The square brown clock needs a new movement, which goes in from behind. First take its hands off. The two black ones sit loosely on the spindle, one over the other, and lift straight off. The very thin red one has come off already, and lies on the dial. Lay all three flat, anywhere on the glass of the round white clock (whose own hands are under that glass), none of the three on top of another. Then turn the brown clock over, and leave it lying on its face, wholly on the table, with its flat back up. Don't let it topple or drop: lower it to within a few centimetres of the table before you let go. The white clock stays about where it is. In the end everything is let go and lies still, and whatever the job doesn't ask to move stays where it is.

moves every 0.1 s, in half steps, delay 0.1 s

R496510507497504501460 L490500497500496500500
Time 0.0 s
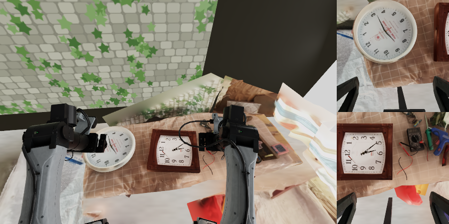C545 R549633336501589546600501497098 L425632333500590544600500500098

R493520514495508502460 L479500496500492500500
R485542530491518504460 L458500490500482500500
R478562545486526506461 L443500485500476500500
R481562546487528507470 L445500486500478500500
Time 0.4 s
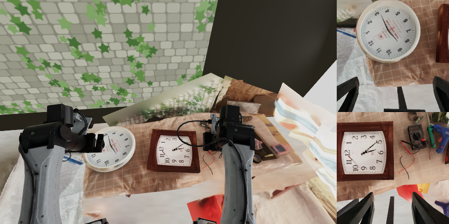C545 R547636338501591542600503493042 L422632332498590544600500505098

R484562550488532505489 L446500482500476500500
R483560552491536504500 L445500479500476500500
R481556551491534504500 L445500479500476500500
R480562553488536505500 L445500477500476500500
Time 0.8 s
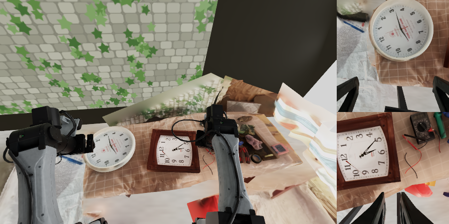C545 R543647344502594534598505480022 L412632330492590544598500519098

R482566554488538505500 L446500475500476500500
R482562549488536505500 L450500475500476500500
R479564550488536505500 L461500480500482500500
R479564550488536505500 L471500486500488500500
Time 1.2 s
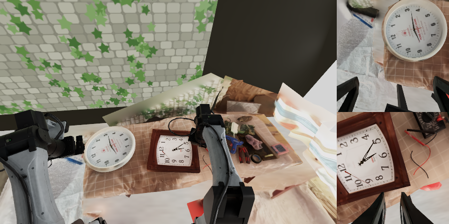C545 R539657352504597525593505465022 L404632326486590542595500532098

R478560552489536504500 L477500488500490500500
R476558557491536504500 L486500493500494500500
R475554559491536504500 L493500496
R476550553491534504500 L496500498
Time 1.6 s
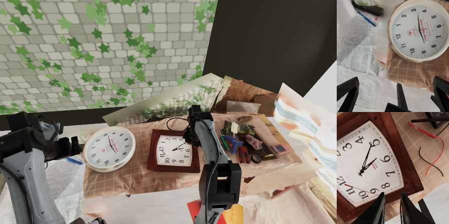C545 R535669359504599515586504450022 L401632324484590541593500536098

R475554550489534504500 L496500498
R473558549488534505500 L496500498
R473554545488532505500
R474552538488530505500
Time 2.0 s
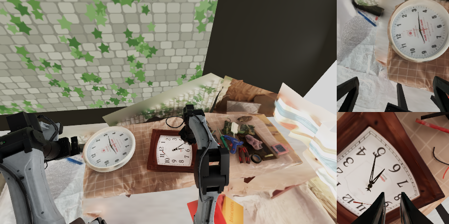C545 R532679367504600509577503437022 L401632324484590541593500537098

R477544529488526505500
R478534522490522506500
R480528517490518506500
R482524509488514505500
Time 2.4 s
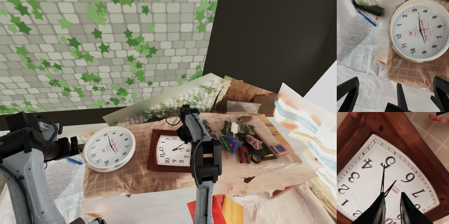C545 R529686373502600505569502428022 L401632324484590541593500537098

R485522504489510504500
R486518497490508502500
R487518495490506502500
R487516498490506502500
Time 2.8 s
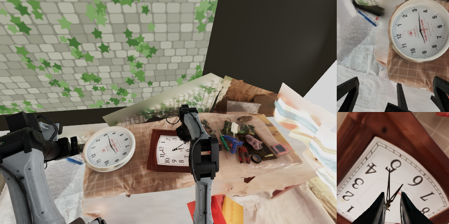C545 R528688376501600504565502424022 L401632324484590541593500537098

R487520500489506504500
R487522498487506503500
R489518495488504501500
R491512491490504502500
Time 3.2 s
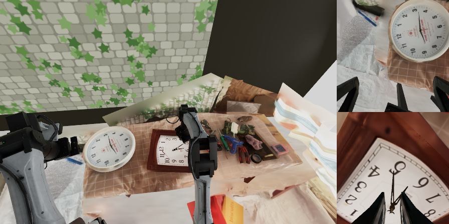C545 R527690378500600502562502422022 L400632324484590541593500537098

R493508487491502500500
R493506487491500500500
R493506487493500501500
R492506489493500501500
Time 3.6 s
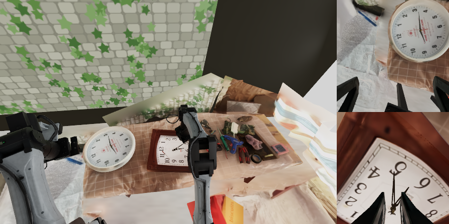C545 R527691377500600501561501421022 L400632324484590541593500537098

R494506490493500501500
R496506494
R500504496
hold
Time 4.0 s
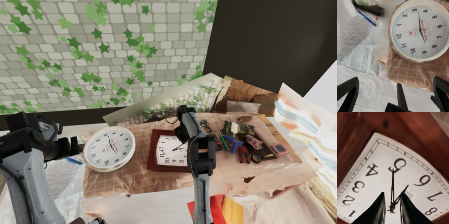C545 R526692376499600498562499421022 L400632324484590541593500537098

hold
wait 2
R499514502
R497526501503498499500
R496536503
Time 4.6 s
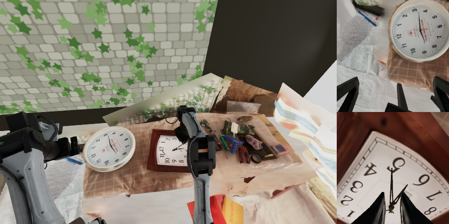C545 R526692376499600498562499421022 L400632324484590541593500537098

R496538500
R495526506503496499500
R496524507
R498526504
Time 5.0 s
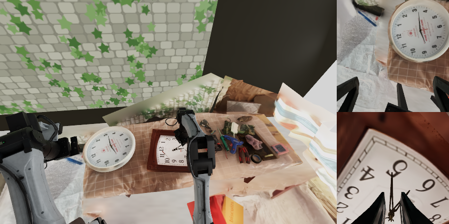C545 R525696376499600498562499421022 L400632324484590541593500537098

R499530502
R501534498
R500532500
R500528500
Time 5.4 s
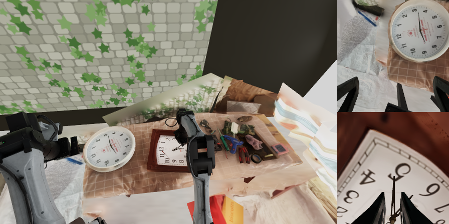C545 R525698376499600498562499422022 L401632324484590541593500537098

R500520500
R501516498
R501516498
R501516498
R501516498
R500516496
R501516494
R501516494498498499487
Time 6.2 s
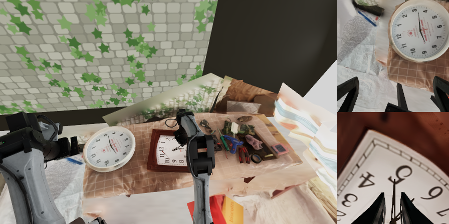C545 R525699376499600498562499422022 L401632324484590541593500537098

R501516494498498499487
R501516494498498499493
R500512496
R500512496
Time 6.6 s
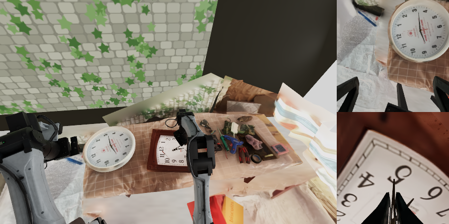C545 R525699376499600499562500422010 L401632324484590541593500537098

R500514496
R500514496496498498491
R500514496496498498491
R499512497
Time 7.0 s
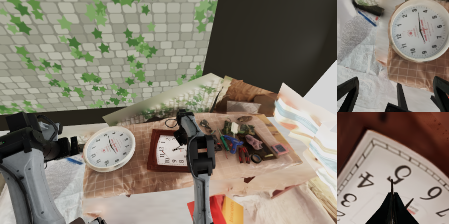C545 R526699376500600499562499422004 L401632324484590541593500537098

R499512497
R499512497
R499512497
R499514497
R499512497
R499512497
R499514497
R499512497
R499512497
R499514497
R499496497
R499482497
R498468499
R498456499
R500440500
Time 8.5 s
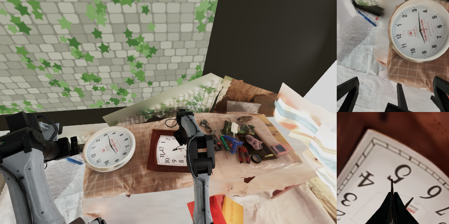C545 R525698376500600498562499422004 L401632324484590541593500537098

R501430498
R502428496
R501430494
R488450489499498502497
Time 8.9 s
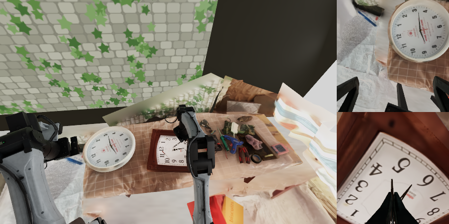C545 R525690378500600500562500422004 L401632324484590541593500537098

R475468487
R446482486504498506497
R423480488508498511497
R417478492512498513497
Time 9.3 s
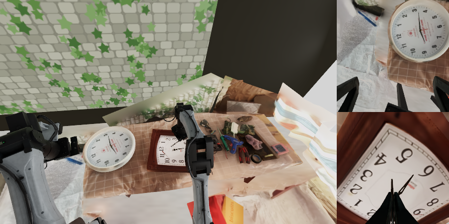C545 R520689376499600498564499423004 L401632324484590541593500537098

R412462501520500514497
R413450508526502515497
R414446510526504515497
R409446512527504518497
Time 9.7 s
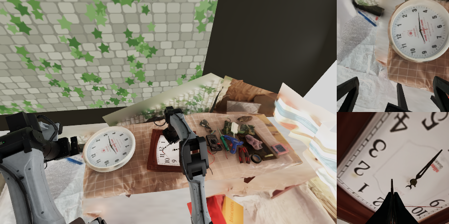C545 R507691374495600500567504426004 L401632324484590541593500537098

R407452511525502517497
R406454509524502519497
R434452511521504515497
R434450511521504515497
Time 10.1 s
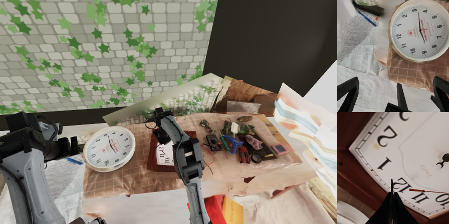C545 R492691373490599506568511428004 L401632324484590541593500537098

R429448511523504516497
R420448511525504517497
R407450507524502519497
R402450509524500519497
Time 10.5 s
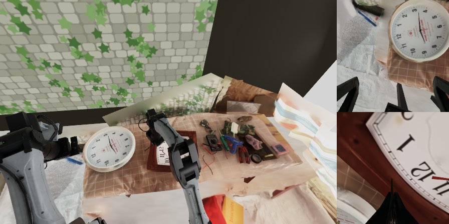C545 R481691373486598511568518429004 L401632324484590541593500537098

R407452511523502521497
R408456514523502521497
R406460518523502521497
R402466518523502521497
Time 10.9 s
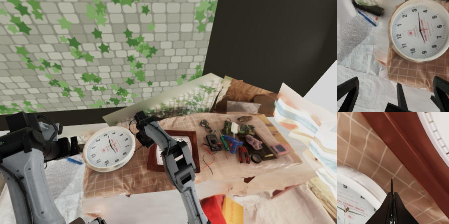C545 R467689371479596518568527432004 L401632324484590541593500537098

R427468519519504516497
R426474523519504516497
R422476526521504517497
R413478526522504518497
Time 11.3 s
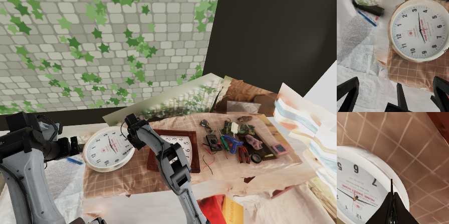C545 R455689370473594522568535435004 L401632324484590541593500537098

R403476523523502516497
R397474522525502517497
R400472526524502519497
R430470528521504515497
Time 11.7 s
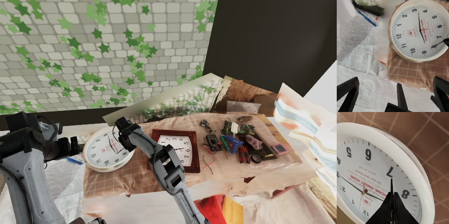C545 R441691369468591527567542439004 L401632324484590541593500537098

R444476532518506513497
R450478533518506513497
R450480533516506513497
R459480529515504510497
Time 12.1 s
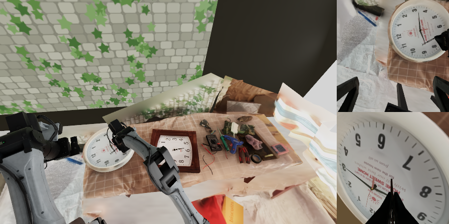C545 R433692370464588531565547441004 L401632324484590541593500537098

R465482525513504509497
R474482525513504509497
R478484529513504509497
R481488529512504508497
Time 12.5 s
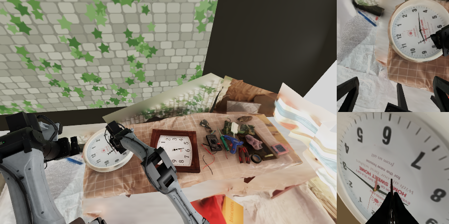C545 R429694371463587532565549442004 L401632324484590541593500537098

R482492527511504505497
R483498525509504504497
R484502523507504504497
R488504519505504503497
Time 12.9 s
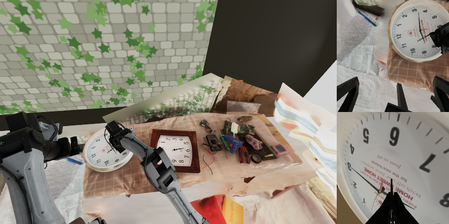C545 R427694372461585534564552443004 L401632324484590541593500537098

R493504514506504501497
R495504513
R496504512
R496504512
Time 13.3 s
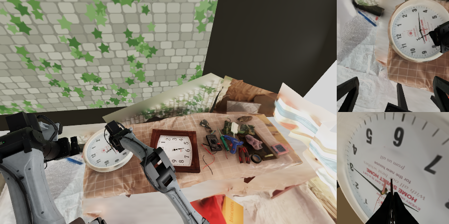C545 R426694373460585535563553443004 L401632324484590541593500537098

R497504510
R498504508
R499504506
R500504504
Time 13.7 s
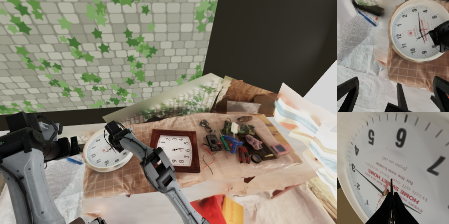C545 R426694374460584537562554444004 L401632324484590541593500537098

R500504504
R501504503
R501504503
R502504501
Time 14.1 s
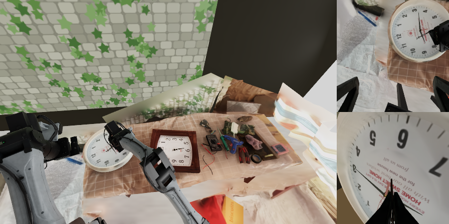C545 R426694375460584538562555444004 L401632324484590541593500537098

R502504501
R503500499498500499517
R504496497498500499517
R513480493496500498514
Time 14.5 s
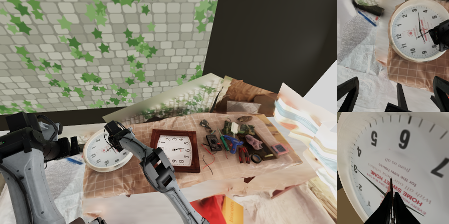C545 R425693375460583539561556444013 L401632324484590541593500537098

R527474482494502495500
R556464479488506492500
R582456474485512490500
R583452473484512492500
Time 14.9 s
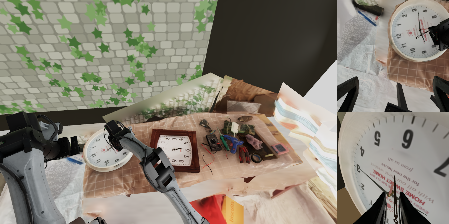C545 R426693375460583538561555443019 L401632324484590541593500537098

R598452482484516492500
R601450490487518495500
R607446491487522495500
R582446492490516497500
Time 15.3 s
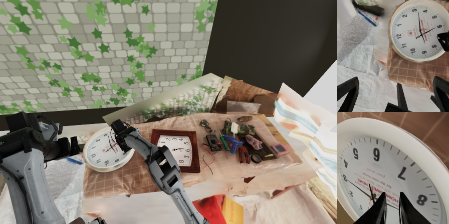C545 R439693372469589533560545434019 L401632324484590541593500537098

R579444495491516500500
R582442492491516500500
R598438489489520499500
R578438492491516500500
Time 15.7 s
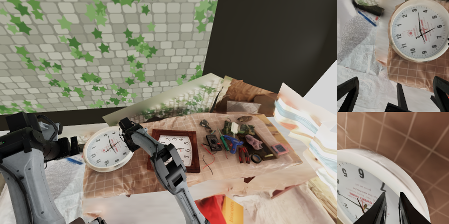C545 R451694371476593528556537426019 L401632324484590541593500537098

R575436493493516501500
R575436489492516503500
R589436487490518502500
R575434489494516504500
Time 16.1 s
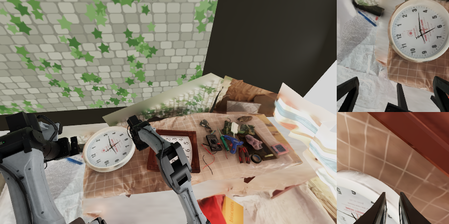C545 R463693371482596524550529419019 L401632324484590541593500537098

R579440490492518503500
R577448485490516502500
R589454480488518501500
R570452481492514503500
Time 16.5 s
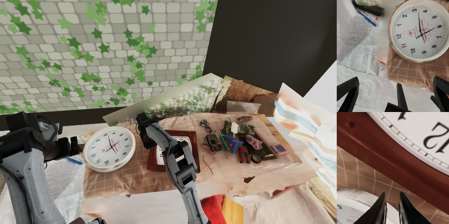C545 R475692372488597519543523413019 L401632324484590541593500537098

R571452484492516503500
R571452484492516503500
R583456481490518502500
R568454481492514503500
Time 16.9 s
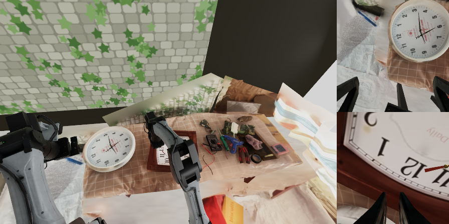C545 R487693372492599514536516408019 L401632324484590541593500537098

R570454481492516503500
R570456481492516503500
R581458481490518502500
R566458480493514501500
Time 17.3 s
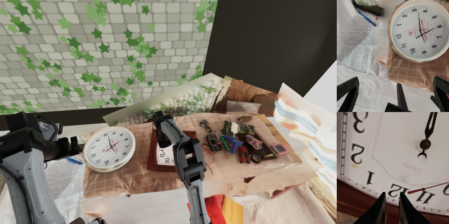C545 R498694371496600508528509404020 L401632324484590541593500537098

R562458480493512501500
R552460477493510501500
R549462478493508501500
R549462482496508500500
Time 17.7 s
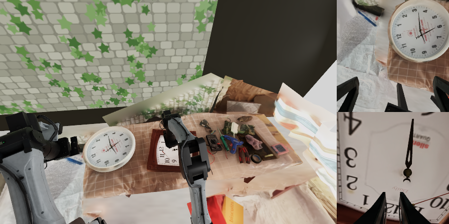C545 R508694371498600503520504402020 L401632324484590541593500537098

R544462484496508500500
R537464485497506501500
R523464485
R521464488
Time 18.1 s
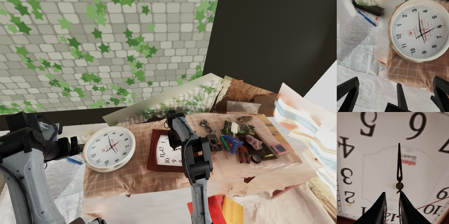C545 R514694370499600500516500401020 L401632324484590541593500537098

R521464488500502500500
R526466488498502499500
R529466488498504499500
R527466491
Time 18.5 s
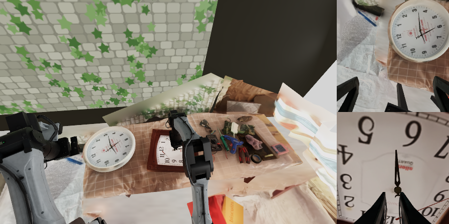C545 R516694369500600499515499401020 L401632324484590541593500537098

R520466492
R513466493
R508466493
R508466493
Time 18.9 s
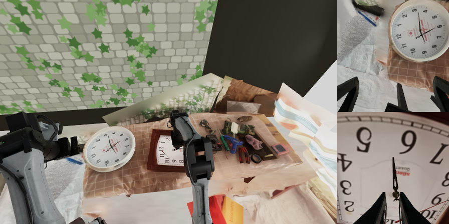C545 R518694369500600498513498401020 L401632324484590541593500537098

R508466493
R507468495
R505468498
R502472501
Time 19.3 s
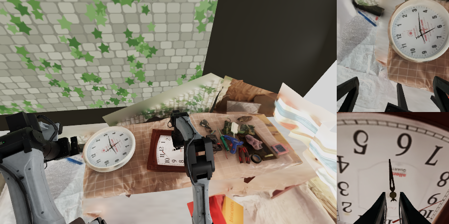C545 R519694368500600496513496401020 L401632324484590541593500537098

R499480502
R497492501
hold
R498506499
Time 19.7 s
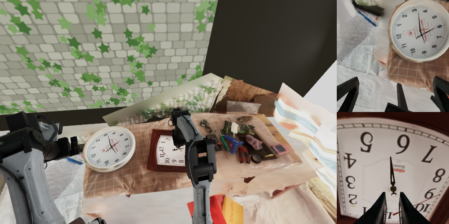C545 R519690368500600499514499401020 L401632324484590541593500537098

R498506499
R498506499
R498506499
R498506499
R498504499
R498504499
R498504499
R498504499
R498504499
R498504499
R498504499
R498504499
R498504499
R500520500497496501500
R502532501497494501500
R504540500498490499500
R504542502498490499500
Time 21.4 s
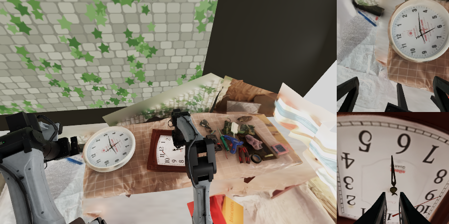C545 R519692368499600499515499401020 L401632324484590541593500537098

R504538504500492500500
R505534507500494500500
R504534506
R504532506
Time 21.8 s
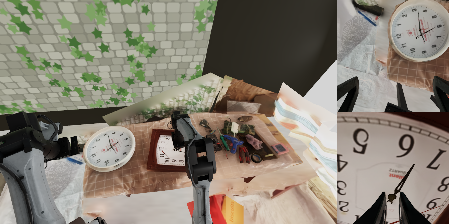C545 R519695368499600499518500402020 L401632324484590541593500537098

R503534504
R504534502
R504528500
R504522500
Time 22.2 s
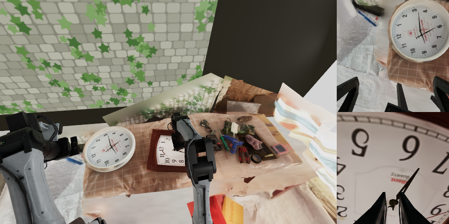C545 R519698368499600500519500402020 L401632324484590541593500537098

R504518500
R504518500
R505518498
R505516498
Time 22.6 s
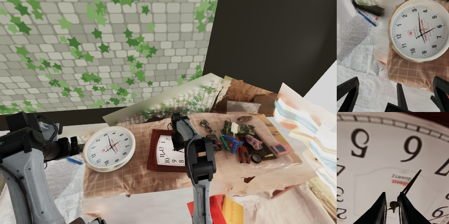C545 R519699368499600500519500402020 L401632324484590541593500537098

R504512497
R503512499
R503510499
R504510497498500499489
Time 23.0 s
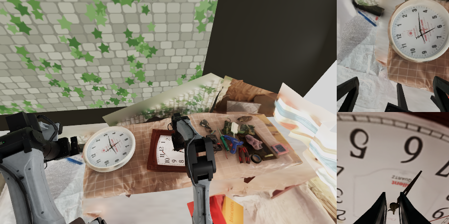C545 R519699368499600500519500402020 L401632324484590541593500537098

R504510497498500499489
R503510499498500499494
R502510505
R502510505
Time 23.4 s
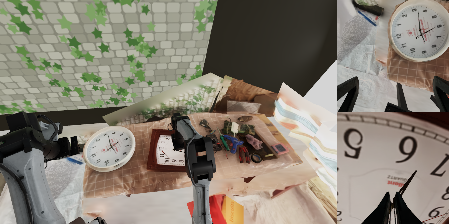C545 R519699367499600498520498402009 L401632324484590541593500537098

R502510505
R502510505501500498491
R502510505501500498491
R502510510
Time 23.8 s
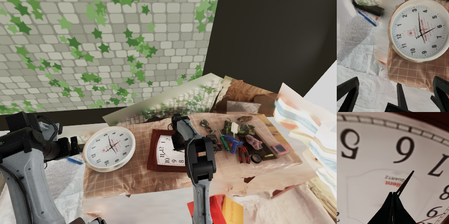C545 R519699367499600497520497402001 L401632324484590541593500537098

R500510509
R500510509
R500510509
R500510509
R500510509
R500510509
R500510509
R500510509
R500510509
R500510509
R500510509
R500490509503500499521
R500470509503500499521
R501450507503500499516
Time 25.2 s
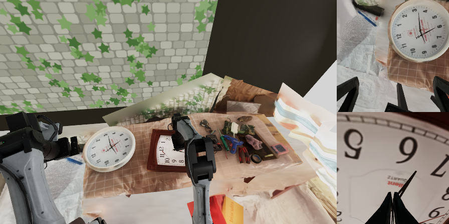C545 R519699368498600498520499402012 L401632324484590541593500537098

R504432497
R502434496
R503448495
R503464490
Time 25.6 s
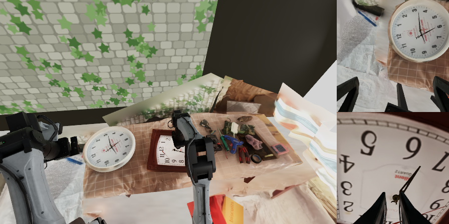C545 R519695369498600499520499402020 L401632324484590541593500537098

R502466492
R500466496
R501466498
R500468500
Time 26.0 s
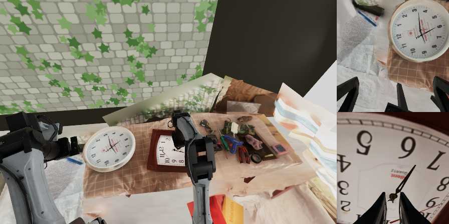C545 R519694368499600497520497402020 L401632324484590541593500537098

R500472500
R500478500
R499482502
R501488503
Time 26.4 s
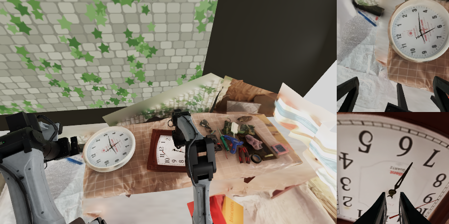C545 R519691368499600497520498402020 L401632324484590541593500537098

R501496503
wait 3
R498502499500508500500
R499502497500516500500
R498504495500530500500
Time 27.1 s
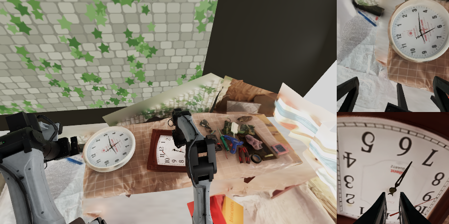C545 R520690368499600498519499402020 L401632324484590541593500537098

R498506490500542500500
R497508487500552500500
R499512484498556499500
R500516487498556499500
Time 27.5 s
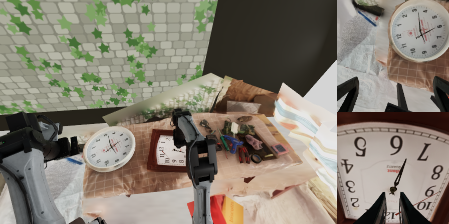C545 R520690367499600499500499400020 L401632324484590541593500537098

R497518487498554499500
R496524489500540500500
R497530492500526500500
R496534496500514500500
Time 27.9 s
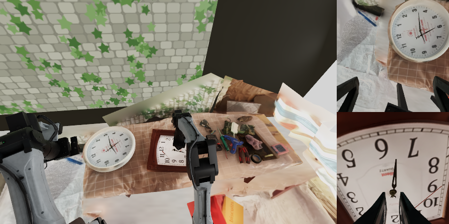C545 R520691365499600499477499403020 L401632324484590541593500537098

R496536498500508500500
R496530498
R495530497
R496530496
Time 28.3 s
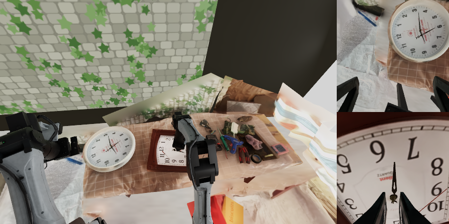C545 R520694366499600500473500404020 L401632324484590541593500537098

R496534494
R496538491
R496538494
R496538494
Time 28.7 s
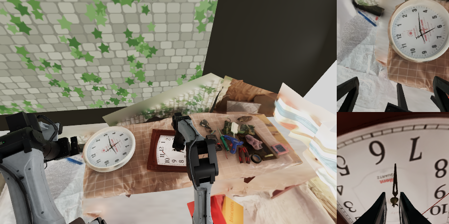C545 R520696366499600501473500404020 L401632324484590541593500537098

R496536494
R496534491
R496530491494500499500
R496530489494500499500
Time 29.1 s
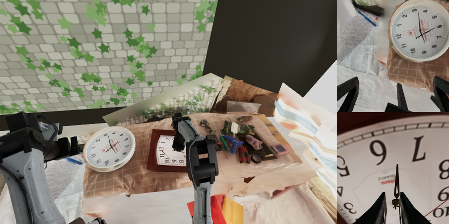C545 R520697366499600502473502404020 L401632324484590541593500537098

R497530487494500499500
R497530487494500499500
R496524489494500499500
R497518496
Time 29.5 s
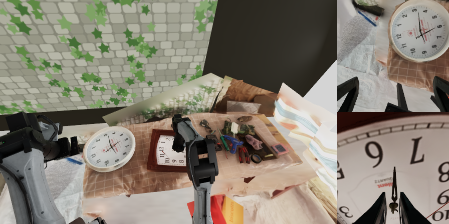C545 R520698365499600501473501404020 L401632324484590541593500537098

R499514497
R501512498
R501508498
R501508498
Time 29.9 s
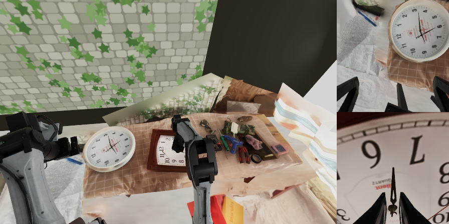C545 R520699365499600500473500404020 L401632324484590541593500537098

R501508498497502501489
R501508498497502501489
R500508500498502499493
R502508501
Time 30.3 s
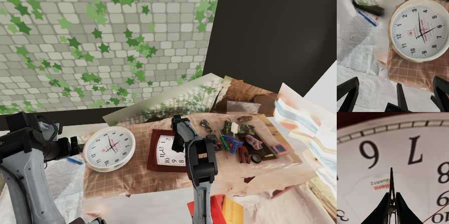C545 R519699365499600500473499404010 L401632324484590541593500537098

R502508501
R502506501
R502508501498500499491
R502508501498500499491
R502506501
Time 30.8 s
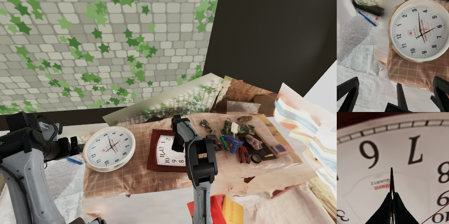C545 R519699365499600500473499404005 L401632324484590541593500537098

R502506501
R502508501
R502506501
R502506501
R502508501
R502506501
R502506501
R502506501
R502506501
R502506501
R502494501
R502482501
R502468501
R502456501
R503440499
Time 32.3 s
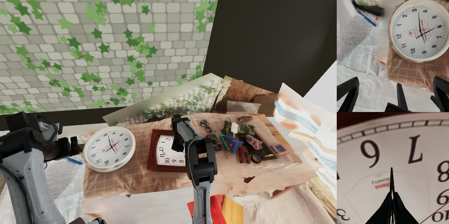C545 R519698365499600499473499404005 L401632324484590541593500537098

R502432496
R504428493
R503428490
R490444488502494501497
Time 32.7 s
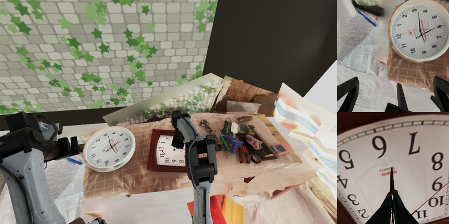C545 R519692366499600499473499404005 L401632324484590541593500537098

R477458488504490502497
R447464489510480503497
R424464491513472505497
R429464494515474505497
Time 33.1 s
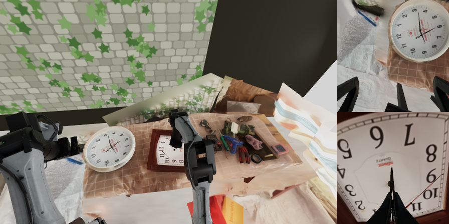C545 R514690365499600499477499403005 L401632324484590541593500537098

R428462497519472507497
R426460501521470508497
R422460503522470509497
R413460503524466510497
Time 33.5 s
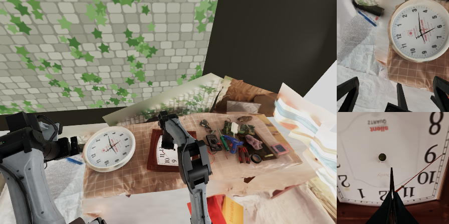C545 R502690364498600503492503400005 L401632324484590541593500537098

R411460504524466510497
R421460505524468510497
R420458507524468510497
R417458510524468510497
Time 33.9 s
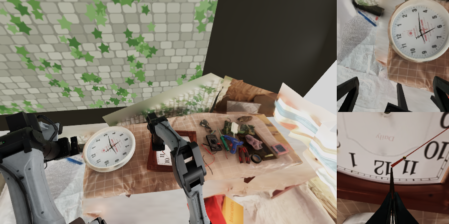C545 R488689363494599510508510401004 L401632324484590541593500537098

R417460510524468510497
R410462510524466510497
R407466516526464511497
R410470519524466510497
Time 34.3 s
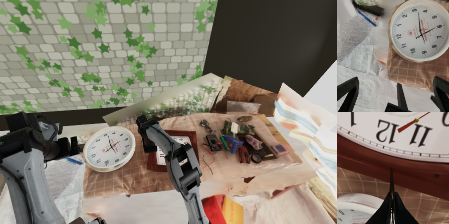C545 R475688361489598515523517404004 L401632324484590541593500537098

R408480519524466510497
R406488518523466507497
R413486517521468508497
R408482519522466509497
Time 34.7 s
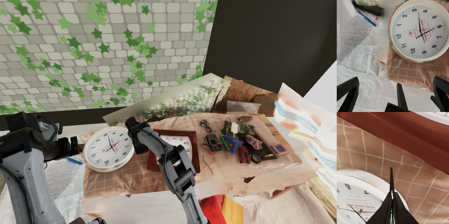C545 R462688361484597520538525411004 L401632324484590541593500537098

R408480519524466510497
R409480517524466510497
R402482516524466510497
R400482517524464510497
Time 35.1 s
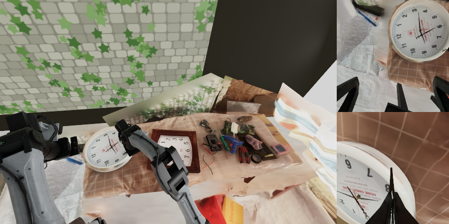C545 R449690361478595523551532420004 L401632324484590541593500537098

R408480519522468509497
R419484518520470510497
R433486518518476509497
R444488519516480508497
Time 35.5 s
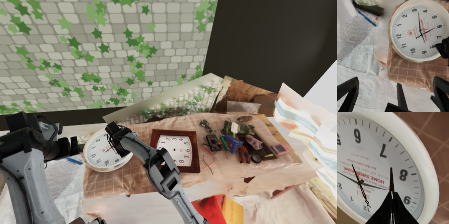C545 R436691361472593526561538431004 L401632324484590541593500537098

R453486517513484509497
R461488519512488508497
R469488518512490508497
R470490519511492510497
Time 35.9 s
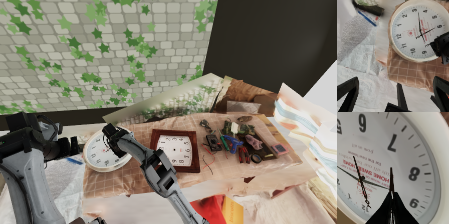C545 R431694362470592527565540435004 L401632324484590541593500537098

R473490518509492509497
R474494516507494508497
R477498515508494506497
R477504515506494505497
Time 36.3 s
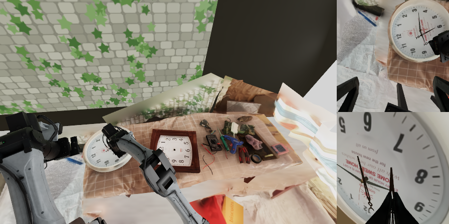C545 R430694364469591528565542437004 L401632324484590541593500537098

R479504512506494505497
R482504509504494504497
R486504506503496504497
R487504504504496502497
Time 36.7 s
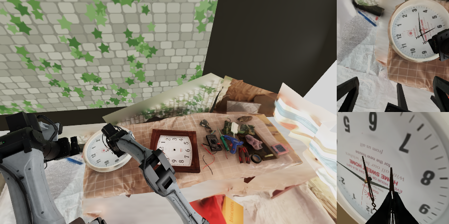C545 R428694365468590529565544438004 L401632324484590541593500537098

R487504504
R487504504
R489504504
R494504504
R497504501
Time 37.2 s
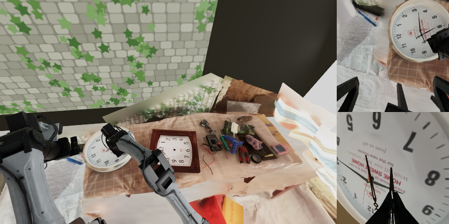C545 R427694365467589530565545439004 L401632324484590541593500537098

R497504501
R498504499
R500504500
R501504498
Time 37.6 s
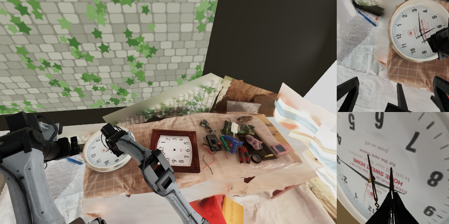C545 R427694365466589531565546439004 L401632324484590541593500537098

R501500498498498499517
R501496498497500501517
R509482491498498499514
R523472480494498495500
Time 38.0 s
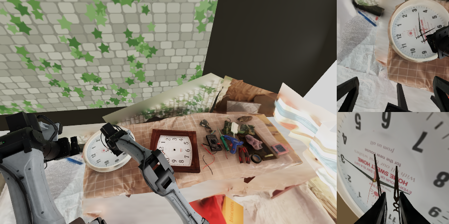C545 R426693367465588532565548441019 L401632324484590541593500537098

R543464477495488493500
R563454473495478488500
R585452473495466484500
R599450481496456482500
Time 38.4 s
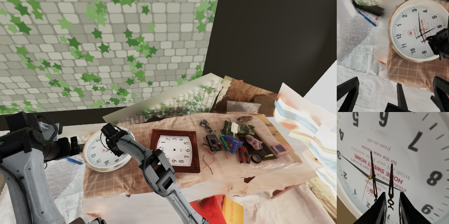C545 R428693364466590529571545445020 L401632324484590541593500537098

R605448492497452483500
R602446493499448484500
R597442490501446485500
R590440485503444486500
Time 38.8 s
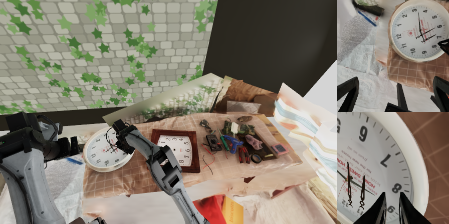C545 R442694364471594518585534460020 L401632324484590541593500537098

R589438482502444487500
R589434484504444488500
R588434486503444490500
R589436487504444488500
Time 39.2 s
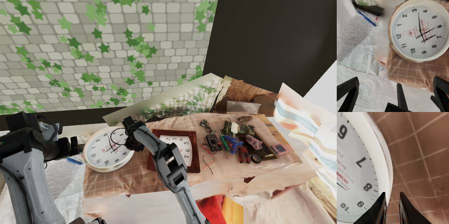C545 R455693364477597510596524484020 L401632324484590541593500537098

R589444484504444488500
R589450484504444488500
R590454485504444488500
R589454487505444489500
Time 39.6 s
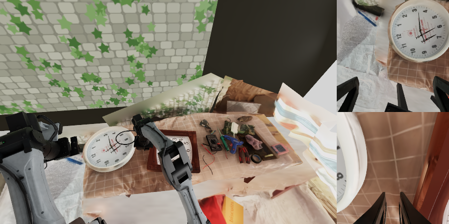C545 R467693363484599503598516509020 L401632324484590541593500537098

R591456488505444489500
R595456490506442487500
R591454492506444487500
R585458491506450487500
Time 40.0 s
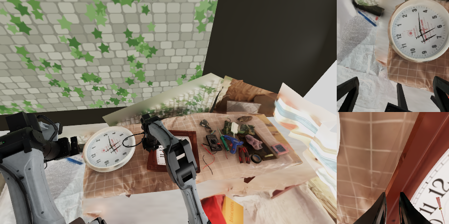C545 R479695363490599498593510535020 L401632324484590541593500537098

R570456490505460489500
R560456488506466492500
R553458489505472494500
R547456490504478496500
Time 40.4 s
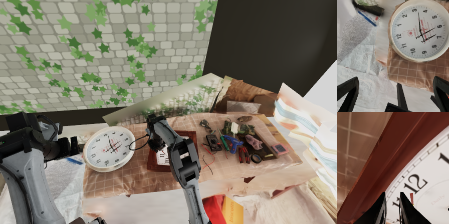C545 R488696363497600496584505554020 L401632324484590541593500537098

R541452494506482496500
R537450494505486498500
R531450491505488498500
R530450490504490500500
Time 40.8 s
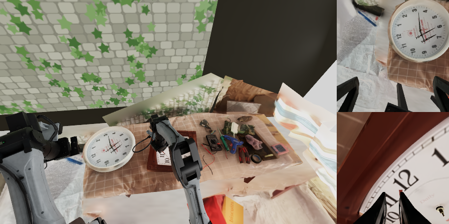C545 R493697363500600496578502562020 L401632324484590541593500537098

R532450489505490498500
R532450489504492500500
R528450489506496501500
R521450490505500503500
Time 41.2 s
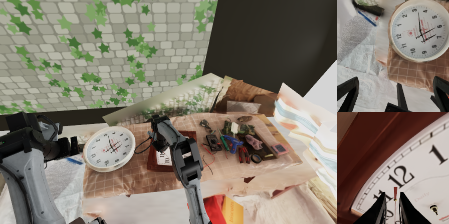C545 R495697363502600496574501567020 L401632324484590541593500537098

R516450490505502503500
R513448493507502504500
R513448493507504504500
R513448493507504504500
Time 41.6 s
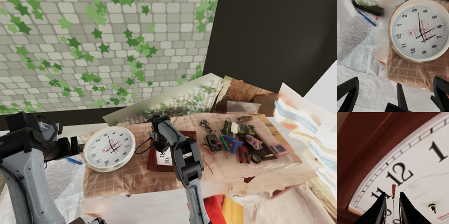C545 R496697362503600496573501568020 L401632324484590541593500537098

R509452496507504504500
R506466496
R503486495
R501500494
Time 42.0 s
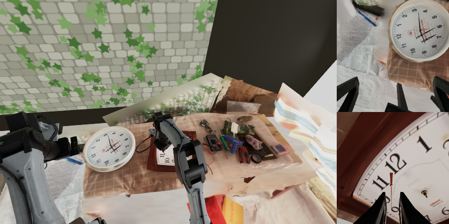C545 R497690362501600500574499567020 L401632324484590541593500537098

R500506496
hold
hold
hold
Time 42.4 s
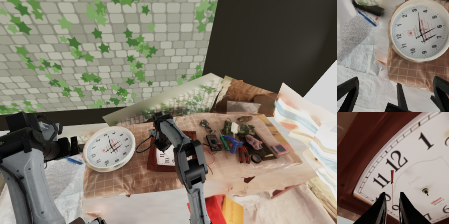C545 R498690361501600499574500567020 L401632324484590541593500537098

hold
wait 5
R499518502
R500530500
R500538500
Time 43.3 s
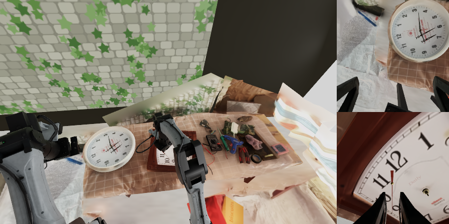C545 R498691361502600499574500567020 L401632324484590541593500537098

R499536502
R496528507
R496526509
R496522509
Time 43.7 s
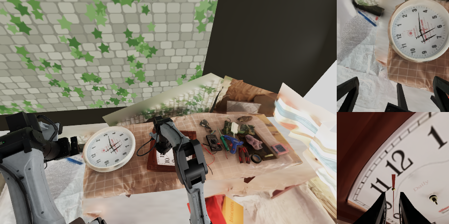C545 R498696360502600498574500567020 L401632324484590541593500537098

R496524507
R498526504
R498526504
R498522504
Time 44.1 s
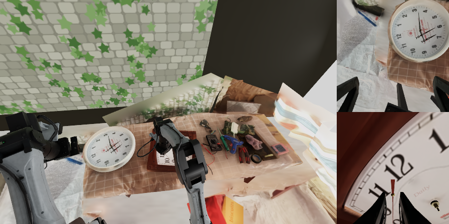C545 R498698360501600499574499567020 L401632324484590541593500537098

R498516504
R498514504
R499514502
R500514500
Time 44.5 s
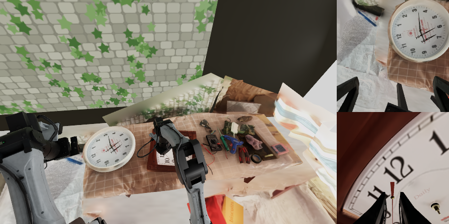C545 R498699361501600500574499567020 L401632324484590541593500537098

R500514500
R500514500
R501514498
R501512498
R501510498
R501510498
R501510498496500498489
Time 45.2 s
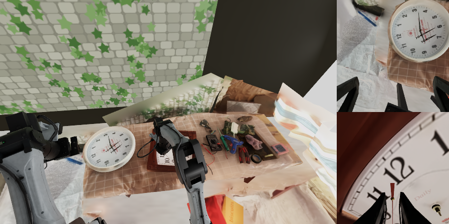C545 R498699361501600500574499567020 L401632324484590541593500537098

R501510498496500498489
R501510498498500499493
R500510500
R500510500
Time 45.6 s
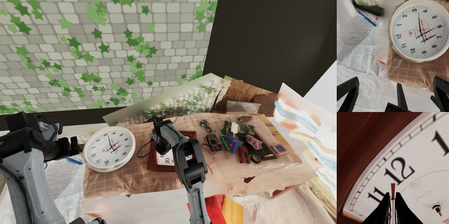C545 R498699361501600499574500567009 L401632324484590541593500537098

R501510498
R501510498496500498491
R501510498496500498491
R501510498
R500508500
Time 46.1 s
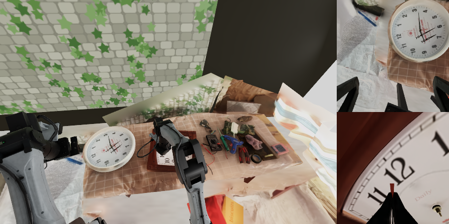C545 R498699361501600499574500567003 L401632324484590541593500537098

R500508500
R500508500
R500508500
R500508500
R500508500
R500508500
R500508500
R500508500
R500508500
R500496500
R500482500
R500470500
R500456500
R500442500
R500432500
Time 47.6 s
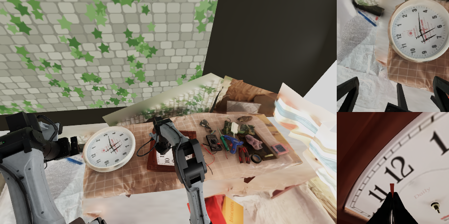C545 R498697361501600498574500567003 L401632324484590541593500537098

R495444497501506503498
R487456495501510503498
R469466495501524507498
R452466498502534510498
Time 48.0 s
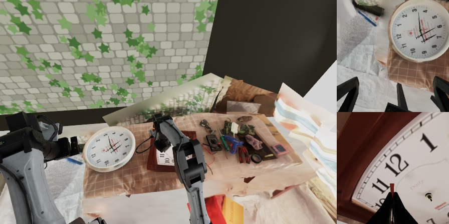C545 R497693362501600498577500564003 L401632324484590541593500537098

R433468500504544513498
R420472498501548516498
R419476497500554518498
R420474502502556519498
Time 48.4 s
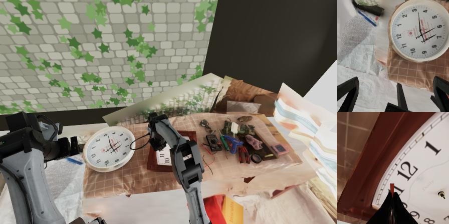C545 R489691362497600500588502548003 L400632324484590541593500537098

R423474502502558519498
R419472504504558520498
R416472507503558521498
R414472510504558522498
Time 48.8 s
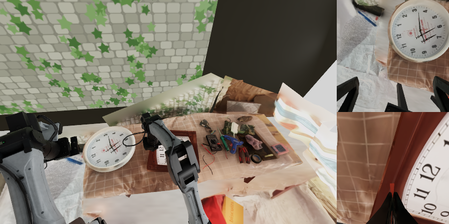C545 R479690361492600501597508523003 L400632324484590541593500537098

R416474511505556521498
R418476512505556521498
R418478512505556521498
R417480514507556521498
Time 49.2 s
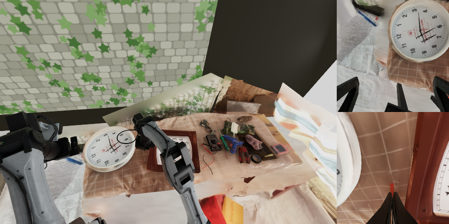C545 R468689361486599504599514497003 L400632324484590541593500537098

R417480514507556521498
R416478516507558521498
R415476518507558521498
R417476519509558522498
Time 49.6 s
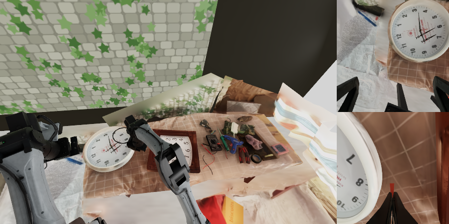C545 R457690361481598509594521472003 L400632324484590541593500537098

R419478519510558521498
R423478519509558518498
R442476522511544514498
R453482523510536512498
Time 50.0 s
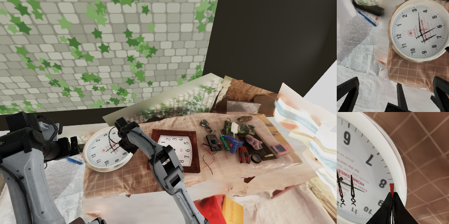C545 R446691362477596515582527449003 L400632324484590541593500537098

R464486522511532510498
R466488523511526510498
R471494521510518507498
R472492520511510505498
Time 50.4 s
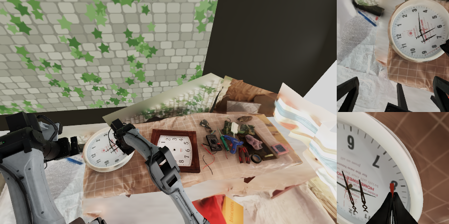C545 R442693363477596518573529438003 L400632324484590541593500537098

R477492520511506505498
R479490519512504504498
R480492517510502503498
R480498517510500503498
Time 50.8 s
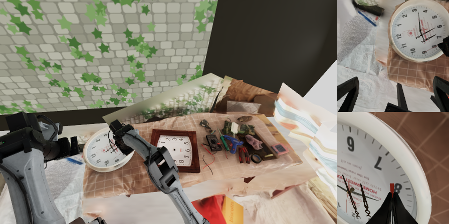C545 R440694364477595520570531435003 L400632324484590541593500537098

R481502515508500502498
R485502512508500502498
R486502511506500501498
R489502508506500501498
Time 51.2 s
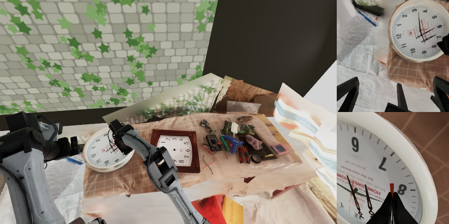C545 R439694365476595521569532436003 L400632324484590541593500537098

R489502508507500499498
R490502506
R492502507
R492502507
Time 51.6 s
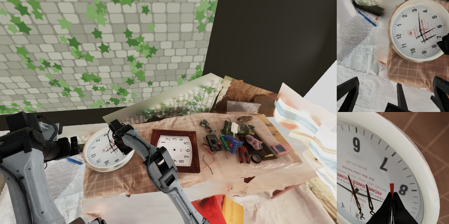C545 R439694366475594522569533436003 L400632324484590541593500537098

R493502505
R494502504
R495502502
R496504503
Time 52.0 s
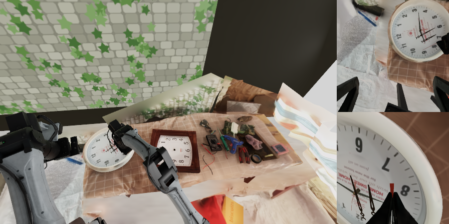C545 R438694366476594523569534436003 L400632324484590541593500537098

R497502501
hold
hold
hold
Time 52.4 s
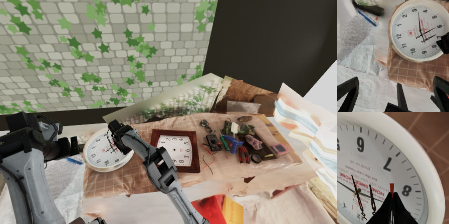C545 R438694366475594524569534436003 L400632324484590541593500537098

hold
R502500501498500499518
R503496499498500499518
R510482494498498499514
R522472482496498496500
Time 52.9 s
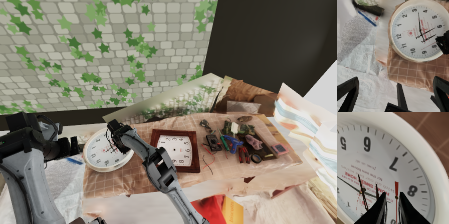C545 R436694368474593526569537437019 L400632324484590541593500537098

R544462480493490492530
R564450479491482487530
R591450479488470480517
R608452485485462477500
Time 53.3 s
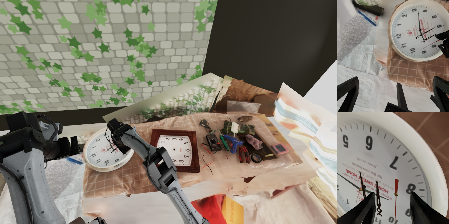C545 R438692367475594525573535441048 L400632324484590541593500537098

R617448494485456477500
R615442498486452479500
R602442498488450483500
R593450493488446485500
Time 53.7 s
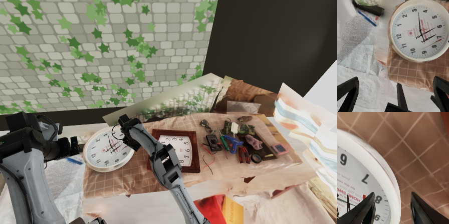C545 R455691368487598514586519452048 L400632324484590541593500537098

R588464490486448484500
R581472491487452487500
R571480493488458489500
R561484490489464490500
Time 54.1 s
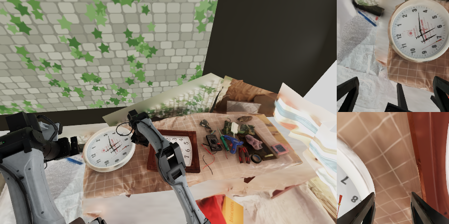C545 R467689370493599507595509472048 L400632324484590541593500537098

R551484492490470493500
R543480495494476495500
R539476497496480496500
R535476497496484498500
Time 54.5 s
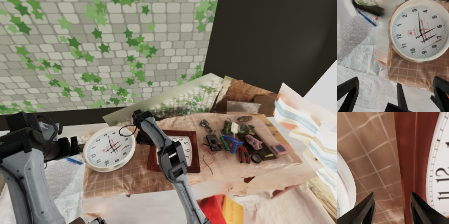C545 R473691369498600502599502485048 L400632324484590541593500537098

R530474497496488498500
R530476499498488499500
R530476499496490498500
R530476499496490500500
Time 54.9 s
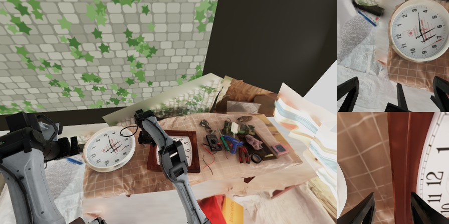C545 R476691370501600501600499491048 L400632324484590541593500537098

R526476497497494501500
R521474495
R514474494
R513474493
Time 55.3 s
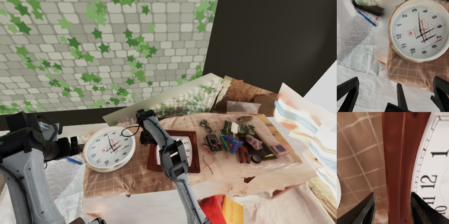C545 R478692370503600501600497495048 L400632324484590541593500537098

R512472495
R511472492
R510472494
R506472492
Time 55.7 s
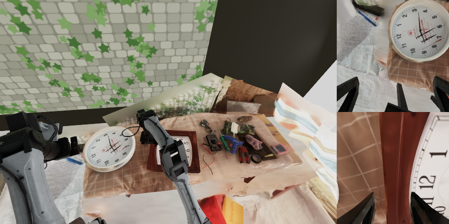C545 R479692370503600500600497495048 L400632324484590541593500537098

R500468496502500505500
R496472496502500505500
R495484497
R496496500
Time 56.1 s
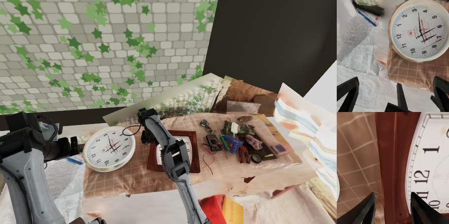C545 R480689369502600500600498495048 L400632324484590541593500537098

R496500503
R496500504
R497500505
R497502505
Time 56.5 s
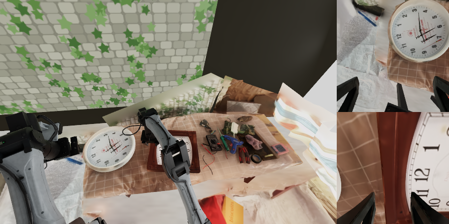C545 R480688369501600500600499495048 L400632324484590541593500537098

R499506502
R500510500
R500510500
R500510500
R500510500
R500510500
R500508500
R500508500
R500508500
R500508500
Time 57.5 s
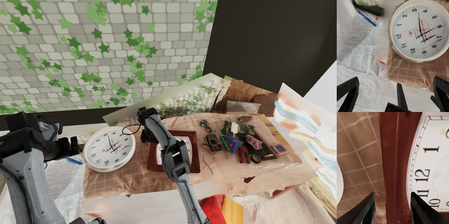C545 R479687369501600500600499495048 L400632324484590541593500537098

R500504500
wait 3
R500518500
R497534501
R498546499
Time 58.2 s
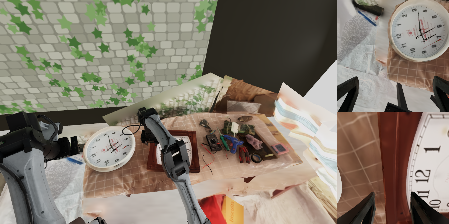C545 R480689369501600499600499495048 L400632324484590541593500537098

R496538503
R495528506
R494514508505498503500
R495510506505498503500
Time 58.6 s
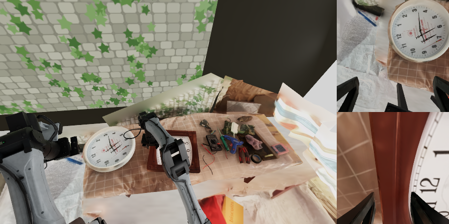C545 R480696369502600498600498495048 L400632324484590541593500537098

R497510505
R499516502
R500516500
R499514502
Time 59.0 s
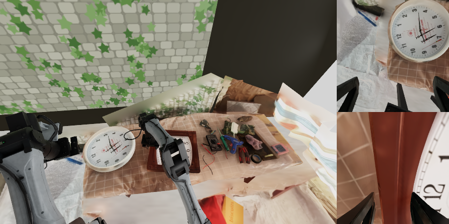C545 R479699369502600499600498495048 L400632324484590541593500537098

R499508502
R499506497
R499506497
R501506498
R501506498
R501506498
R501506498
R501506498
R501506498
R501506498502500501460
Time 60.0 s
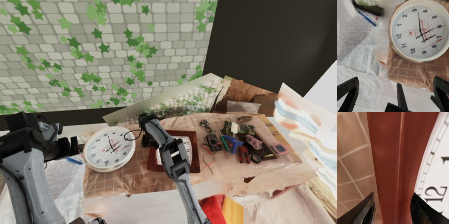C545 R479699369501600499600499495048 L400632324484590541593500537098

R501506498500500500460
R496506498501500503470
R499506497500500500473
R501506498500500500473
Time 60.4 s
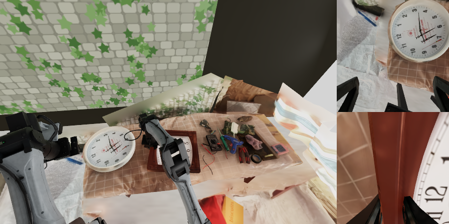C545 R480699369501600499600499495029 L400632324484590541593500537098

R501506498500500500473
R501498494497500501490
R501490489495500502490
R501468485494500508490
R499446484493500514490
R500412482494502526490
R505376482495506538490
R509344487496514547490
R506360487497514541490
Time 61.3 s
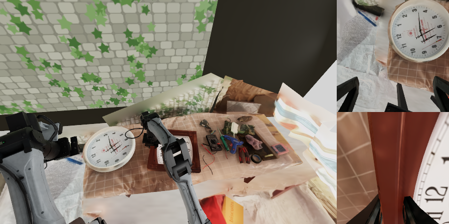C545 R480694370494600498600506494029 L400632324484590541593500537098

R509354487500518540490
R509356487501522538490
R513344493504530540490
R515326501509536545490
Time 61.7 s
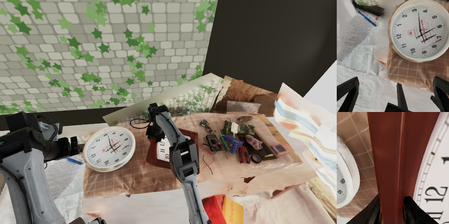C545 R481681372475597499596524486029 L400632324484590541593500537098

R513354497510528534490
R512352499514528534490
R509350504519528534490
R511336514525530539490
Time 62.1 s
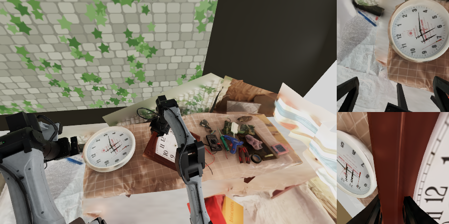C545 R484668374461592504588538472029 L400632324484590541593500537098

R510354512524524532490
R512344520532526534490
R510338525537528539490
R504358520533522532490
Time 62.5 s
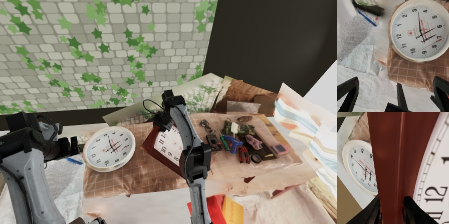C545 R486657376451586513578550462029 L400632324484590541593500537098

R506356523537522534490
R507356526537524537490
R510352530542528541490
R513342531546532546490
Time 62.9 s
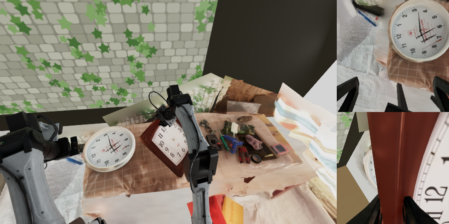C545 R488647380445579526567561457029 L400632324484590541593500537098

R507356526546522539490
R504350527550522539490
R504348531554522539490
R510344530558526540490
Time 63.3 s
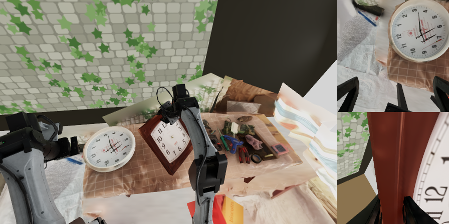C545 R491640383441570541552571453029 L400632324484590541593500537098

R508350524553520533490
R504356520549512527490
R506348523555514528490
R513350522561522531490
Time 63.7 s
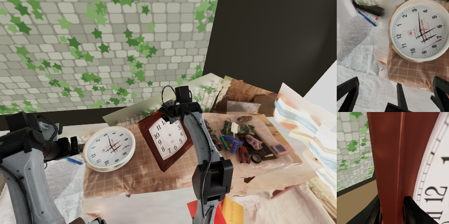C545 R492635386440561552539579453029 L400632324484590541593500537098

R521344522564528532490
R518342518562522529490
R511338519560514523490
R506344514556506517490
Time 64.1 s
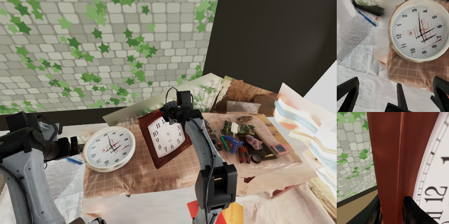C545 R494634387442553562528585454029 L400632324484590541593500537098

R505354507551504514490
R513352506556512517490
R521344508564520523490
R518350509563518523490
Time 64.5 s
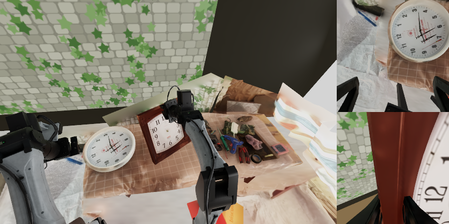C545 R495631389443546568523588459029 L400632324484590541593500537098

R520352514566522524490
R520352519571526527490
R522356518576530527490
R519352512570522522490
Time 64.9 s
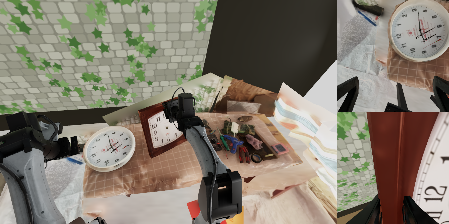C545 R498629391449535579513593467029 L400632324484590541593500537098

R511342505565514517490
R502336496560506514490
R497342492556502513490
R497354487551500510490
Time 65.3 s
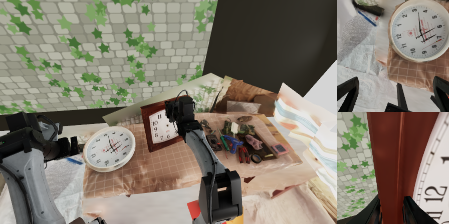C545 R500628394455527585507596473029 L400632324484590541593500537098

R503356490560510514490
R512362495571518520490
R519382503576526523490
R524412510573530523490
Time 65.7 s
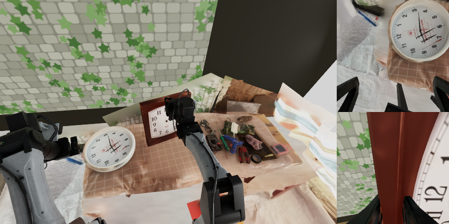C545 R500620392458514589503599486029 L400632324484590541593500537098

R529428513571534523490
R529434510575532524490
R526442511578530523490
R521462508572524521490
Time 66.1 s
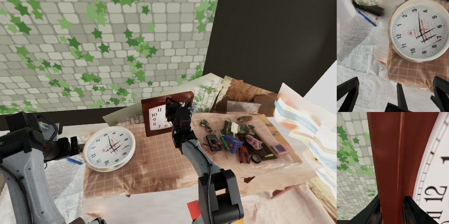C545 R503622394470494595497600505029 L400632324484590541593500537098

R518474505569518519490
R514486498558510514490
R512488495551506510490
R509478487545504509490
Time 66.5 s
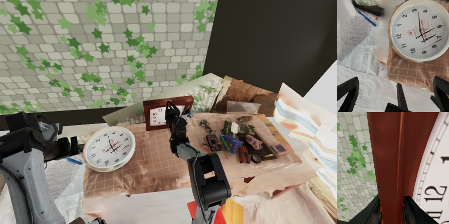C545 R504632399478480595493598519029 L400632324484590541593500537098

R509472487539502506490
R509474487533502505490
R508484488527502505490
R505490489523502503490
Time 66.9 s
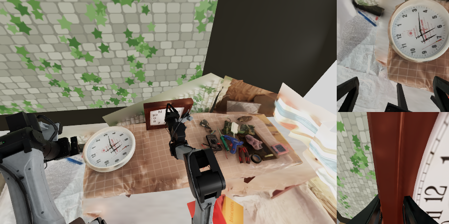C545 R504636399478475594492597524029 L400632324484590541593500537098

R504496491521502504490
R506500492517502502490
R507506495514502503490
R506510496513502502490
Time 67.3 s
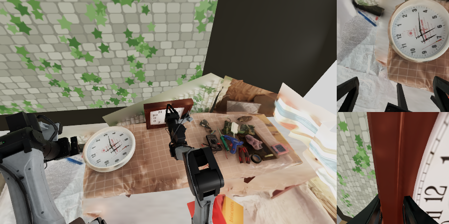C545 R504636399478472594492596527029 L400632324484590541593500537098

R504510497513502502490
R505514498508502502490
R505520498506500501490
R505518498
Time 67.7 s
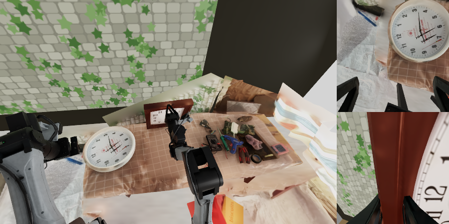C545 R504637399479470593493596529029 L400632324484590541593500537098

R504518500
R503518499
R502518501
R500518500
R500518500
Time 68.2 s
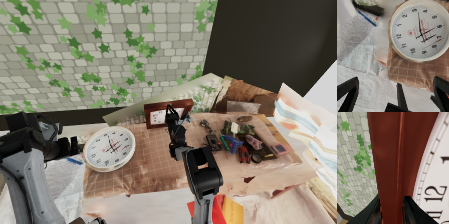C545 R504637399479470593493595529029 L400632324484590541593500537098

R501516498
R503514499
R502510501
R501510503
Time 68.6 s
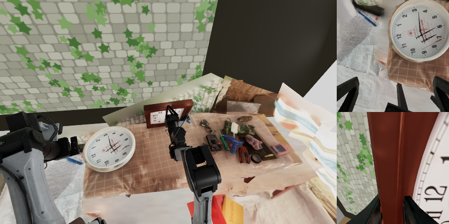C545 R504638398478467592493594532029 L400632324484590541593500537098

R501510503
R503508504
R501508503
R501508503
R503508504
R501508503
R501508503
R501508503
R501508503
R501508503
R501508503
R501508503
R501508503
R501508503
R501508503
R499508502
R502512501493502501514
R505514498491504500510
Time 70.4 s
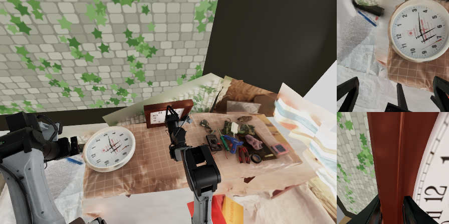C545 R504638398478466592492594533029 L400632324484590541593500537098

R510520485485506499508
R510518471482508491500
R513526457476508486505
R514532449473508482505
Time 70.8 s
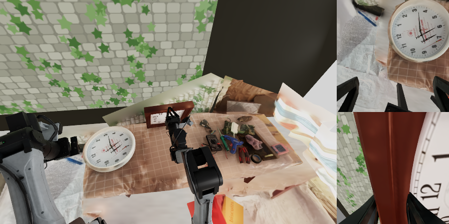C545 R505640395479471593488595527038 L400632324484590541593500537098

R512542441470506480507
R509546437470504480500
R507554437470502480509
R508558439468500479507
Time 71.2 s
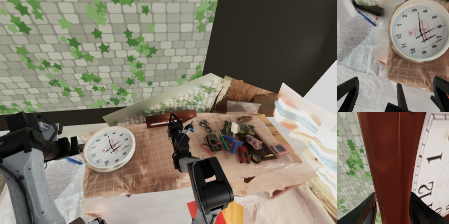C545 R509645386480484597490599514046 L400632324484590541593500537098

R506562440468500479511
R505558442470498480508
R503546445478498482512
R501528449486498484508
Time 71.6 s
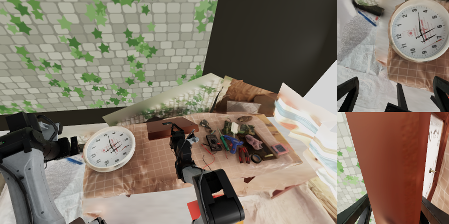C545 R511659376480507598495600492060 L400632324484590541593500537098

R498516454492496485509
R498508459496496487505
R496506464499496488508
R496508469499494488506
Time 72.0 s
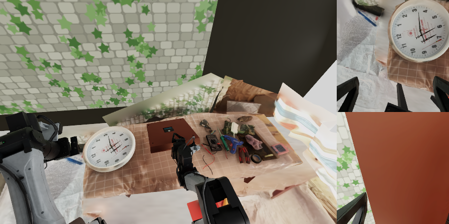C545 R513671368481524595499597475070 L400632324484590541593500537098

R493512474499494488509
R492512480499494488506
R490510488501494489513
R488518492499494488510
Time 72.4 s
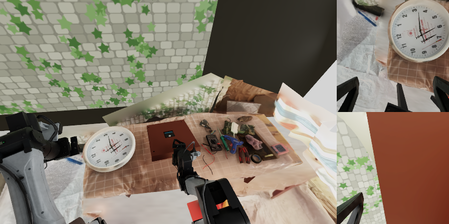C545 R514680363481534592501594465082 L400632324484590541593500537098

R488510496501494489506
R487514498501492489505
R488508501505492489505
R487508503505492489500
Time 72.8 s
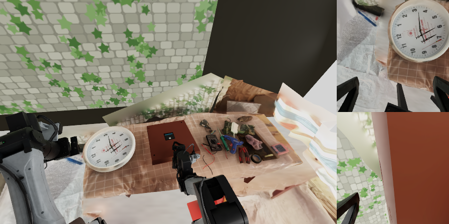C545 R514687362482541589502591458092 L400632324484590541593500537098

R487502504507492490506
R487486509511492492505
R486480511513492491500
R486480511515492492500
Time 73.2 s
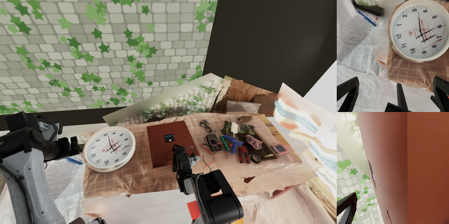C545 R515693360482547587503588453097 L400632324484590541593500537098

R486482511513492491500
R487488509509492491500
R488496505507492490500
R487496503505492489500
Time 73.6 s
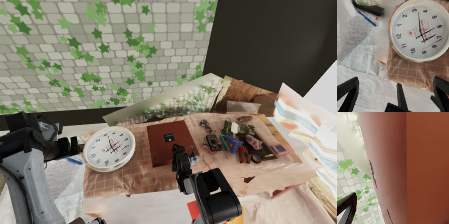C545 R515693361482545587502589454097 L400632324484590541593500537098

R487496503505492489500
R488496501504492488500
R488496501504492488500
R488496501504492488500
R488496501504492488500
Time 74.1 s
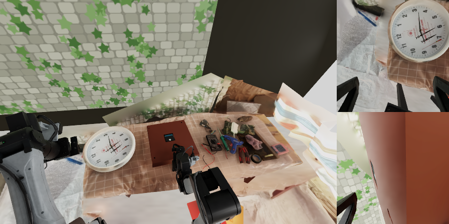C545 R514693361482545588502589455097 L400632324484590541593500537098

R490496502504492491500
R490496502504492493500
R493496501503494495500
R495496502
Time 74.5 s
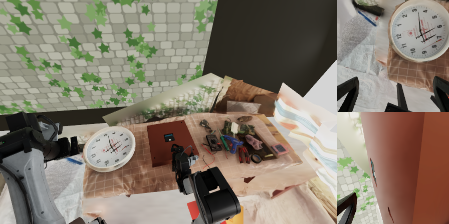C545 R514693361482545588507590456097 L400632324484590541593500537098

R496496503
R498496504
R499496502
R499496502
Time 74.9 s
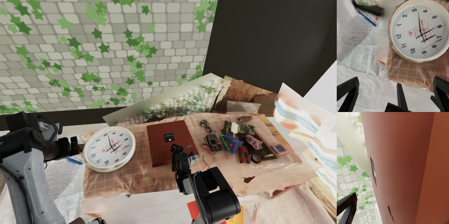C545 R513693361482545588509590456097 L400632324484590541593500537098

R499496502
R499496502
R499496502
R499496502
R499496502
R499496502
R499496502
R501496503
R501496503
R501496503
R501496503
R501496503
R504504497497502501500
R504510491494502499500
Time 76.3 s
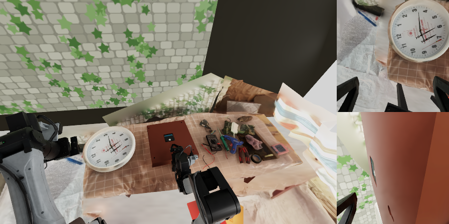C545 R513693361481545587509589456097 L400632324484590541593500537098

R506516483486502497500
R509522473479502496500
R511524461474502494500
R514526455470502494500
R513520453472502493500
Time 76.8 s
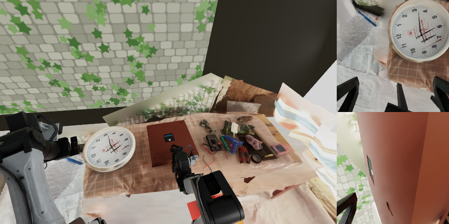C545 R513693359481550584510587451097 L400632324484590541593500537098

R513514453476502495500
R514512449479502496500
R515508447484502496500
R516504441486502497500
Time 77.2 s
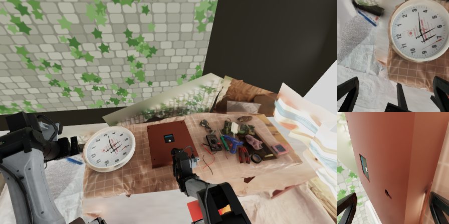C545 R515693354482558579512581443097 L400632324484590541593500537098

R520512429482502495500
R520510425477502493500
R520498429475502492500
R515478447482504495500
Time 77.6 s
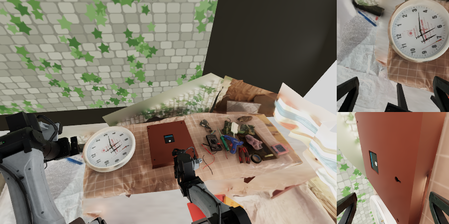C545 R516686348481557580512582444097 L400632324484590541593500537098

R512460468488504496500
R507462486496504498500
R505470494498504499500
R507496490496504498500
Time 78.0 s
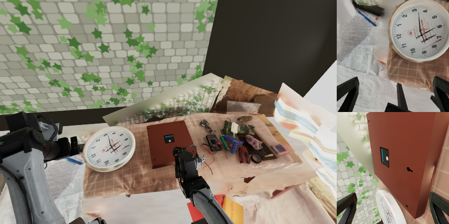C545 R516676346480555581511583446097 L400632324484590541593500537098

R507508490493504496500
R509514491493504496500
R509514491495504497500
R508512493495506497500
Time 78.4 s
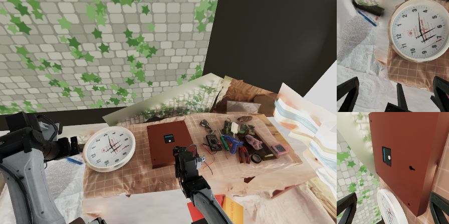C545 R515674345480555581511583446097 L400632324484590541593500537098

R508512493495506497500
R508510493495504497500
R509508496
R505504498
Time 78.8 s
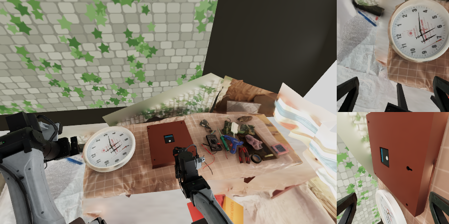C545 R516675345481557580512582444097 L400632324484590541593500537098

R504502500
hold
hold
hold
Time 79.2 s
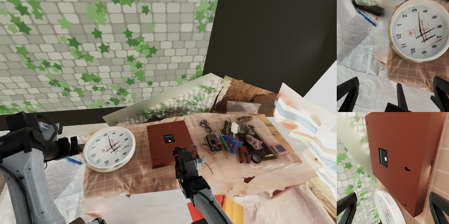C545 R516676344482558580512582443097 L400632324484590541593500537098

hold
hold
hold
hold
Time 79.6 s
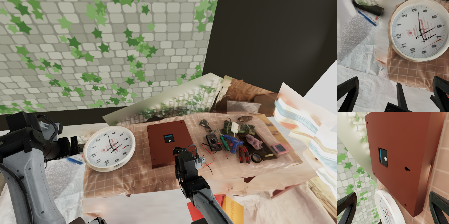C545 R516676344482558580512582443097 L400632324484590541593500537098

hold
hold
hold
hold
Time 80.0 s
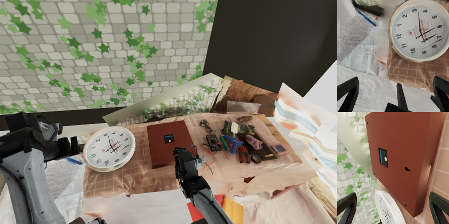C545 R516676344482558580512582443097 L400632324484590541593500537098

hold
hold
hold
hold
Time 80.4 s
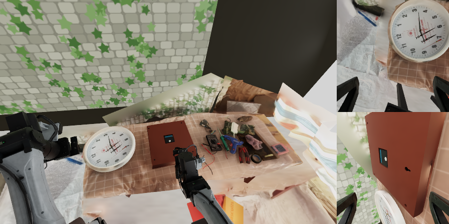C545 R516676344482558580512582443097 L400632324484590541593500537098

done
